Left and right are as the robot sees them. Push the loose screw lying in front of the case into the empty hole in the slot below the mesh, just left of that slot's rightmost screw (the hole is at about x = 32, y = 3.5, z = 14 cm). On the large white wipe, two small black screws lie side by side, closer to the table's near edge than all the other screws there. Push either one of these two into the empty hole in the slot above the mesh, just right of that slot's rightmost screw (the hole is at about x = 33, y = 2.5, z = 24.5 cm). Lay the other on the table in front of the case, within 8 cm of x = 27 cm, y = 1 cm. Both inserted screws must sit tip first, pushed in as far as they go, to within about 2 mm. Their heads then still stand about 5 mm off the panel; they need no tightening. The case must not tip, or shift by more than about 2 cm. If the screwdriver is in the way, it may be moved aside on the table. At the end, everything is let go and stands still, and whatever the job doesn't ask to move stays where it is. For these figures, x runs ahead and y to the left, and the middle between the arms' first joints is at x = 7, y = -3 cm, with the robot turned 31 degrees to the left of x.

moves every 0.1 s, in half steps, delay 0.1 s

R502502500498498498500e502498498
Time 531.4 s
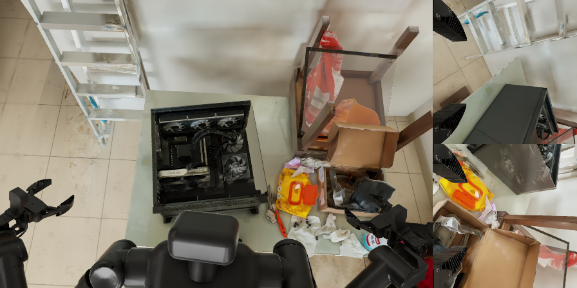C568 R635787309465557574590499544106e589766213 L364785323545556570584500446105e383736208

R504506498497496490500e507494495
R508514499493490477500e511488491
R512520497488484466500e518482488
R512522499487476458500e524474485
R510528499483470452500e526468481
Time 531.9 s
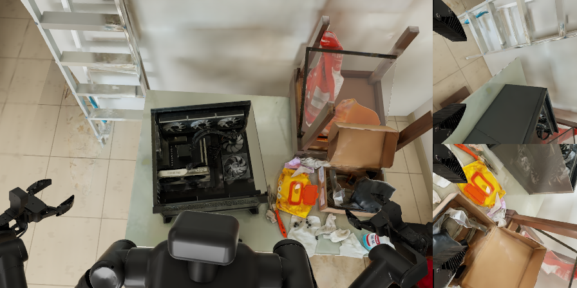C568 R638789309471568568584485551106e591764212 L364785323545556570584500446105e383736208

R504534496482464448500e528464481
R496536498480454445500e530460481
R487542494480448447500e534456484
R475548491480440449500e534454484
R464556480475434453500e532454488
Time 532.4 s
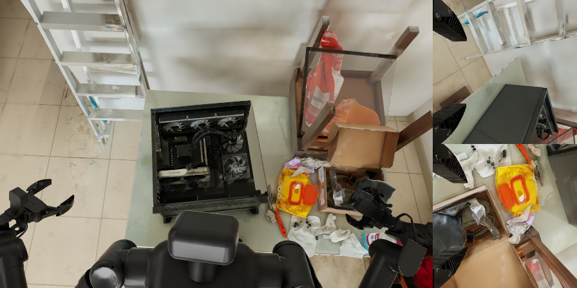C568 R638798309487587548544462581106e599754208 L364785323545556570584500446105e383736208

R455560473475432457500e531454492
R448564462476430465500e531454494
R442568447473428473500e529454495
R445568435472430479500e528458499
R446564427474434483500e524462501
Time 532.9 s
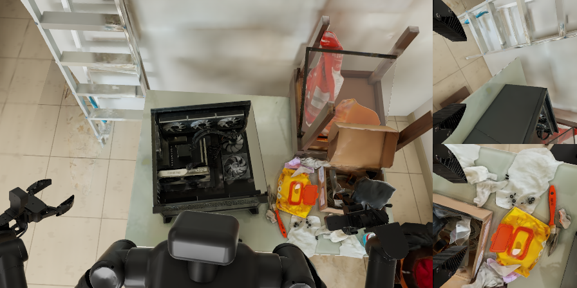C568 R627814299497597523475477594106e606743206 L364785323545556570584500446105e383736208

R453556422473442489500e520466502
R459546423475450493500e518472504
R469536434480458496500e514476504
R476526447484470498500e510482503
R486514466490482499500e508490503
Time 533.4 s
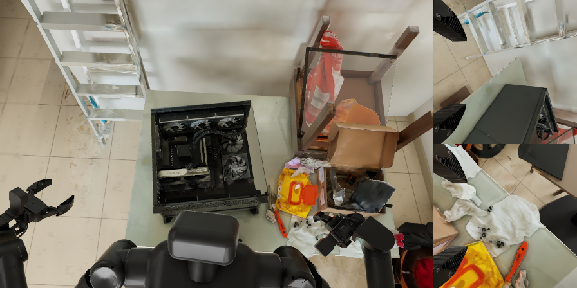C568 R617826282500600503434498575106e611736207 L364785323545556570584500446105e383736208

R494506485496492500500e504496502
R496502496
hold
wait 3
R500506500500496500500e502500502
R500518502502488498500e501504506
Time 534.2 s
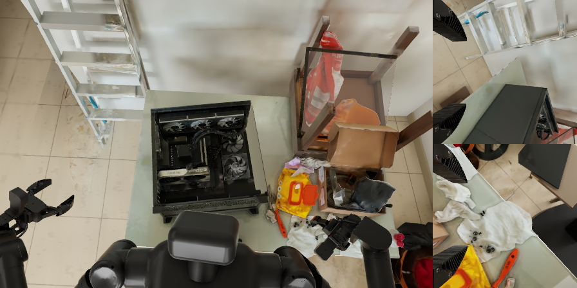C568 R616827279501600500430500571106e612735207 L364785323545556570584500446105e383736208

R500534504504480498500e501510510
R496546502504472498500e502516514
R495552493502466500500e502518516
R494552485498466502500e502518518
R496546479496470502500e502516516
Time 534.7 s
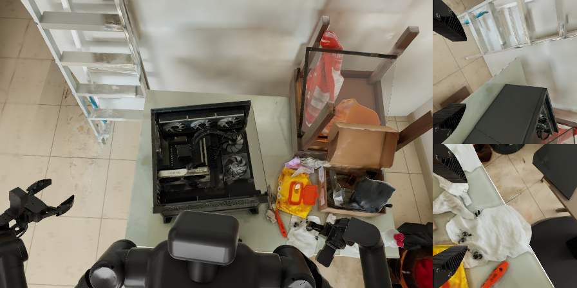C568 R616838278502600503415500552106e612738210 L364785323545556570584500446105e383736208

R496536479496476504500e500512514
R498522486496486502500e501508510
R500508496e501504506
hold
hold
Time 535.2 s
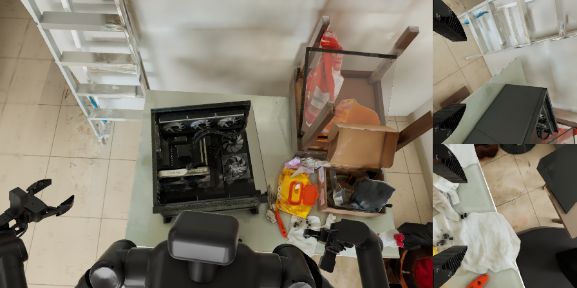C568 R615844274501600500408501539106e612740212 L364785323545556570584500446105e383736208

hold
hold
R500504502500500500460
R500508502500502500460
R500510502500502500460
R500510502500504500460
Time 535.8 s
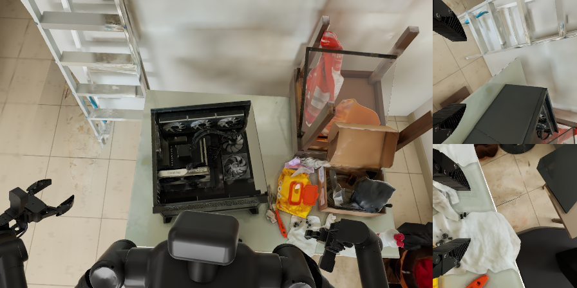C568 R615845274501600499408501540077e612740212 L364785323545556570584500446105e383736208

R500510502500504500460
R500508502500502500463
R500508500500502500476
R500510502502502500489
R500510502
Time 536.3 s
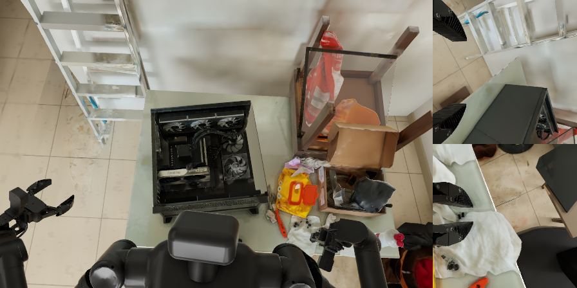C568 R615847274501600499409501541025e612741213 L364785323545556570584500446105e383736208

R500510500
R500510500
R500506502
hold
hold
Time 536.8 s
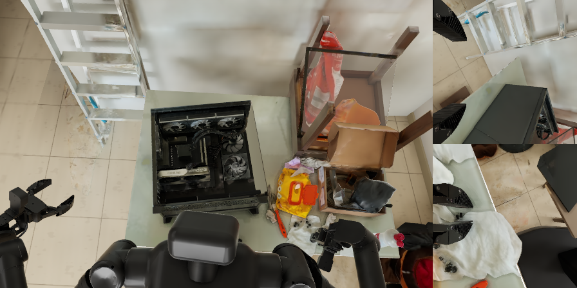C568 R615849274501600500409501541023e612742213 L364785323545556570584500446105e383736208

hold
R498502498500500500478
R498500498500500500478
R500488498498500500486
R498476498500502502492
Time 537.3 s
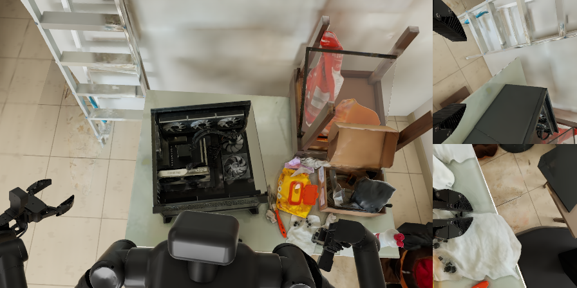C568 R615849274501600500409501541009e612742213 L364785323545556570584500446105e383736208

R504470500500500500492
R504478498500500498492
R502490500
hold
hold
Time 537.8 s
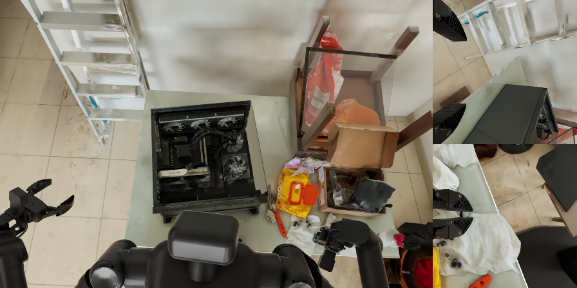C568 R615844274501600500409501541009e612740212 L364785323545556570584500446105e383736208

hold
hold
hold
hold
hold
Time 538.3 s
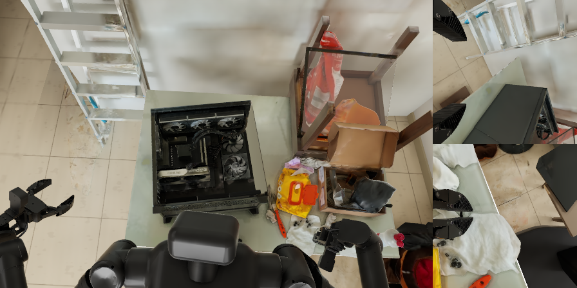C568 R615844274501600500409501542009e612740212 L364785323545556570584500446105e383736208

hold
hold
hold
hold
hold
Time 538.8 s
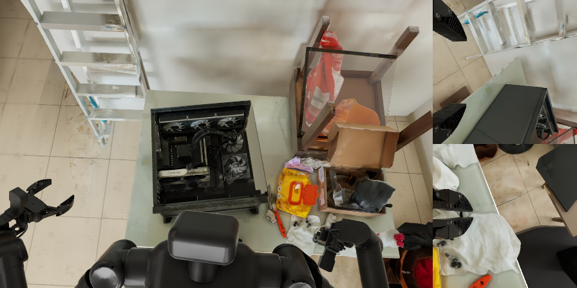C568 R615844274501600500409501542009e612740212 L364785323545556570584500446105e383736208

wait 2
R490502499
R482506500
R476508499
R478506501
R481506504
R483506504
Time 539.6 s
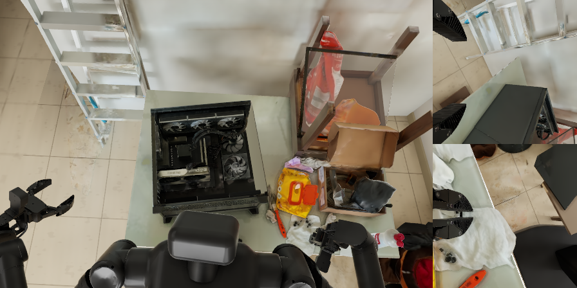C568 R611845274501600499409501541009e611742211 L364785323545556570584500446105e383736208

R484504502
R486504502
R488504503
R490504503
R489504505
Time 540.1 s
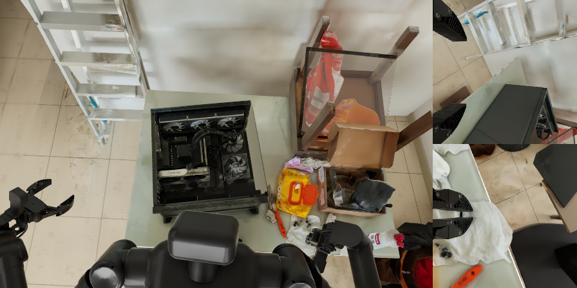C568 R608846273501600499409501541009e610743210 L364785323545556570584500446105e383736208

R489504505
R489502505
R492502503
R494504503
R494506503
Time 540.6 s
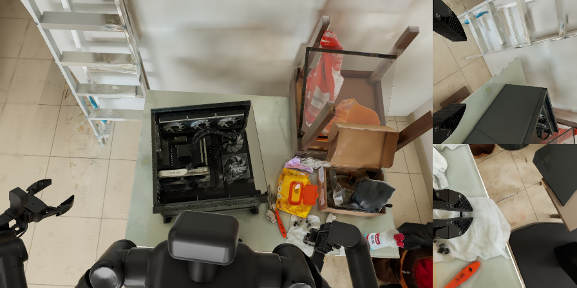C568 R606847273501600499409501541009e609743210 L364785323545556570584500446105e383736208

R492506503
R492506503
R492506503
R493506505
R496504504
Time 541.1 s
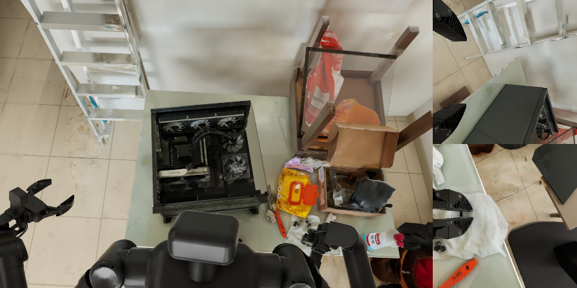C568 R604848273501600499409501541009e608744210 L364785323545556570584500446105e383736208

R498502504
hold
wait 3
R500500502500500500514
R502498502500500500512
R502498502500500500509
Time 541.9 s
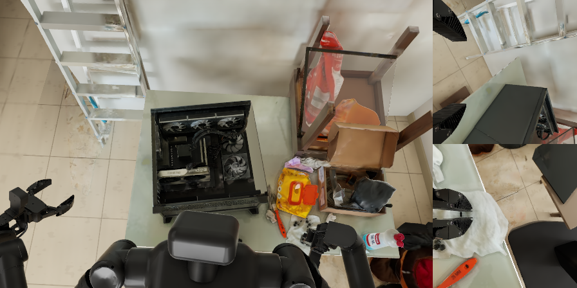C568 R603849274501600500409501541014e608745210 L364785323545556570584500446105e383736208

R502498500
R502488500
R500478500
R510484499500496500500
R520494500500492500500
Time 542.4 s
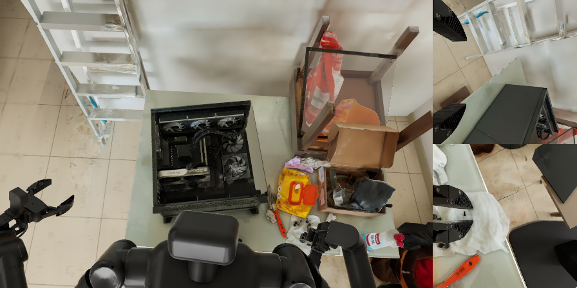C568 R603846274500600500409500541019e609744210 L364785323545556570584500446105e383736208

R524498501498492500500
R520500502498492500500
R520500504500492500500
R516500502500494500500
R514498502
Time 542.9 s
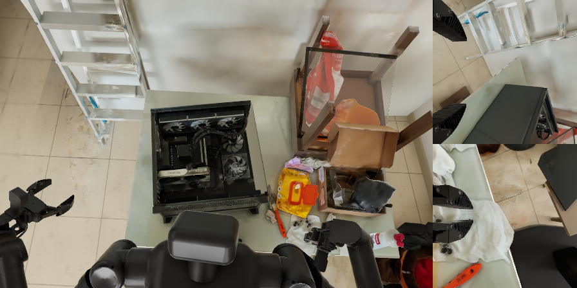C568 R608846275500600500406500535019e611742212 L364785323545556570584500446105e383736208

R512498501500496500500
R512500503500494500500
R512500501
R510500501500496500500
R510500501500496500500
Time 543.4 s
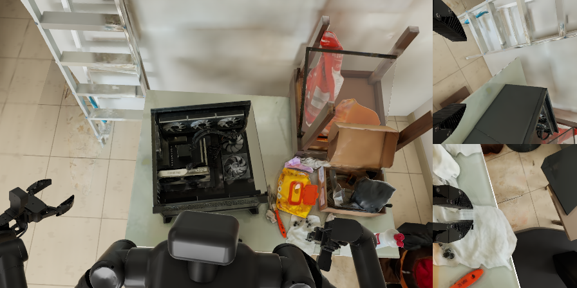C568 R611846276501600500405501532019e613741214 L364785323545556570584500446105e383736208

R510498501500496500500
R510498501498496500500
R510500499498496500500e513484510
R510500501500496500500e511484509
R510502497500496500500
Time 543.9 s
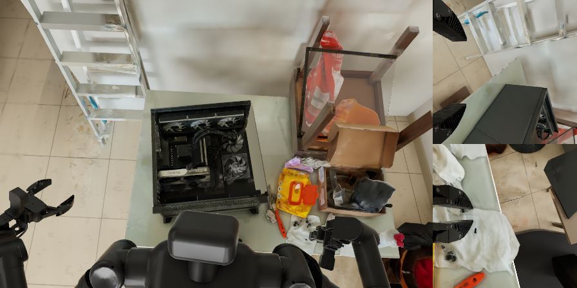C568 R613846277501600500404501529019e614739216 L364785323545556570584500446105e383736208

R508500497498496500500
R510500499
R508500499500496500500
R504500498
hold
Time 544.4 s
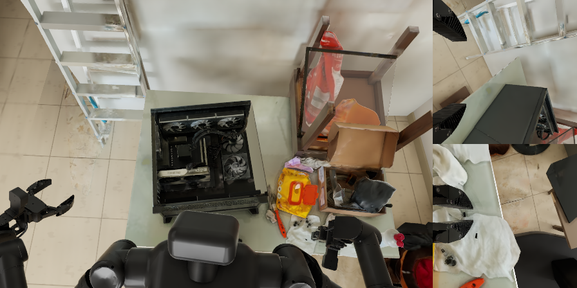C568 R616846277501600500403501526019e616737217 L364785323545556570584500446105e383736208

hold
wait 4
R500504500
R500508500500498500500
R500510502500496500500
R501510506500496500500
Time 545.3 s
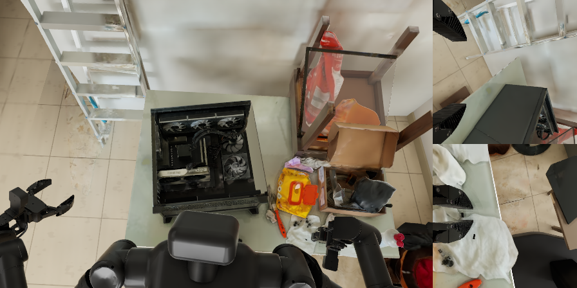C568 R616847276501600500403501524019e616737217 L364785323545556570584500446105e383736208

R501510506500496500500
R502508504
R500508502
R502508502
R502506504
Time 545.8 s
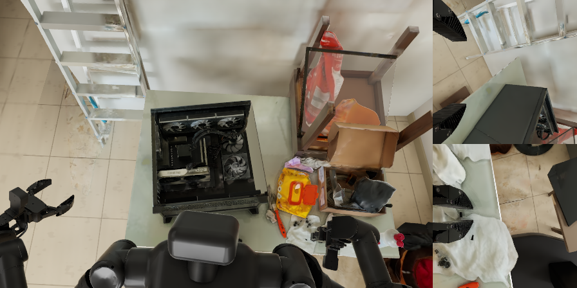C568 R616849276501600499402501522019e617737219 L364785323545556570584500446105e383736208

R502504504
hold
hold
hold
R500500500500500500481
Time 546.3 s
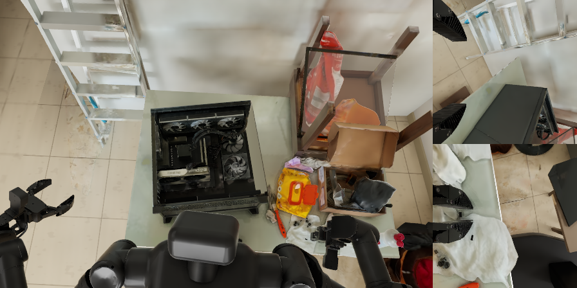C568 R616849277500600499402501521019e617737219 L364785323545556570584500446105e383736208

R500500500500500500481
R500488500500500500487
R500476500500500500492
R502470502500502500492
R502480500500502500492
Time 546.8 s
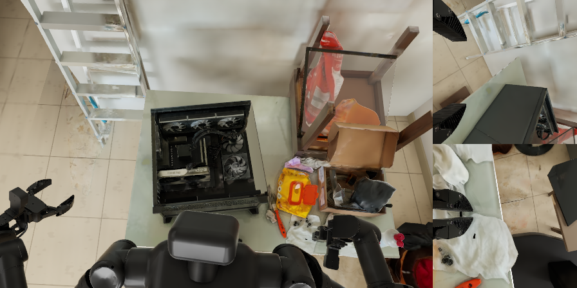C568 R616846277500600499402500521009e617736218 L364785323545556570584500446105e383736208

R502492500
hold
hold
hold
R494500503502500500492e498500498
R476496517504500502492e502496500
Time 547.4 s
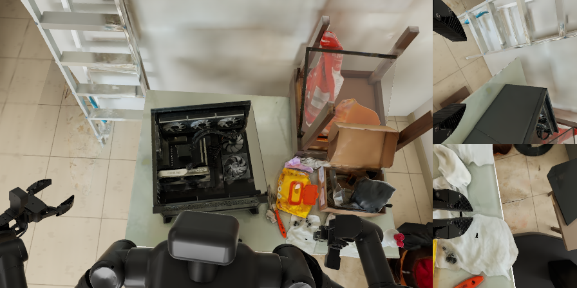C568 R616844277500600500402500522009e617736218 L364785323545556570584500446105e383736208

R452492535507502505492e505492507
R430486544509504507492e509488511
R413482542509506509492e511484513
R400478533505508513492e512482518
R391474516498512514492e514482520
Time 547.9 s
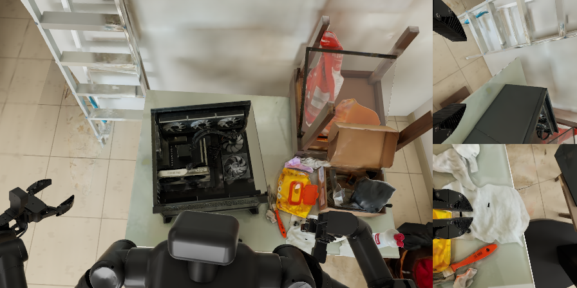C568 R599840287494600506404492526009e619733220 L364785323545556570584500446105e383736208

R394472498492516513492e514482522
R396474478484518512492e513480524
R404474459477518511492e513482526
R416476446473518509492e511484523
R432478440471516507492e508486519
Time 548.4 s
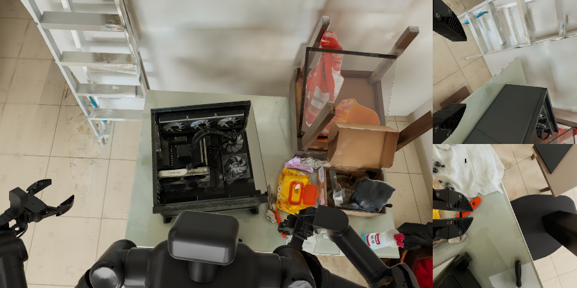C568 R573832283483598496411486544009e622729226 L364785323545556570584500446105e383736208

R445478437473512505492e506488517
R464484449478508501492e505490513
R478490467486504500492e503496508
R491496489e502498504
hold
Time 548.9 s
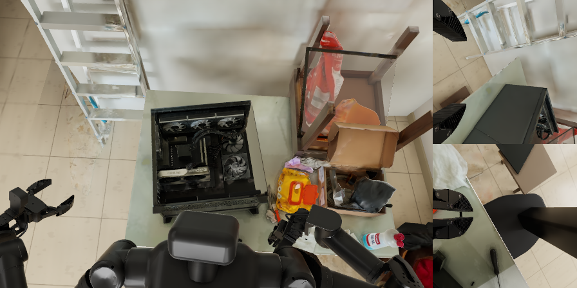C568 R563828271479596480416493553009e623727229 L364785323545556570584500446105e383736208

hold
hold
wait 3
R494502503500504502492e500502500
R475504509499516508492e496508496
R452506519498532516492e491518487
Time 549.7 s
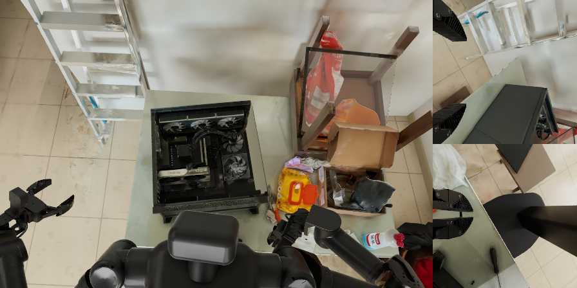C568 R561828272477595480417492556009e623727229 L364785323545556570584500446105e383736208

R434508531497548524492e486526478
R424510544497560528492e483534474
R426512552495566528492e477542473
R429516556491570527492e473548475
R435524557489572525492e471552476
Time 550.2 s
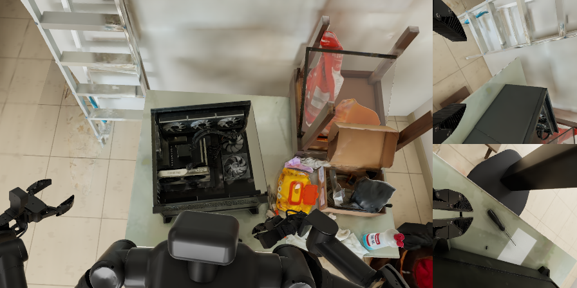C568 R543830283450587496458480589009e619735223 L364785323545556570584500446105e383736208

R444530550486568520492e468554480
R449536536482562518492e466554484
R455540527482556514492e467550490
R460540512483546510492e469544492
R466534500483536506492e472536495
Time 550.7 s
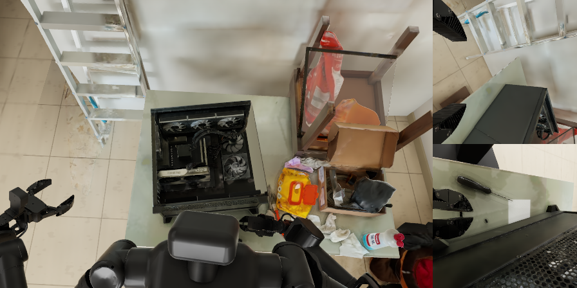C568 R531839293441579517517491598009e612747219 L364785323545556570584500446105e383736208

R474528497485524504492e478528499
R480516498492512503492e488518501
R492506501e494508501
hold
hold
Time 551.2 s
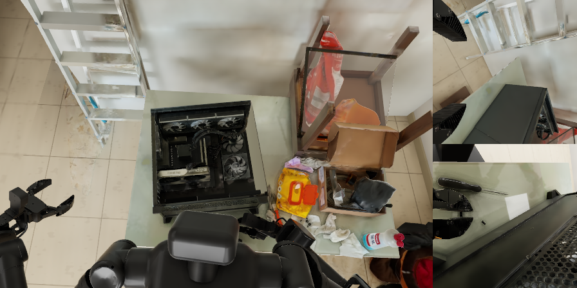C568 R527844293442579519532500595009e608752219 L364785323545556570584500446105e383736208

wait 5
R500504500
R500508500
R500510500
R500510502
R500510500
R500510500
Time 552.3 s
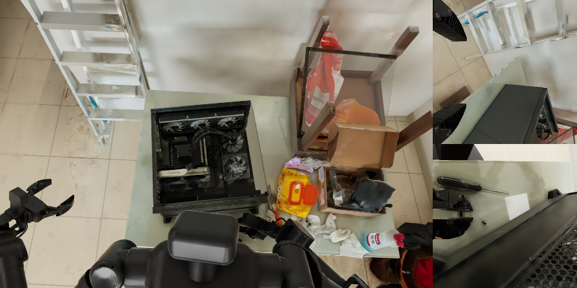C568 R526845293442579519532500595009e607753219 L364785323545556570584500446105e383736208

R500510500
R500504502
R500502500
R500500500
hold
R500500500500500500514
R500500500500500500510
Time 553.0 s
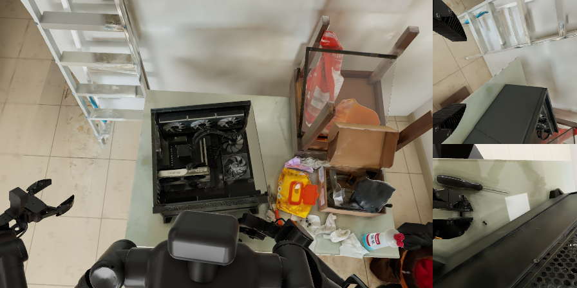C568 R526847293442579519532500595010e607754219 L364785323545556570584500446105e383736208

R500498500500500500507
hold
R502486500
R502476500
R502470500
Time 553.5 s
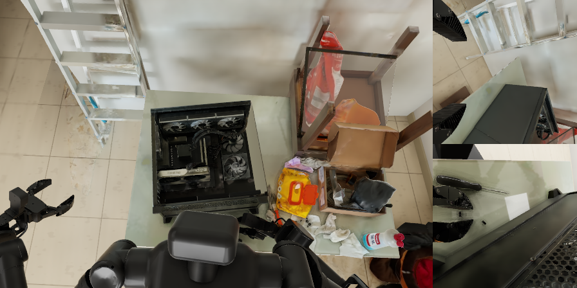C568 R526845293442579520532500595017e607753219 L364785323545556570584500446105e383736208

R500470498
R500482498
R500492496
R502500496
hold
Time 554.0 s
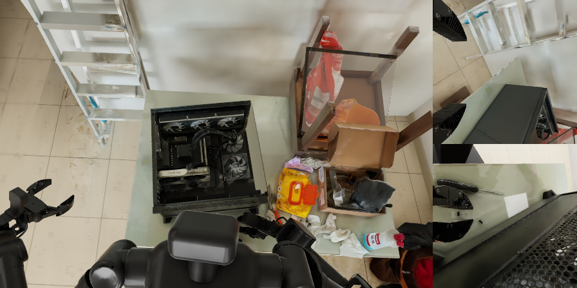C568 R526840293441579520532500595017e609751218 L364785323545556570584500446105e383736208

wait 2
R512498497498500498500e501496494
R543494491495498487500e504486484
R584486486493496475500e505474474
R617474479490496467500e508462465
R642460474488498462500e509454461
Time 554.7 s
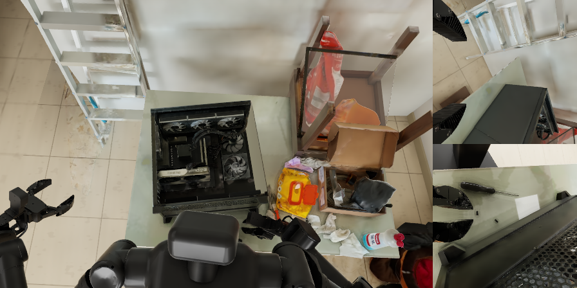C568 R539839290452586514530501596017e609747215 L364785323545556570584500446105e383736208

R648448473487502460500e511448461
R636442474488506462500e510450469
R603442478491506471500e507456475
R562460483494504483500e504470484
R525482495499502494500e503486492
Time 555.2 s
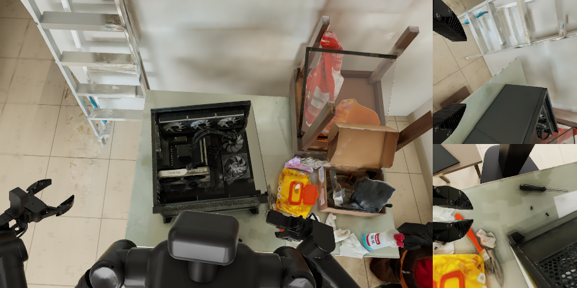C568 R571827284480598505532502595017e611737208 L364785323545556570584500446105e383736208

R506496499
hold
hold
hold
R516508504500502496500e495506495
R555530510501506488500e480524486
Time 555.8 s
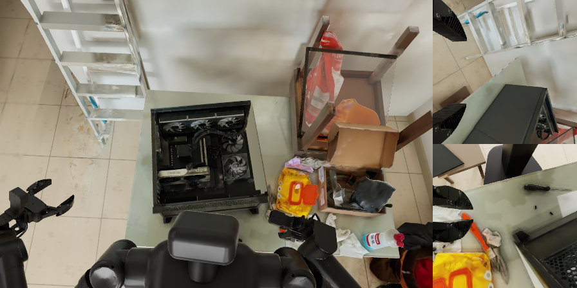C568 R573825284482598505533501594017e611737207 L364785323545556570584500446105e383736208

R594556509500510482500e461544475
R614576493495512477500e447558474
R606582472489512477500e442562479
R577576463486510482500e445556488
R542552471489506491500e462538494
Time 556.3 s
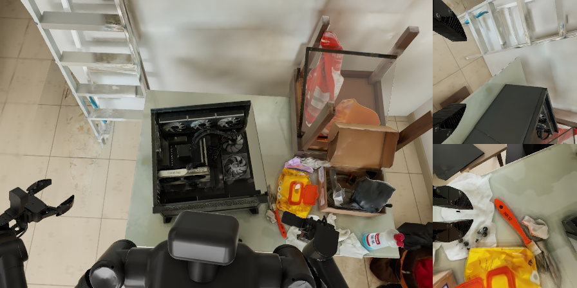C568 R597841281501600501540499592017e601746202 L364785323545556570584500446105e383736208

R514524487e484516498
R500506500
hold
hold
hold
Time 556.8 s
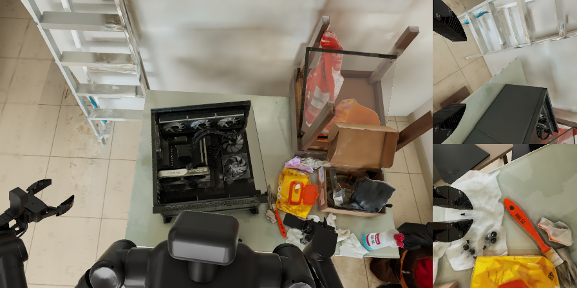C568 R601846279504600497542501591017e597751201 L364785323545556570584500446105e383736208

hold
R500504500
R498508500
R498510500500498500500
R498510500
R498510500
R498506500
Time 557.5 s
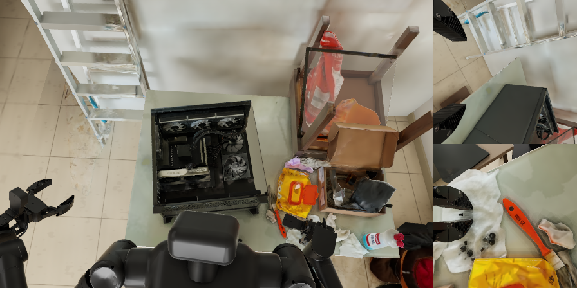C568 R601848278504600497541501591017e597751202 L364785323545556570584500446105e383736208

R500506500
R500508502
R500506502
hold
hold
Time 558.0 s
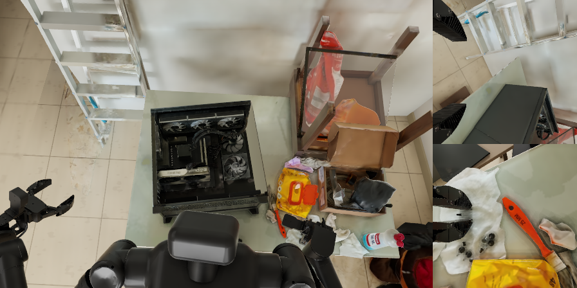C568 R601849279504600497541501591017e597752202 L364785323545556570584500446105e383736208

hold
hold
R498502500500500500488
R498502500500500500488
R500502498500500500492
R500500498
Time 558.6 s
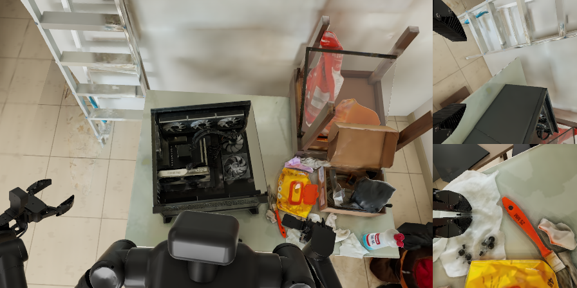C568 R600849279504600497541501591006e597752202 L364785323545556570584500446105e383736208

hold
hold
R500488498
R500476498
R502468500
R502476502
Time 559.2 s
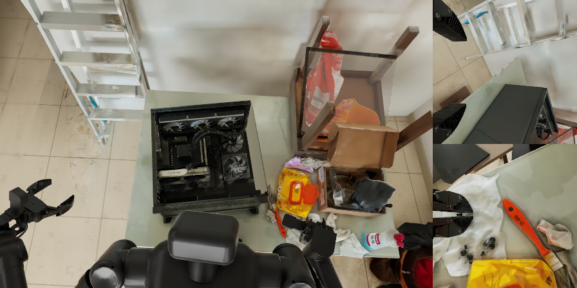C568 R600846278504600497541501591005e597751202 L364785323545556570584500446105e383736208

R502488502
R502494500
R502496500
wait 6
R498498504500498500500e502498500
R488492513502490504500e506496503
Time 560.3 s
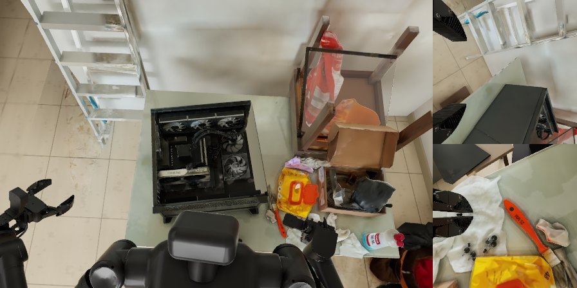C568 R600844278504600497541501591005e598750201 L364785323545556570584500446105e383736208

R471482523503480510500e511492505
R460470532504472515500e519486508
R447458536506462517500e523482511
R435448539508454519500e527480513
R425436536509448523500e528478515
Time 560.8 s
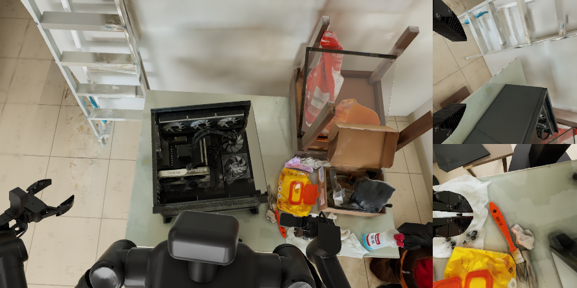C568 R590837285492600500517501599005e602747203 L364785323545556570584500446105e383736208

R420426529511444523500e530476518
R415418520512440521500e532474522
R411412508512436521500e533474524
R414408496514434520500e531472524
R419408483516434520500e529472524
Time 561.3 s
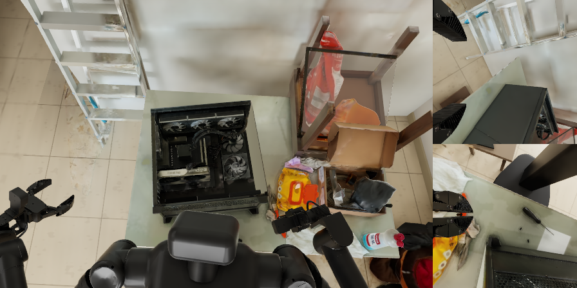C568 R567817289471596499464490593005e610741209 L364785323545556570584500446105e383736208

R427412471516434518500e526472523
R440420465514438516500e524476523
R448428462513444514500e522478523
R460436463513452512500e518480520
R470448466511460511500e515482514
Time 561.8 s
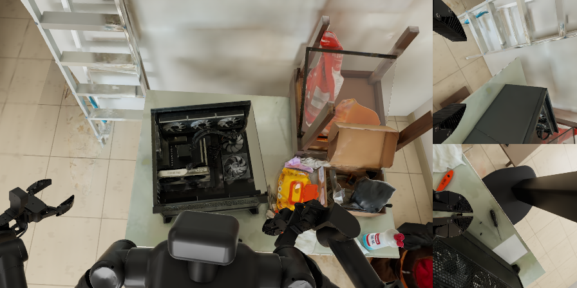C568 R550795280458590490424471559005e616735214 L364785323545556570584500446105e383736208

R481464474507470507500e511488511
R490480483504482502500e505494507
R495492493502494502500e502498502
hold
hold
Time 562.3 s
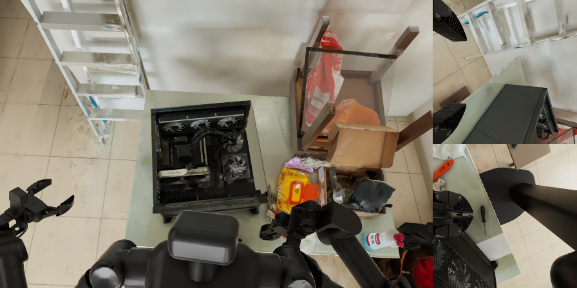C568 R546789275457589486416466543005e618733217 L364785323545556570584500446105e383736208

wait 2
R495500505502498502500e500504502
R488500517507496505500e499514508
R476502531515494508500e496526516
R465502544521490512500e493538525
R454500553524486515500e492546537
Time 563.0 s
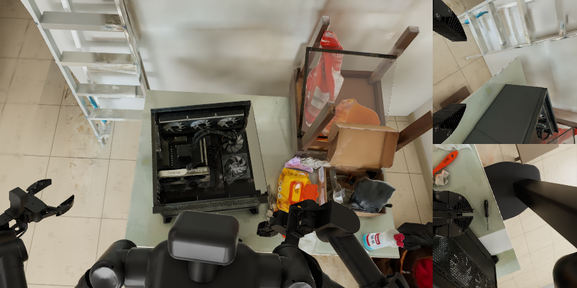C568 R543789279453588491417459537005e617736219 L364785323545556570584500446105e383736208

R447498558526484515500e492550547
R441494556528480515500e492548555
R442494552528478515500e491544561
R444492546525476513500e491538563
R449492538521478509500e491530563
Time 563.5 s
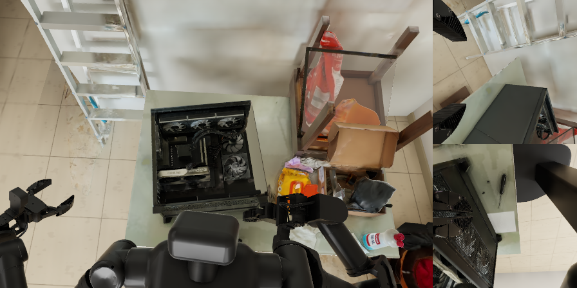C568 R529789292442582503419442511005e615747231 L364785323545556570584500446105e383736208

R456494531519480506500e494522556
R467496520515484506500e495514544
R480498514510490503500e497508528
R493498505e498504514
hold
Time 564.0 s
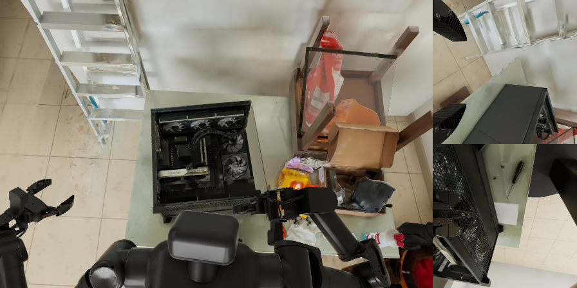C568 R521788298438578505421439493005e614751242 L364785323545556570584500446105e383736208

hold
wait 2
R498500504
R497500508498500498500
R497500510
R499500512
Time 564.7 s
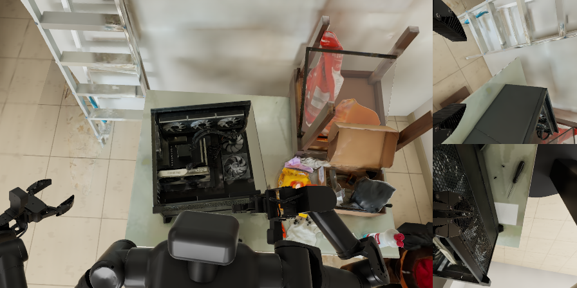C568 R521788299438579504421439493005e614752243 L364785323545556570584500446105e383736208

R499500510498500498500
R499500510
R499500506
hold
hold
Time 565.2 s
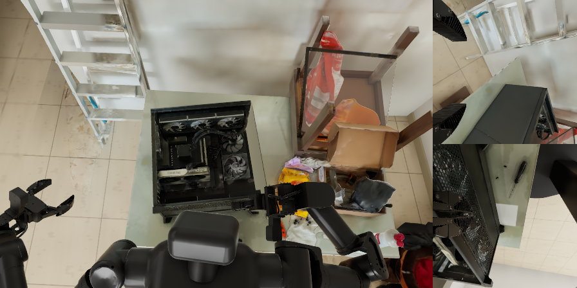C568 R520788301439579504421440493005e614752246 L364785323545556570584500446105e383736208

hold
R500502504500500500496
R500502504
R499500506
R499500508
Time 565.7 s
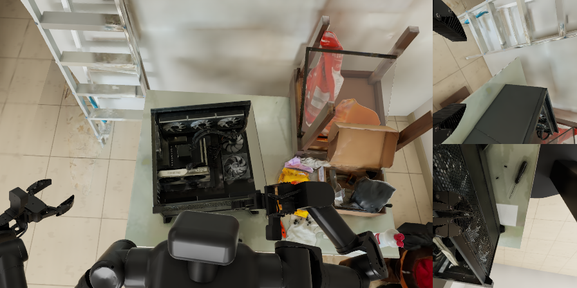C568 R520788302439579504421440493005e613752247 L364785323545556570584500446105e383736208

R499500506
hold
hold
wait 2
R500500502
R500500504
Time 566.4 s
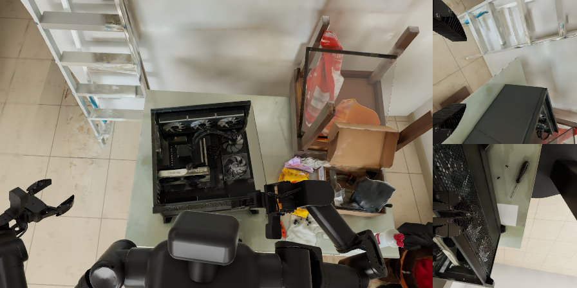C568 R520788303439579504421439493005e613752248 L364785323545556570584500446105e383736208

R499500506
R499500506
R500500504
hold
hold
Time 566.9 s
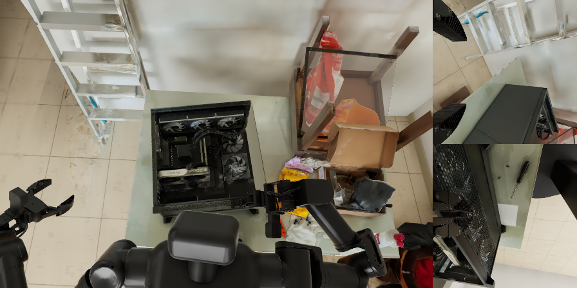C568 R520788303439579503421440493005e613752249 L364785323545556570584500446105e383736208

hold
R500500500500500500514
R500500498500500500511
R500500498500500500508
hold
R501500494
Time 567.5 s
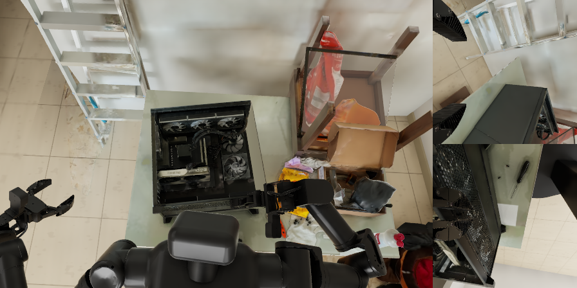C568 R520788303439579503421439493014e613752249 L364785323545556570584500446105e383736208

R501500490
R501500488
R501500488
R501500492
R499500494
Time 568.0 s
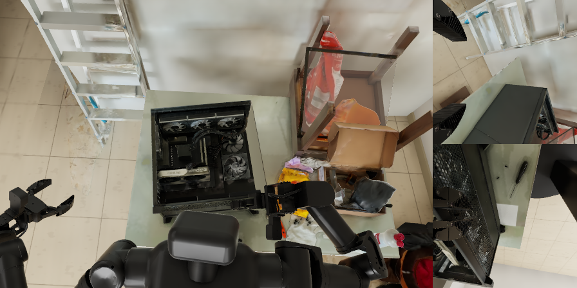C568 R520788302439579504421440493014e613752247 L364785323545556570584500446105e383736208

R498500496
hold
R498504498498500500486
R494508497498500500486
R494508499500500500492
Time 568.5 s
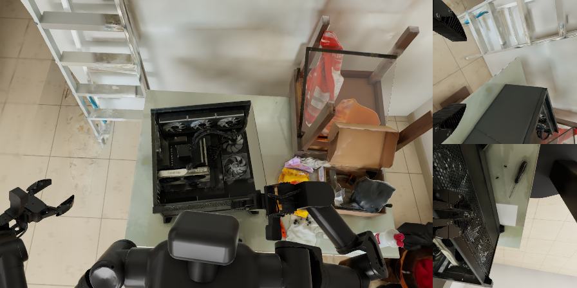C568 R520788301439579503421440493004e613752247 L364785323545556570584500446105e383736208

R496502504
R499500506
R499500506
R499498506
R497498506
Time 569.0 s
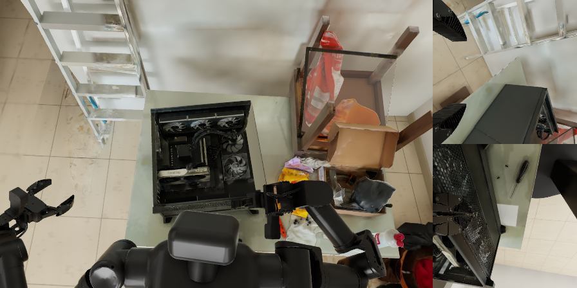C568 R520789303439579504421440494000e613753248 L364785323545556570584500446105e383736208

R500500504
R500498504
R504494502
R502496502
R502498504
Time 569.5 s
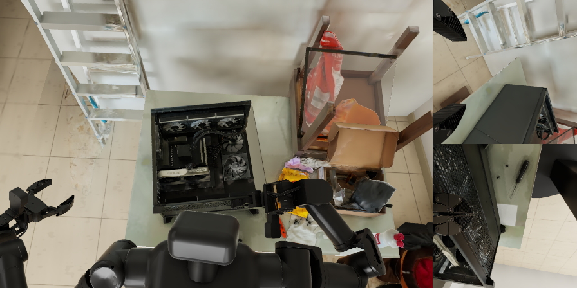C568 R520789303439579503421439493000e613753249 L364785323545556570584500446105e383736208

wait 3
R502498498500500500517
R501498494500500500517
R503500492500500500514
R501502488500500500506
R500502484
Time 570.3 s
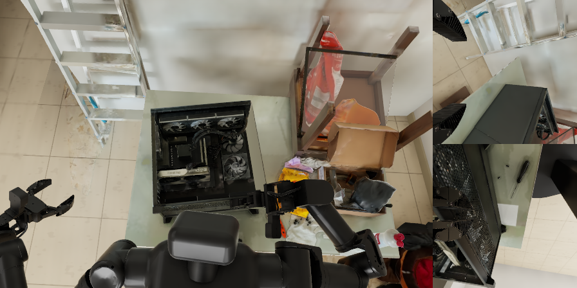C568 R520788303439579504421439493015e613752248 L364785323545556570584500446105e383736208

R500502484
R499502490
R499500492
R499500494
R499502494
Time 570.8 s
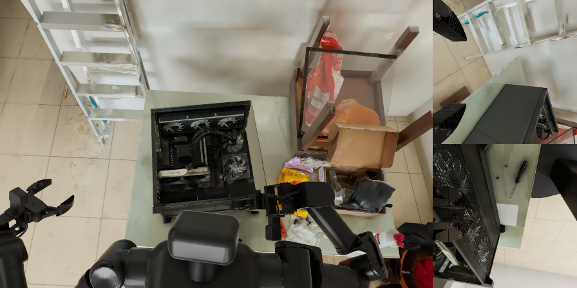C568 R520788301439579504421439493017e613752247 L364785323545556570584500446105e383736208

R499502494
R498500496
R500500496
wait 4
R498506500500500498500e500500504
R496526498501500490500e501498508
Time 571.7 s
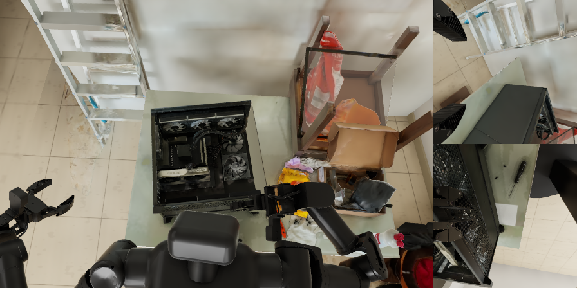C568 R520789301439579503421440493017e613752247 L364785323545556570584500446105e383736208

R492548497504500482500e500498514
R489566493507498479500e502496518
R489574489509496475500e501494522
R491576487511496473500e503492523
R493570487517496476500e504490521
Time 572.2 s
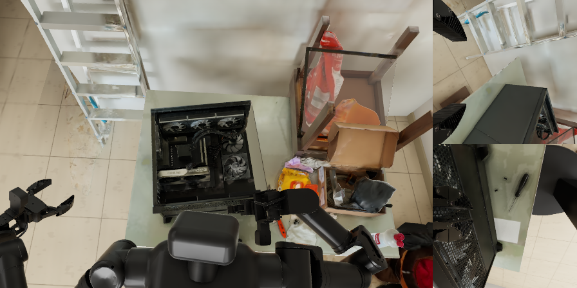C568 R519804300455589509411456489017e614751250 L364785323545556570584500446105e383736208

R494560485519494478500e506490519
R494548485518494482500e504490517
R493534489520496486500e504488515
R493522489517496492500e507488509
R493512487513496495500e505492507
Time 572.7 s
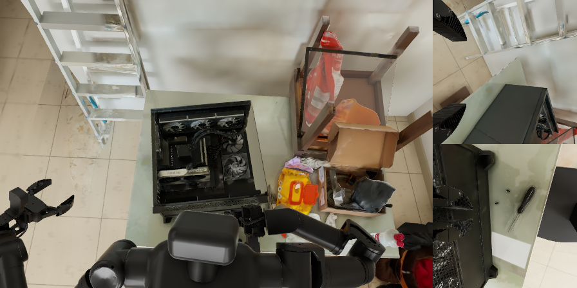C568 R518817299470592525405475480017e615749254 L364785323545556570584500446105e383736208

R497506494506498497500e504494504
R498502496e502498502
hold
hold
hold
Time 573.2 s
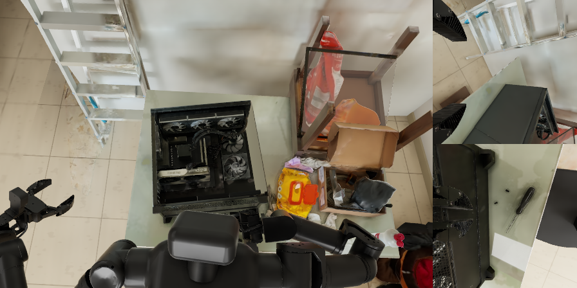C568 R518818298471592528405477478017e615748255 L364785323545556570584500446105e383736208

hold
R502506504502500498500e500502500
R503520508506500497500e498504500
R505538511509500495500e494508501
R505554509511498493500e492512503
R505564509515496492500e490516503
R506568503517492490500e487516505
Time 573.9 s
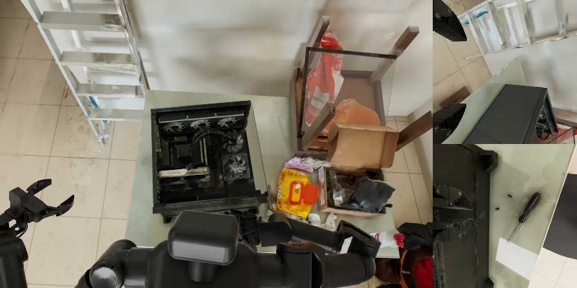C568 R519826302476590537404484475017e614749255 L364785323545556570584500446105e383736208

R502568496517488490500e487516505
R499562490517486490500e487516505
R496554485517484492500e489514505
R492544481515484494500e491510505
R494534483511486495500e494508503
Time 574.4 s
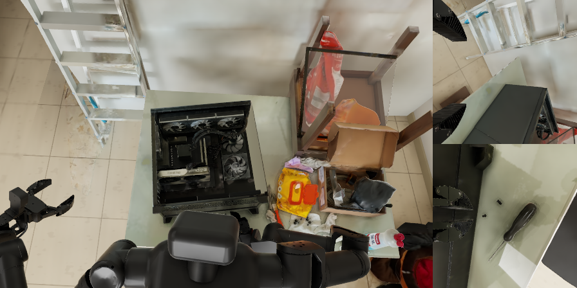C568 R520841302478584550407498463017e612753256 L364785323545556570584500446105e383736208

R493520487504490498500e496504502
R498508496e498502502
hold
hold
hold
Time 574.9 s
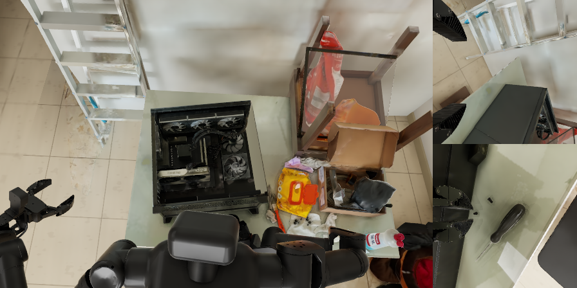C568 R519844300476582552409500457017e611754256 L364785323545556570584500446105e383736208

hold
R500504502500498500500
R500508504500496500500
R500510504500494500500
R500510504500494500500
R502508504500494498500
R502508504500494498500
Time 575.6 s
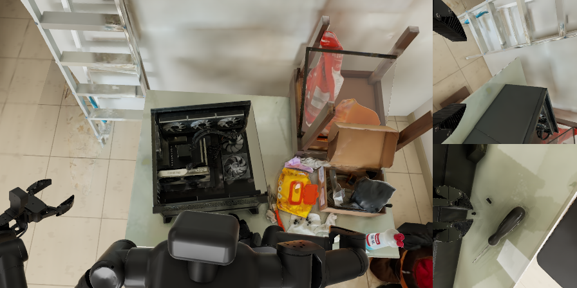C568 R519846301474582551411500454017e611754257 L364785323545556570584500446105e383736208

R500508504
R500510500
R500508498
R500504498
hold
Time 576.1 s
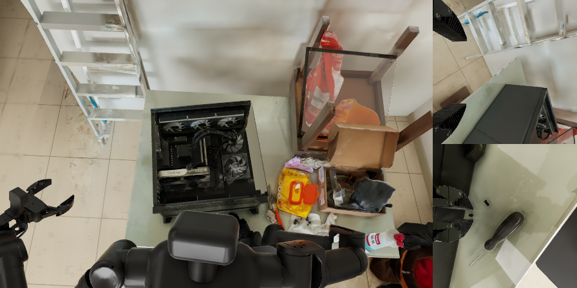C568 R519848302473582550412501452017e611754258 L364785323545556570584500446105e383736208

hold
hold
R498500498500500500489
R498500498500500500489
R501488494500500500493
R501476492
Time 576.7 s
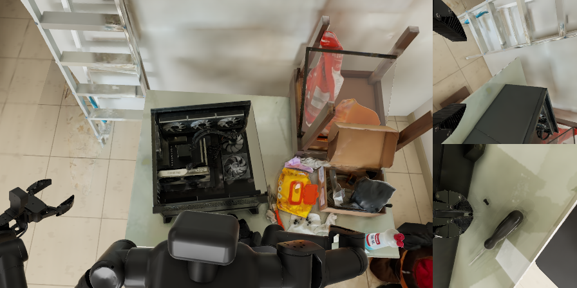C568 R519848301473582550412500452005e611754258 L364785323545556570584500446105e383736208

R501472488
R501476492
R502488496
R502496500
hold
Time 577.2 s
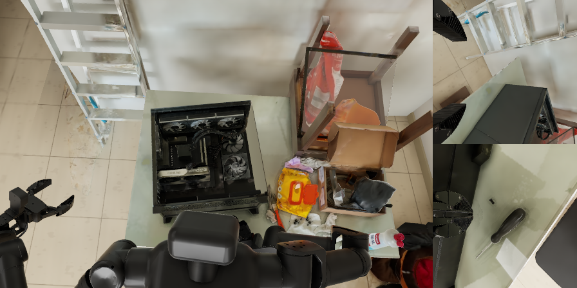C568 R519843299473582550412500452005e613750257 L364785323545556570584500446105e383736208

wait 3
R535496492495494489500e515476506
R611484465483484470500e545422509
R666462443475480457500e563382499
R639454452480484463500e548398489
R558470483494492485500e521452492
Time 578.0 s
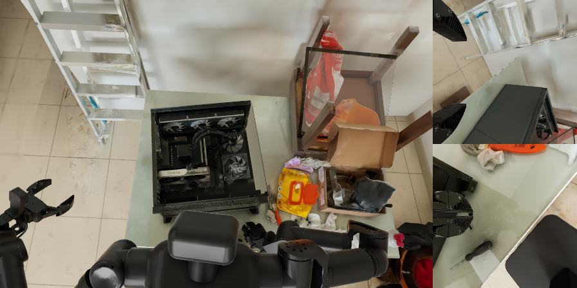C568 R542839289487593536419511442005e620738257 L364785323545556570584500446105e383736208

R510490501
hold
hold
hold
R508510497494498497500e499500506
R534534486481492490500e496502520
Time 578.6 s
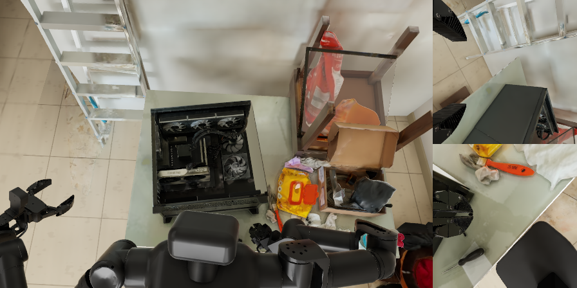C568 R547837288490594533421513440005e622732257 L364785323545556570584500446105e383736208

R565550479466484482500e492504537
R579542481458484479500e488502549
R574520490460488483500e486498549
R546504499473494489500e490496535
R521500509491498495500e496498516
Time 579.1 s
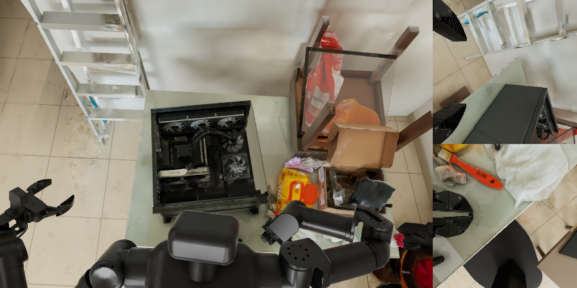C568 R562845281501600501429501429005e620733265 L364785323545556570584500446105e383736208

R504500504
hold
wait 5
R500504500
R500508500
R500510500
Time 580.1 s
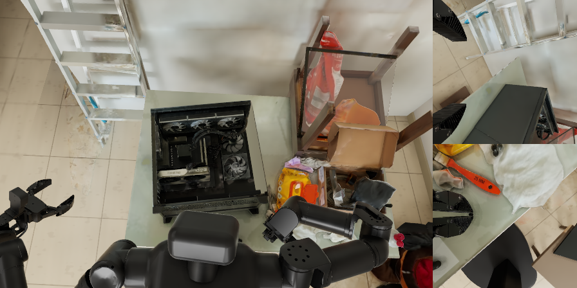C568 R563845282502600498430500429005e620733267 L364785323545556570584500446105e383736208

R498512498
R498512498
R498512498
R498510498
R498506498
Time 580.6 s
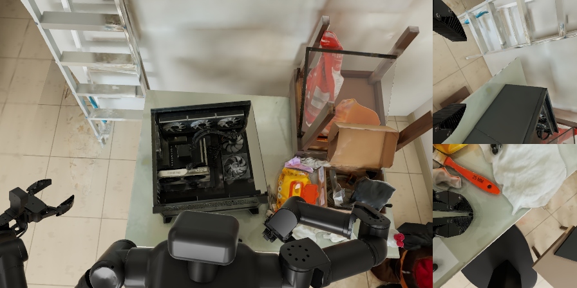C568 R563848282502600498430501429005e619734268 L364785323545556570584500446105e383736208

R498504498
hold
hold
R498502498500500500512
R498500498500500500512
R505500495500500500509
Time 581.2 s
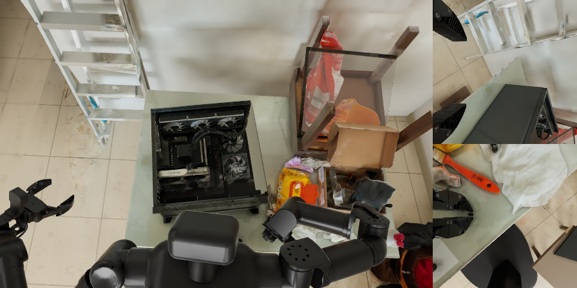C568 R563848281502600498430500429010e619734268 L364785323545556570584500446105e383736208

R509502493
R509502489
R507502489
R507500491
R507500491
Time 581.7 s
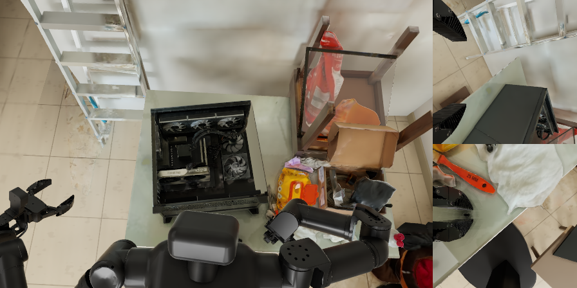C568 R565849280502600498430501429016e620733266 L364785323545556570584500446105e383736208

R507500491
R507500491
R507500491
R505502493
R505502491
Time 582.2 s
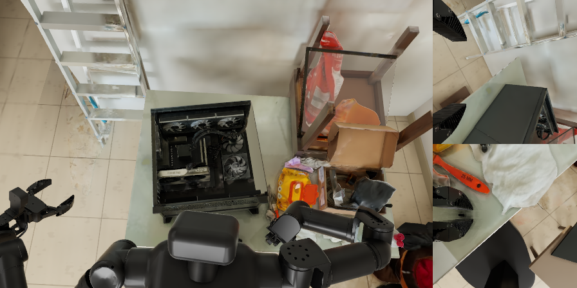C568 R567849278502600499430501429016e621732264 L364785323545556570584500446105e383736208

R507502489
R510502487
R512502483
R512504485
R510504487
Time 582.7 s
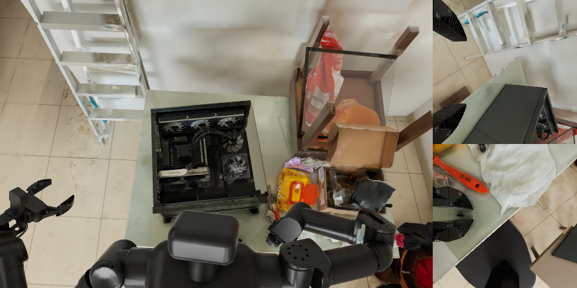C568 R567849278501600500430501429016e621731263 L364785323545556570584500446105e383736208

R510504487
R510502487
R510502487
R507504489
R507504489
R507502489
R507502489
R507504489
R507504489
R507502489
R507502489
R507504489
R505502493498500498490
R503502494498500498490
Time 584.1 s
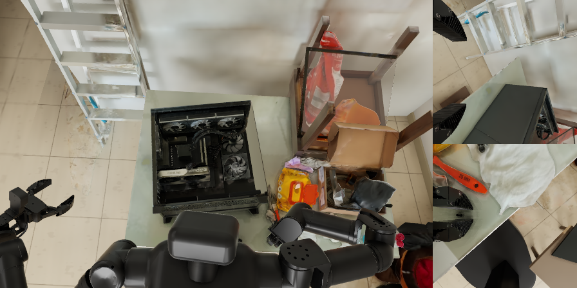C568 R567849278501600499430501429014e621731263 L364785323545556570584500446105e383736208

R502502498498500498493
R506500503
R505500505
R506500503
R506500503
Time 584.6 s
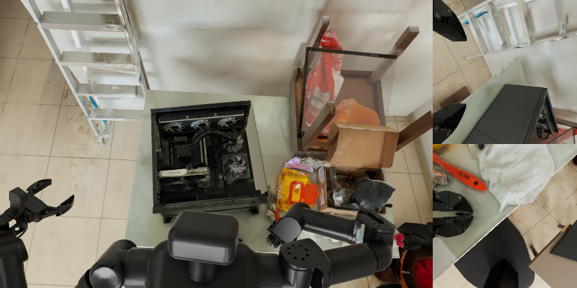C568 R567849277502600498430500429005e621732263 L364785323545556570584500446105e383736208

R506500503
R506500503
R505500505
R505500505
R506500503
R506500503
R506500503
R505500505
R505500505
R506488503
R506476503
R504470504
R501476506
R501488506
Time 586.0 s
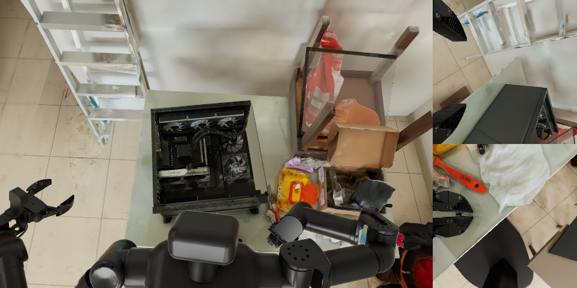C568 R568846276502600498430500429005e622730262 L364785323545556570584500446105e383736208

R502494504
R502496504
R502498504
hold
hold
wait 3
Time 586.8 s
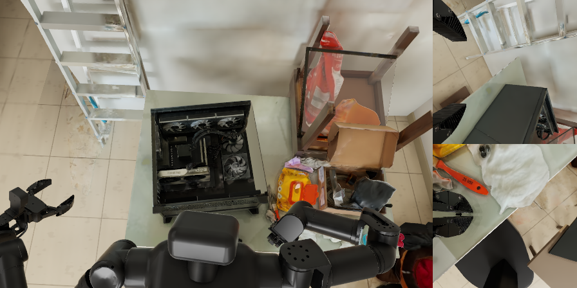C568 R568845277502600498430501429005e622729262 L364785323545556570584500446105e383736208

hold
R498500498498500502500e500500498
R491500495495504505500e500498496
R483502488489510511500e503498494
R476500485484514518500e503496490
R471498489481518524500e505494489
R465492492481520528500e506492487
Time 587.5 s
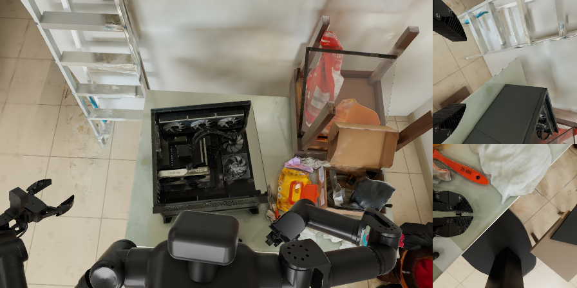C568 R563844275491599489426486434005e623729261 L364785323545556570584500446105e383736208

R460484497480522530500e506492487
R457474503478524534500e506492487
R458466511480524536500e506492487
R461458522484522536500e506490487
R465452524486520535500e506492487
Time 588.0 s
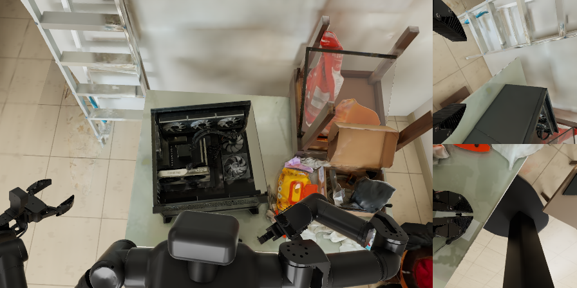C568 R551837275458588476425452455005e624727258 L364785323545556570584500446105e383736208

R470452531488520533500e503492488
R476452529491518529500e503492490
R485458528493514523500e503492492
R489466523496510518500e503494494
R494480513497506512500e500498496
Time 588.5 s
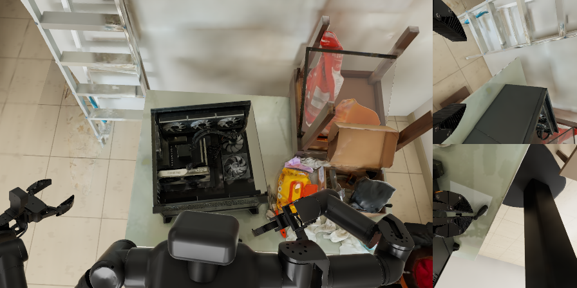C568 R544825281434571476435430471005e625725256 L364785323545556570584500446105e383736208

R497492506497504506500e500500498
hold
hold
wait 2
R488498501499502506500e498506502
R456494511495508522500e493524505
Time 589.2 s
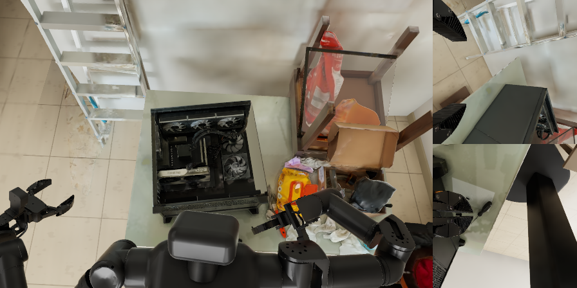C568 R543823282430567477438426473005e624726255 L364785323545556570584500446105e383736208

R423486523489518539500e485550510
R403478535486526553500e477568507
R404474543483532560500e470580499
R420474547485536561500e465584488
R444480546488536553500e466574478
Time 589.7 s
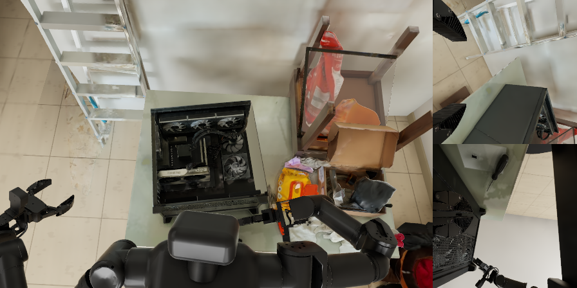C568 R522816291405529489472404491005e620738256 L364785323545556570584500446105e383736208

R470488537491530541500e471558476
R487496523495520526500e480536482
R497502510497510510500e493514491
hold
hold
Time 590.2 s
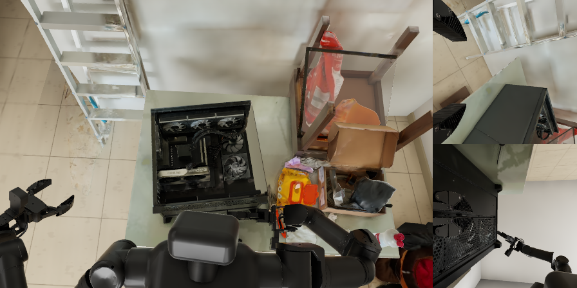C568 R516814298400503507497400500005e614750253 L364785323545556570584500446105e383736208

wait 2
R500500504
R499500508500500498500
R499498510
R497498510
R497498510500498498500
R499498510
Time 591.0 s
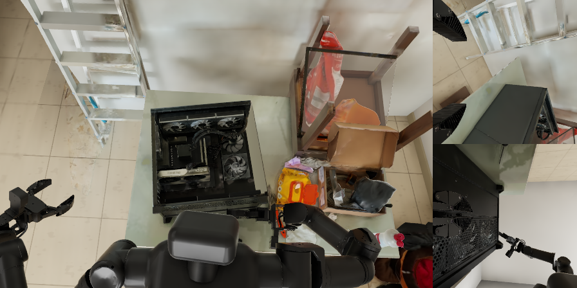C568 R515814299400504507496400500005e614750253 L364785323545556570584500446105e383736208

R499498508
hold
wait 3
R500498502500500500496
R499498506
R499500508
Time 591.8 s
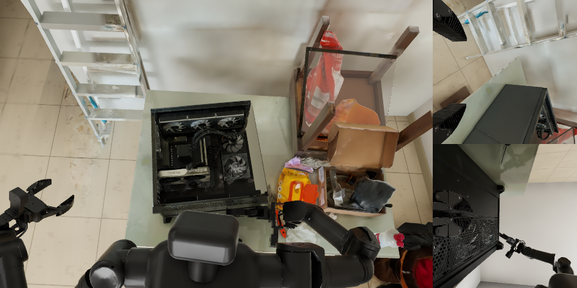C568 R515814301400505506495400500005e614750254 L364785323545556570584500446105e383736208

R499500510
R499500506
hold
hold
hold
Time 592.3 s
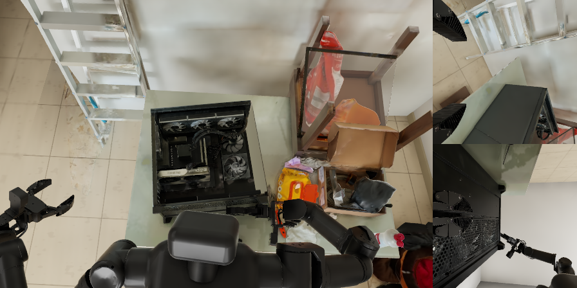C568 R515814302400505506495400500005e613751255 L364785323545556570584500446105e383736208

hold
R500500502
R502500504
R501500506
R499498508
R499498506
R500500504
hold
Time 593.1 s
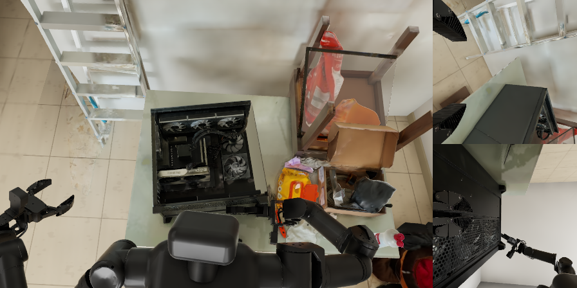C568 R515814303400505506495400500005e613751256 L364785323545556570584500446105e383736208

R500498504
R502498504
R502498504
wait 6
R500500500502500500514
R500500500502500500511
R500500498500500500508
hold
R503504494
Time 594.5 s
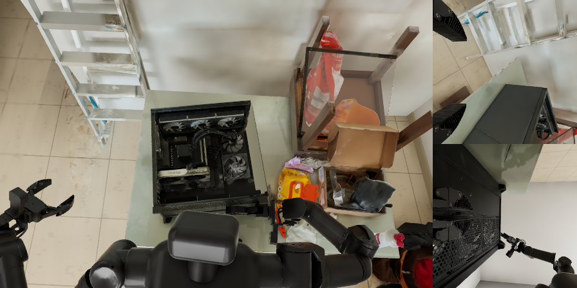C568 R515813303400504506496400499013e613751256 L364785323545556570584500446105e383736208

R503504490
R501504488
R500504486
R500504486
R500504486
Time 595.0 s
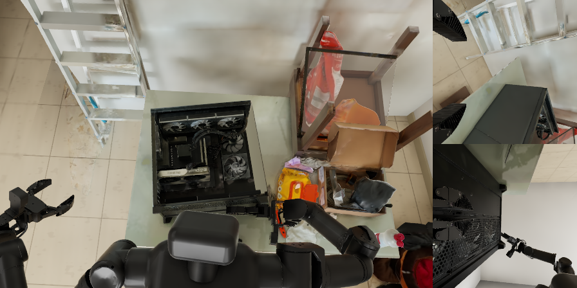C568 R515813303400505507495400498014e614750255 L364785323545556570584500446105e383736208

R499504488
R497504490
R497504490
R499504490
R499504490
R499502494
R498502496
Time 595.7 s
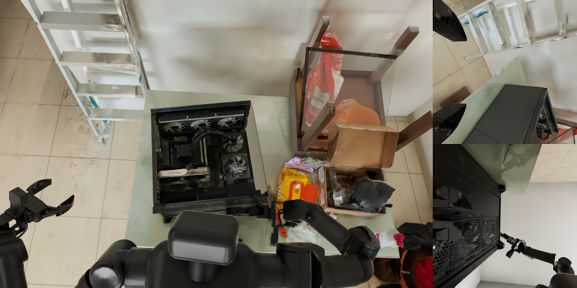C568 R515813302400505506495400499014e614750255 L364785323545556570584500446105e383736208

hold
R496502498500500500486
R492502499500500500486
R492500499500500500492
R495498505
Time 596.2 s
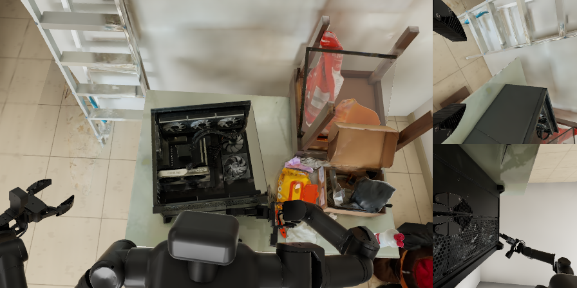C568 R515814301400505506495400500000e613751255 L364785323545556570584500446105e383736208

R497500510
R499500510
R501498512
R501498512
R501498510
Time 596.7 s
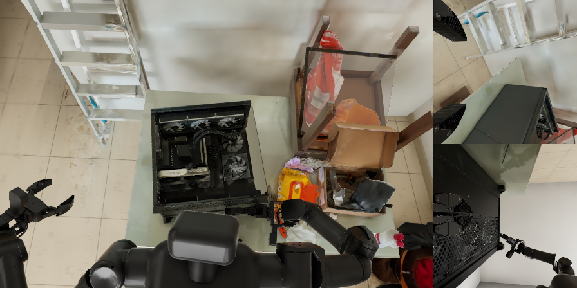C568 R514814302400505506495400500000e613751255 L364785323545556570584500446105e383736208

R503500506
R505500507
R505498507
R503498506
R501498506
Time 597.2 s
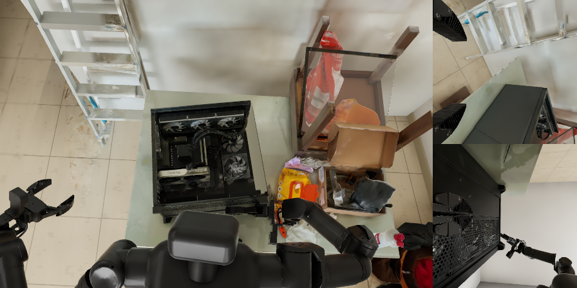C568 R515814303400505506495400500000e613751256 L364785323545556570584500446105e383736208

R501498506
R501498506
R502498504
R502498504
R502498504
R502498504
R502500504
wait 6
R500500496500502500540
R501500492500502500540
R501502488500500500538
R500504484500500500519
R500504480498498500508
R499504476
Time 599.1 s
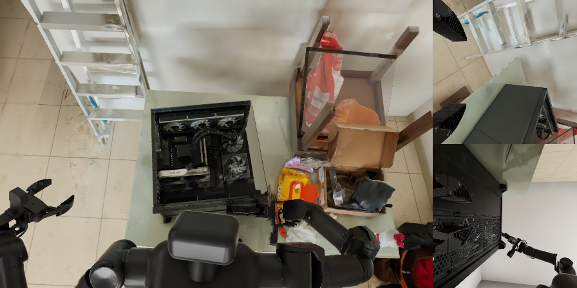C568 R515813303400504507495400498043e614750255 L364785323545556570584500446105e383736208

R497504477
R497504475
R497504475
R497506475
R497506475
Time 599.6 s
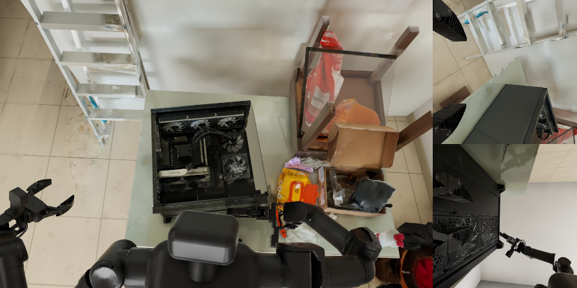C568 R516813300400505507495400499044e614749253 L364785323545556570584500446105e383736208

R497504475
R497504475
R497504475
R498504480
R498504484
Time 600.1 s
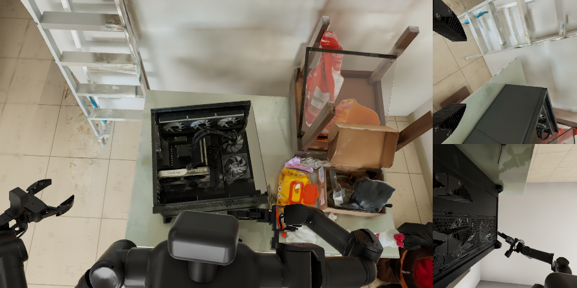C568 R516813298400505507495400499044e615749252 L364785323545556570584500446105e383736208

R496504485
R496504485
R496504485
R497504490
R499502494
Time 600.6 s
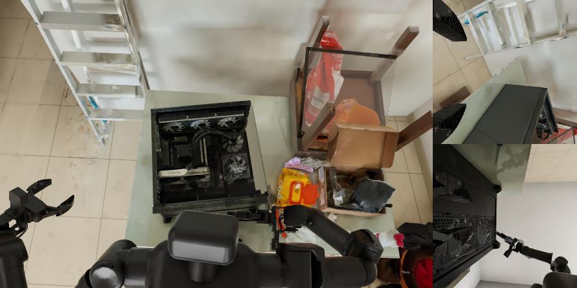C568 R516813297400505506495400499044e615749252 L364785323545556570584500446105e383736208

R498500496
hold
hold
hold
hold
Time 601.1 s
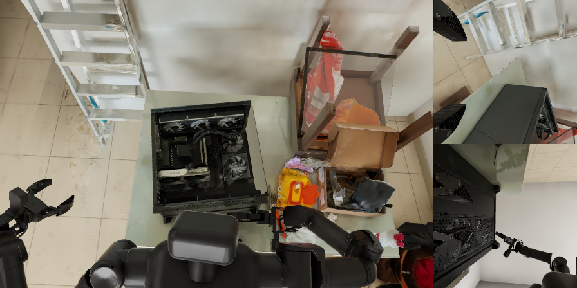C568 R516813296400505506495400500044e615749252 L364785323545556570584500446105e383736208

hold
hold
hold
hold
hold
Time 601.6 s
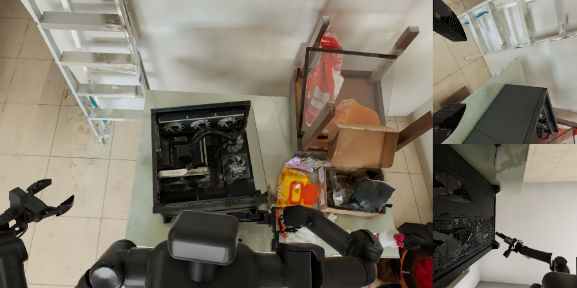C568 R516813296400505506495400500044e615749252 L364785323545556570584500446105e383736208

hold
hold
hold
hold
hold
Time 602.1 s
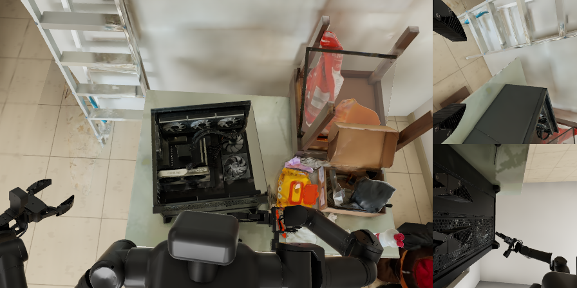C568 R516813296400505506495400500044e615749252 L364785323545556570584500446105e383736208

done
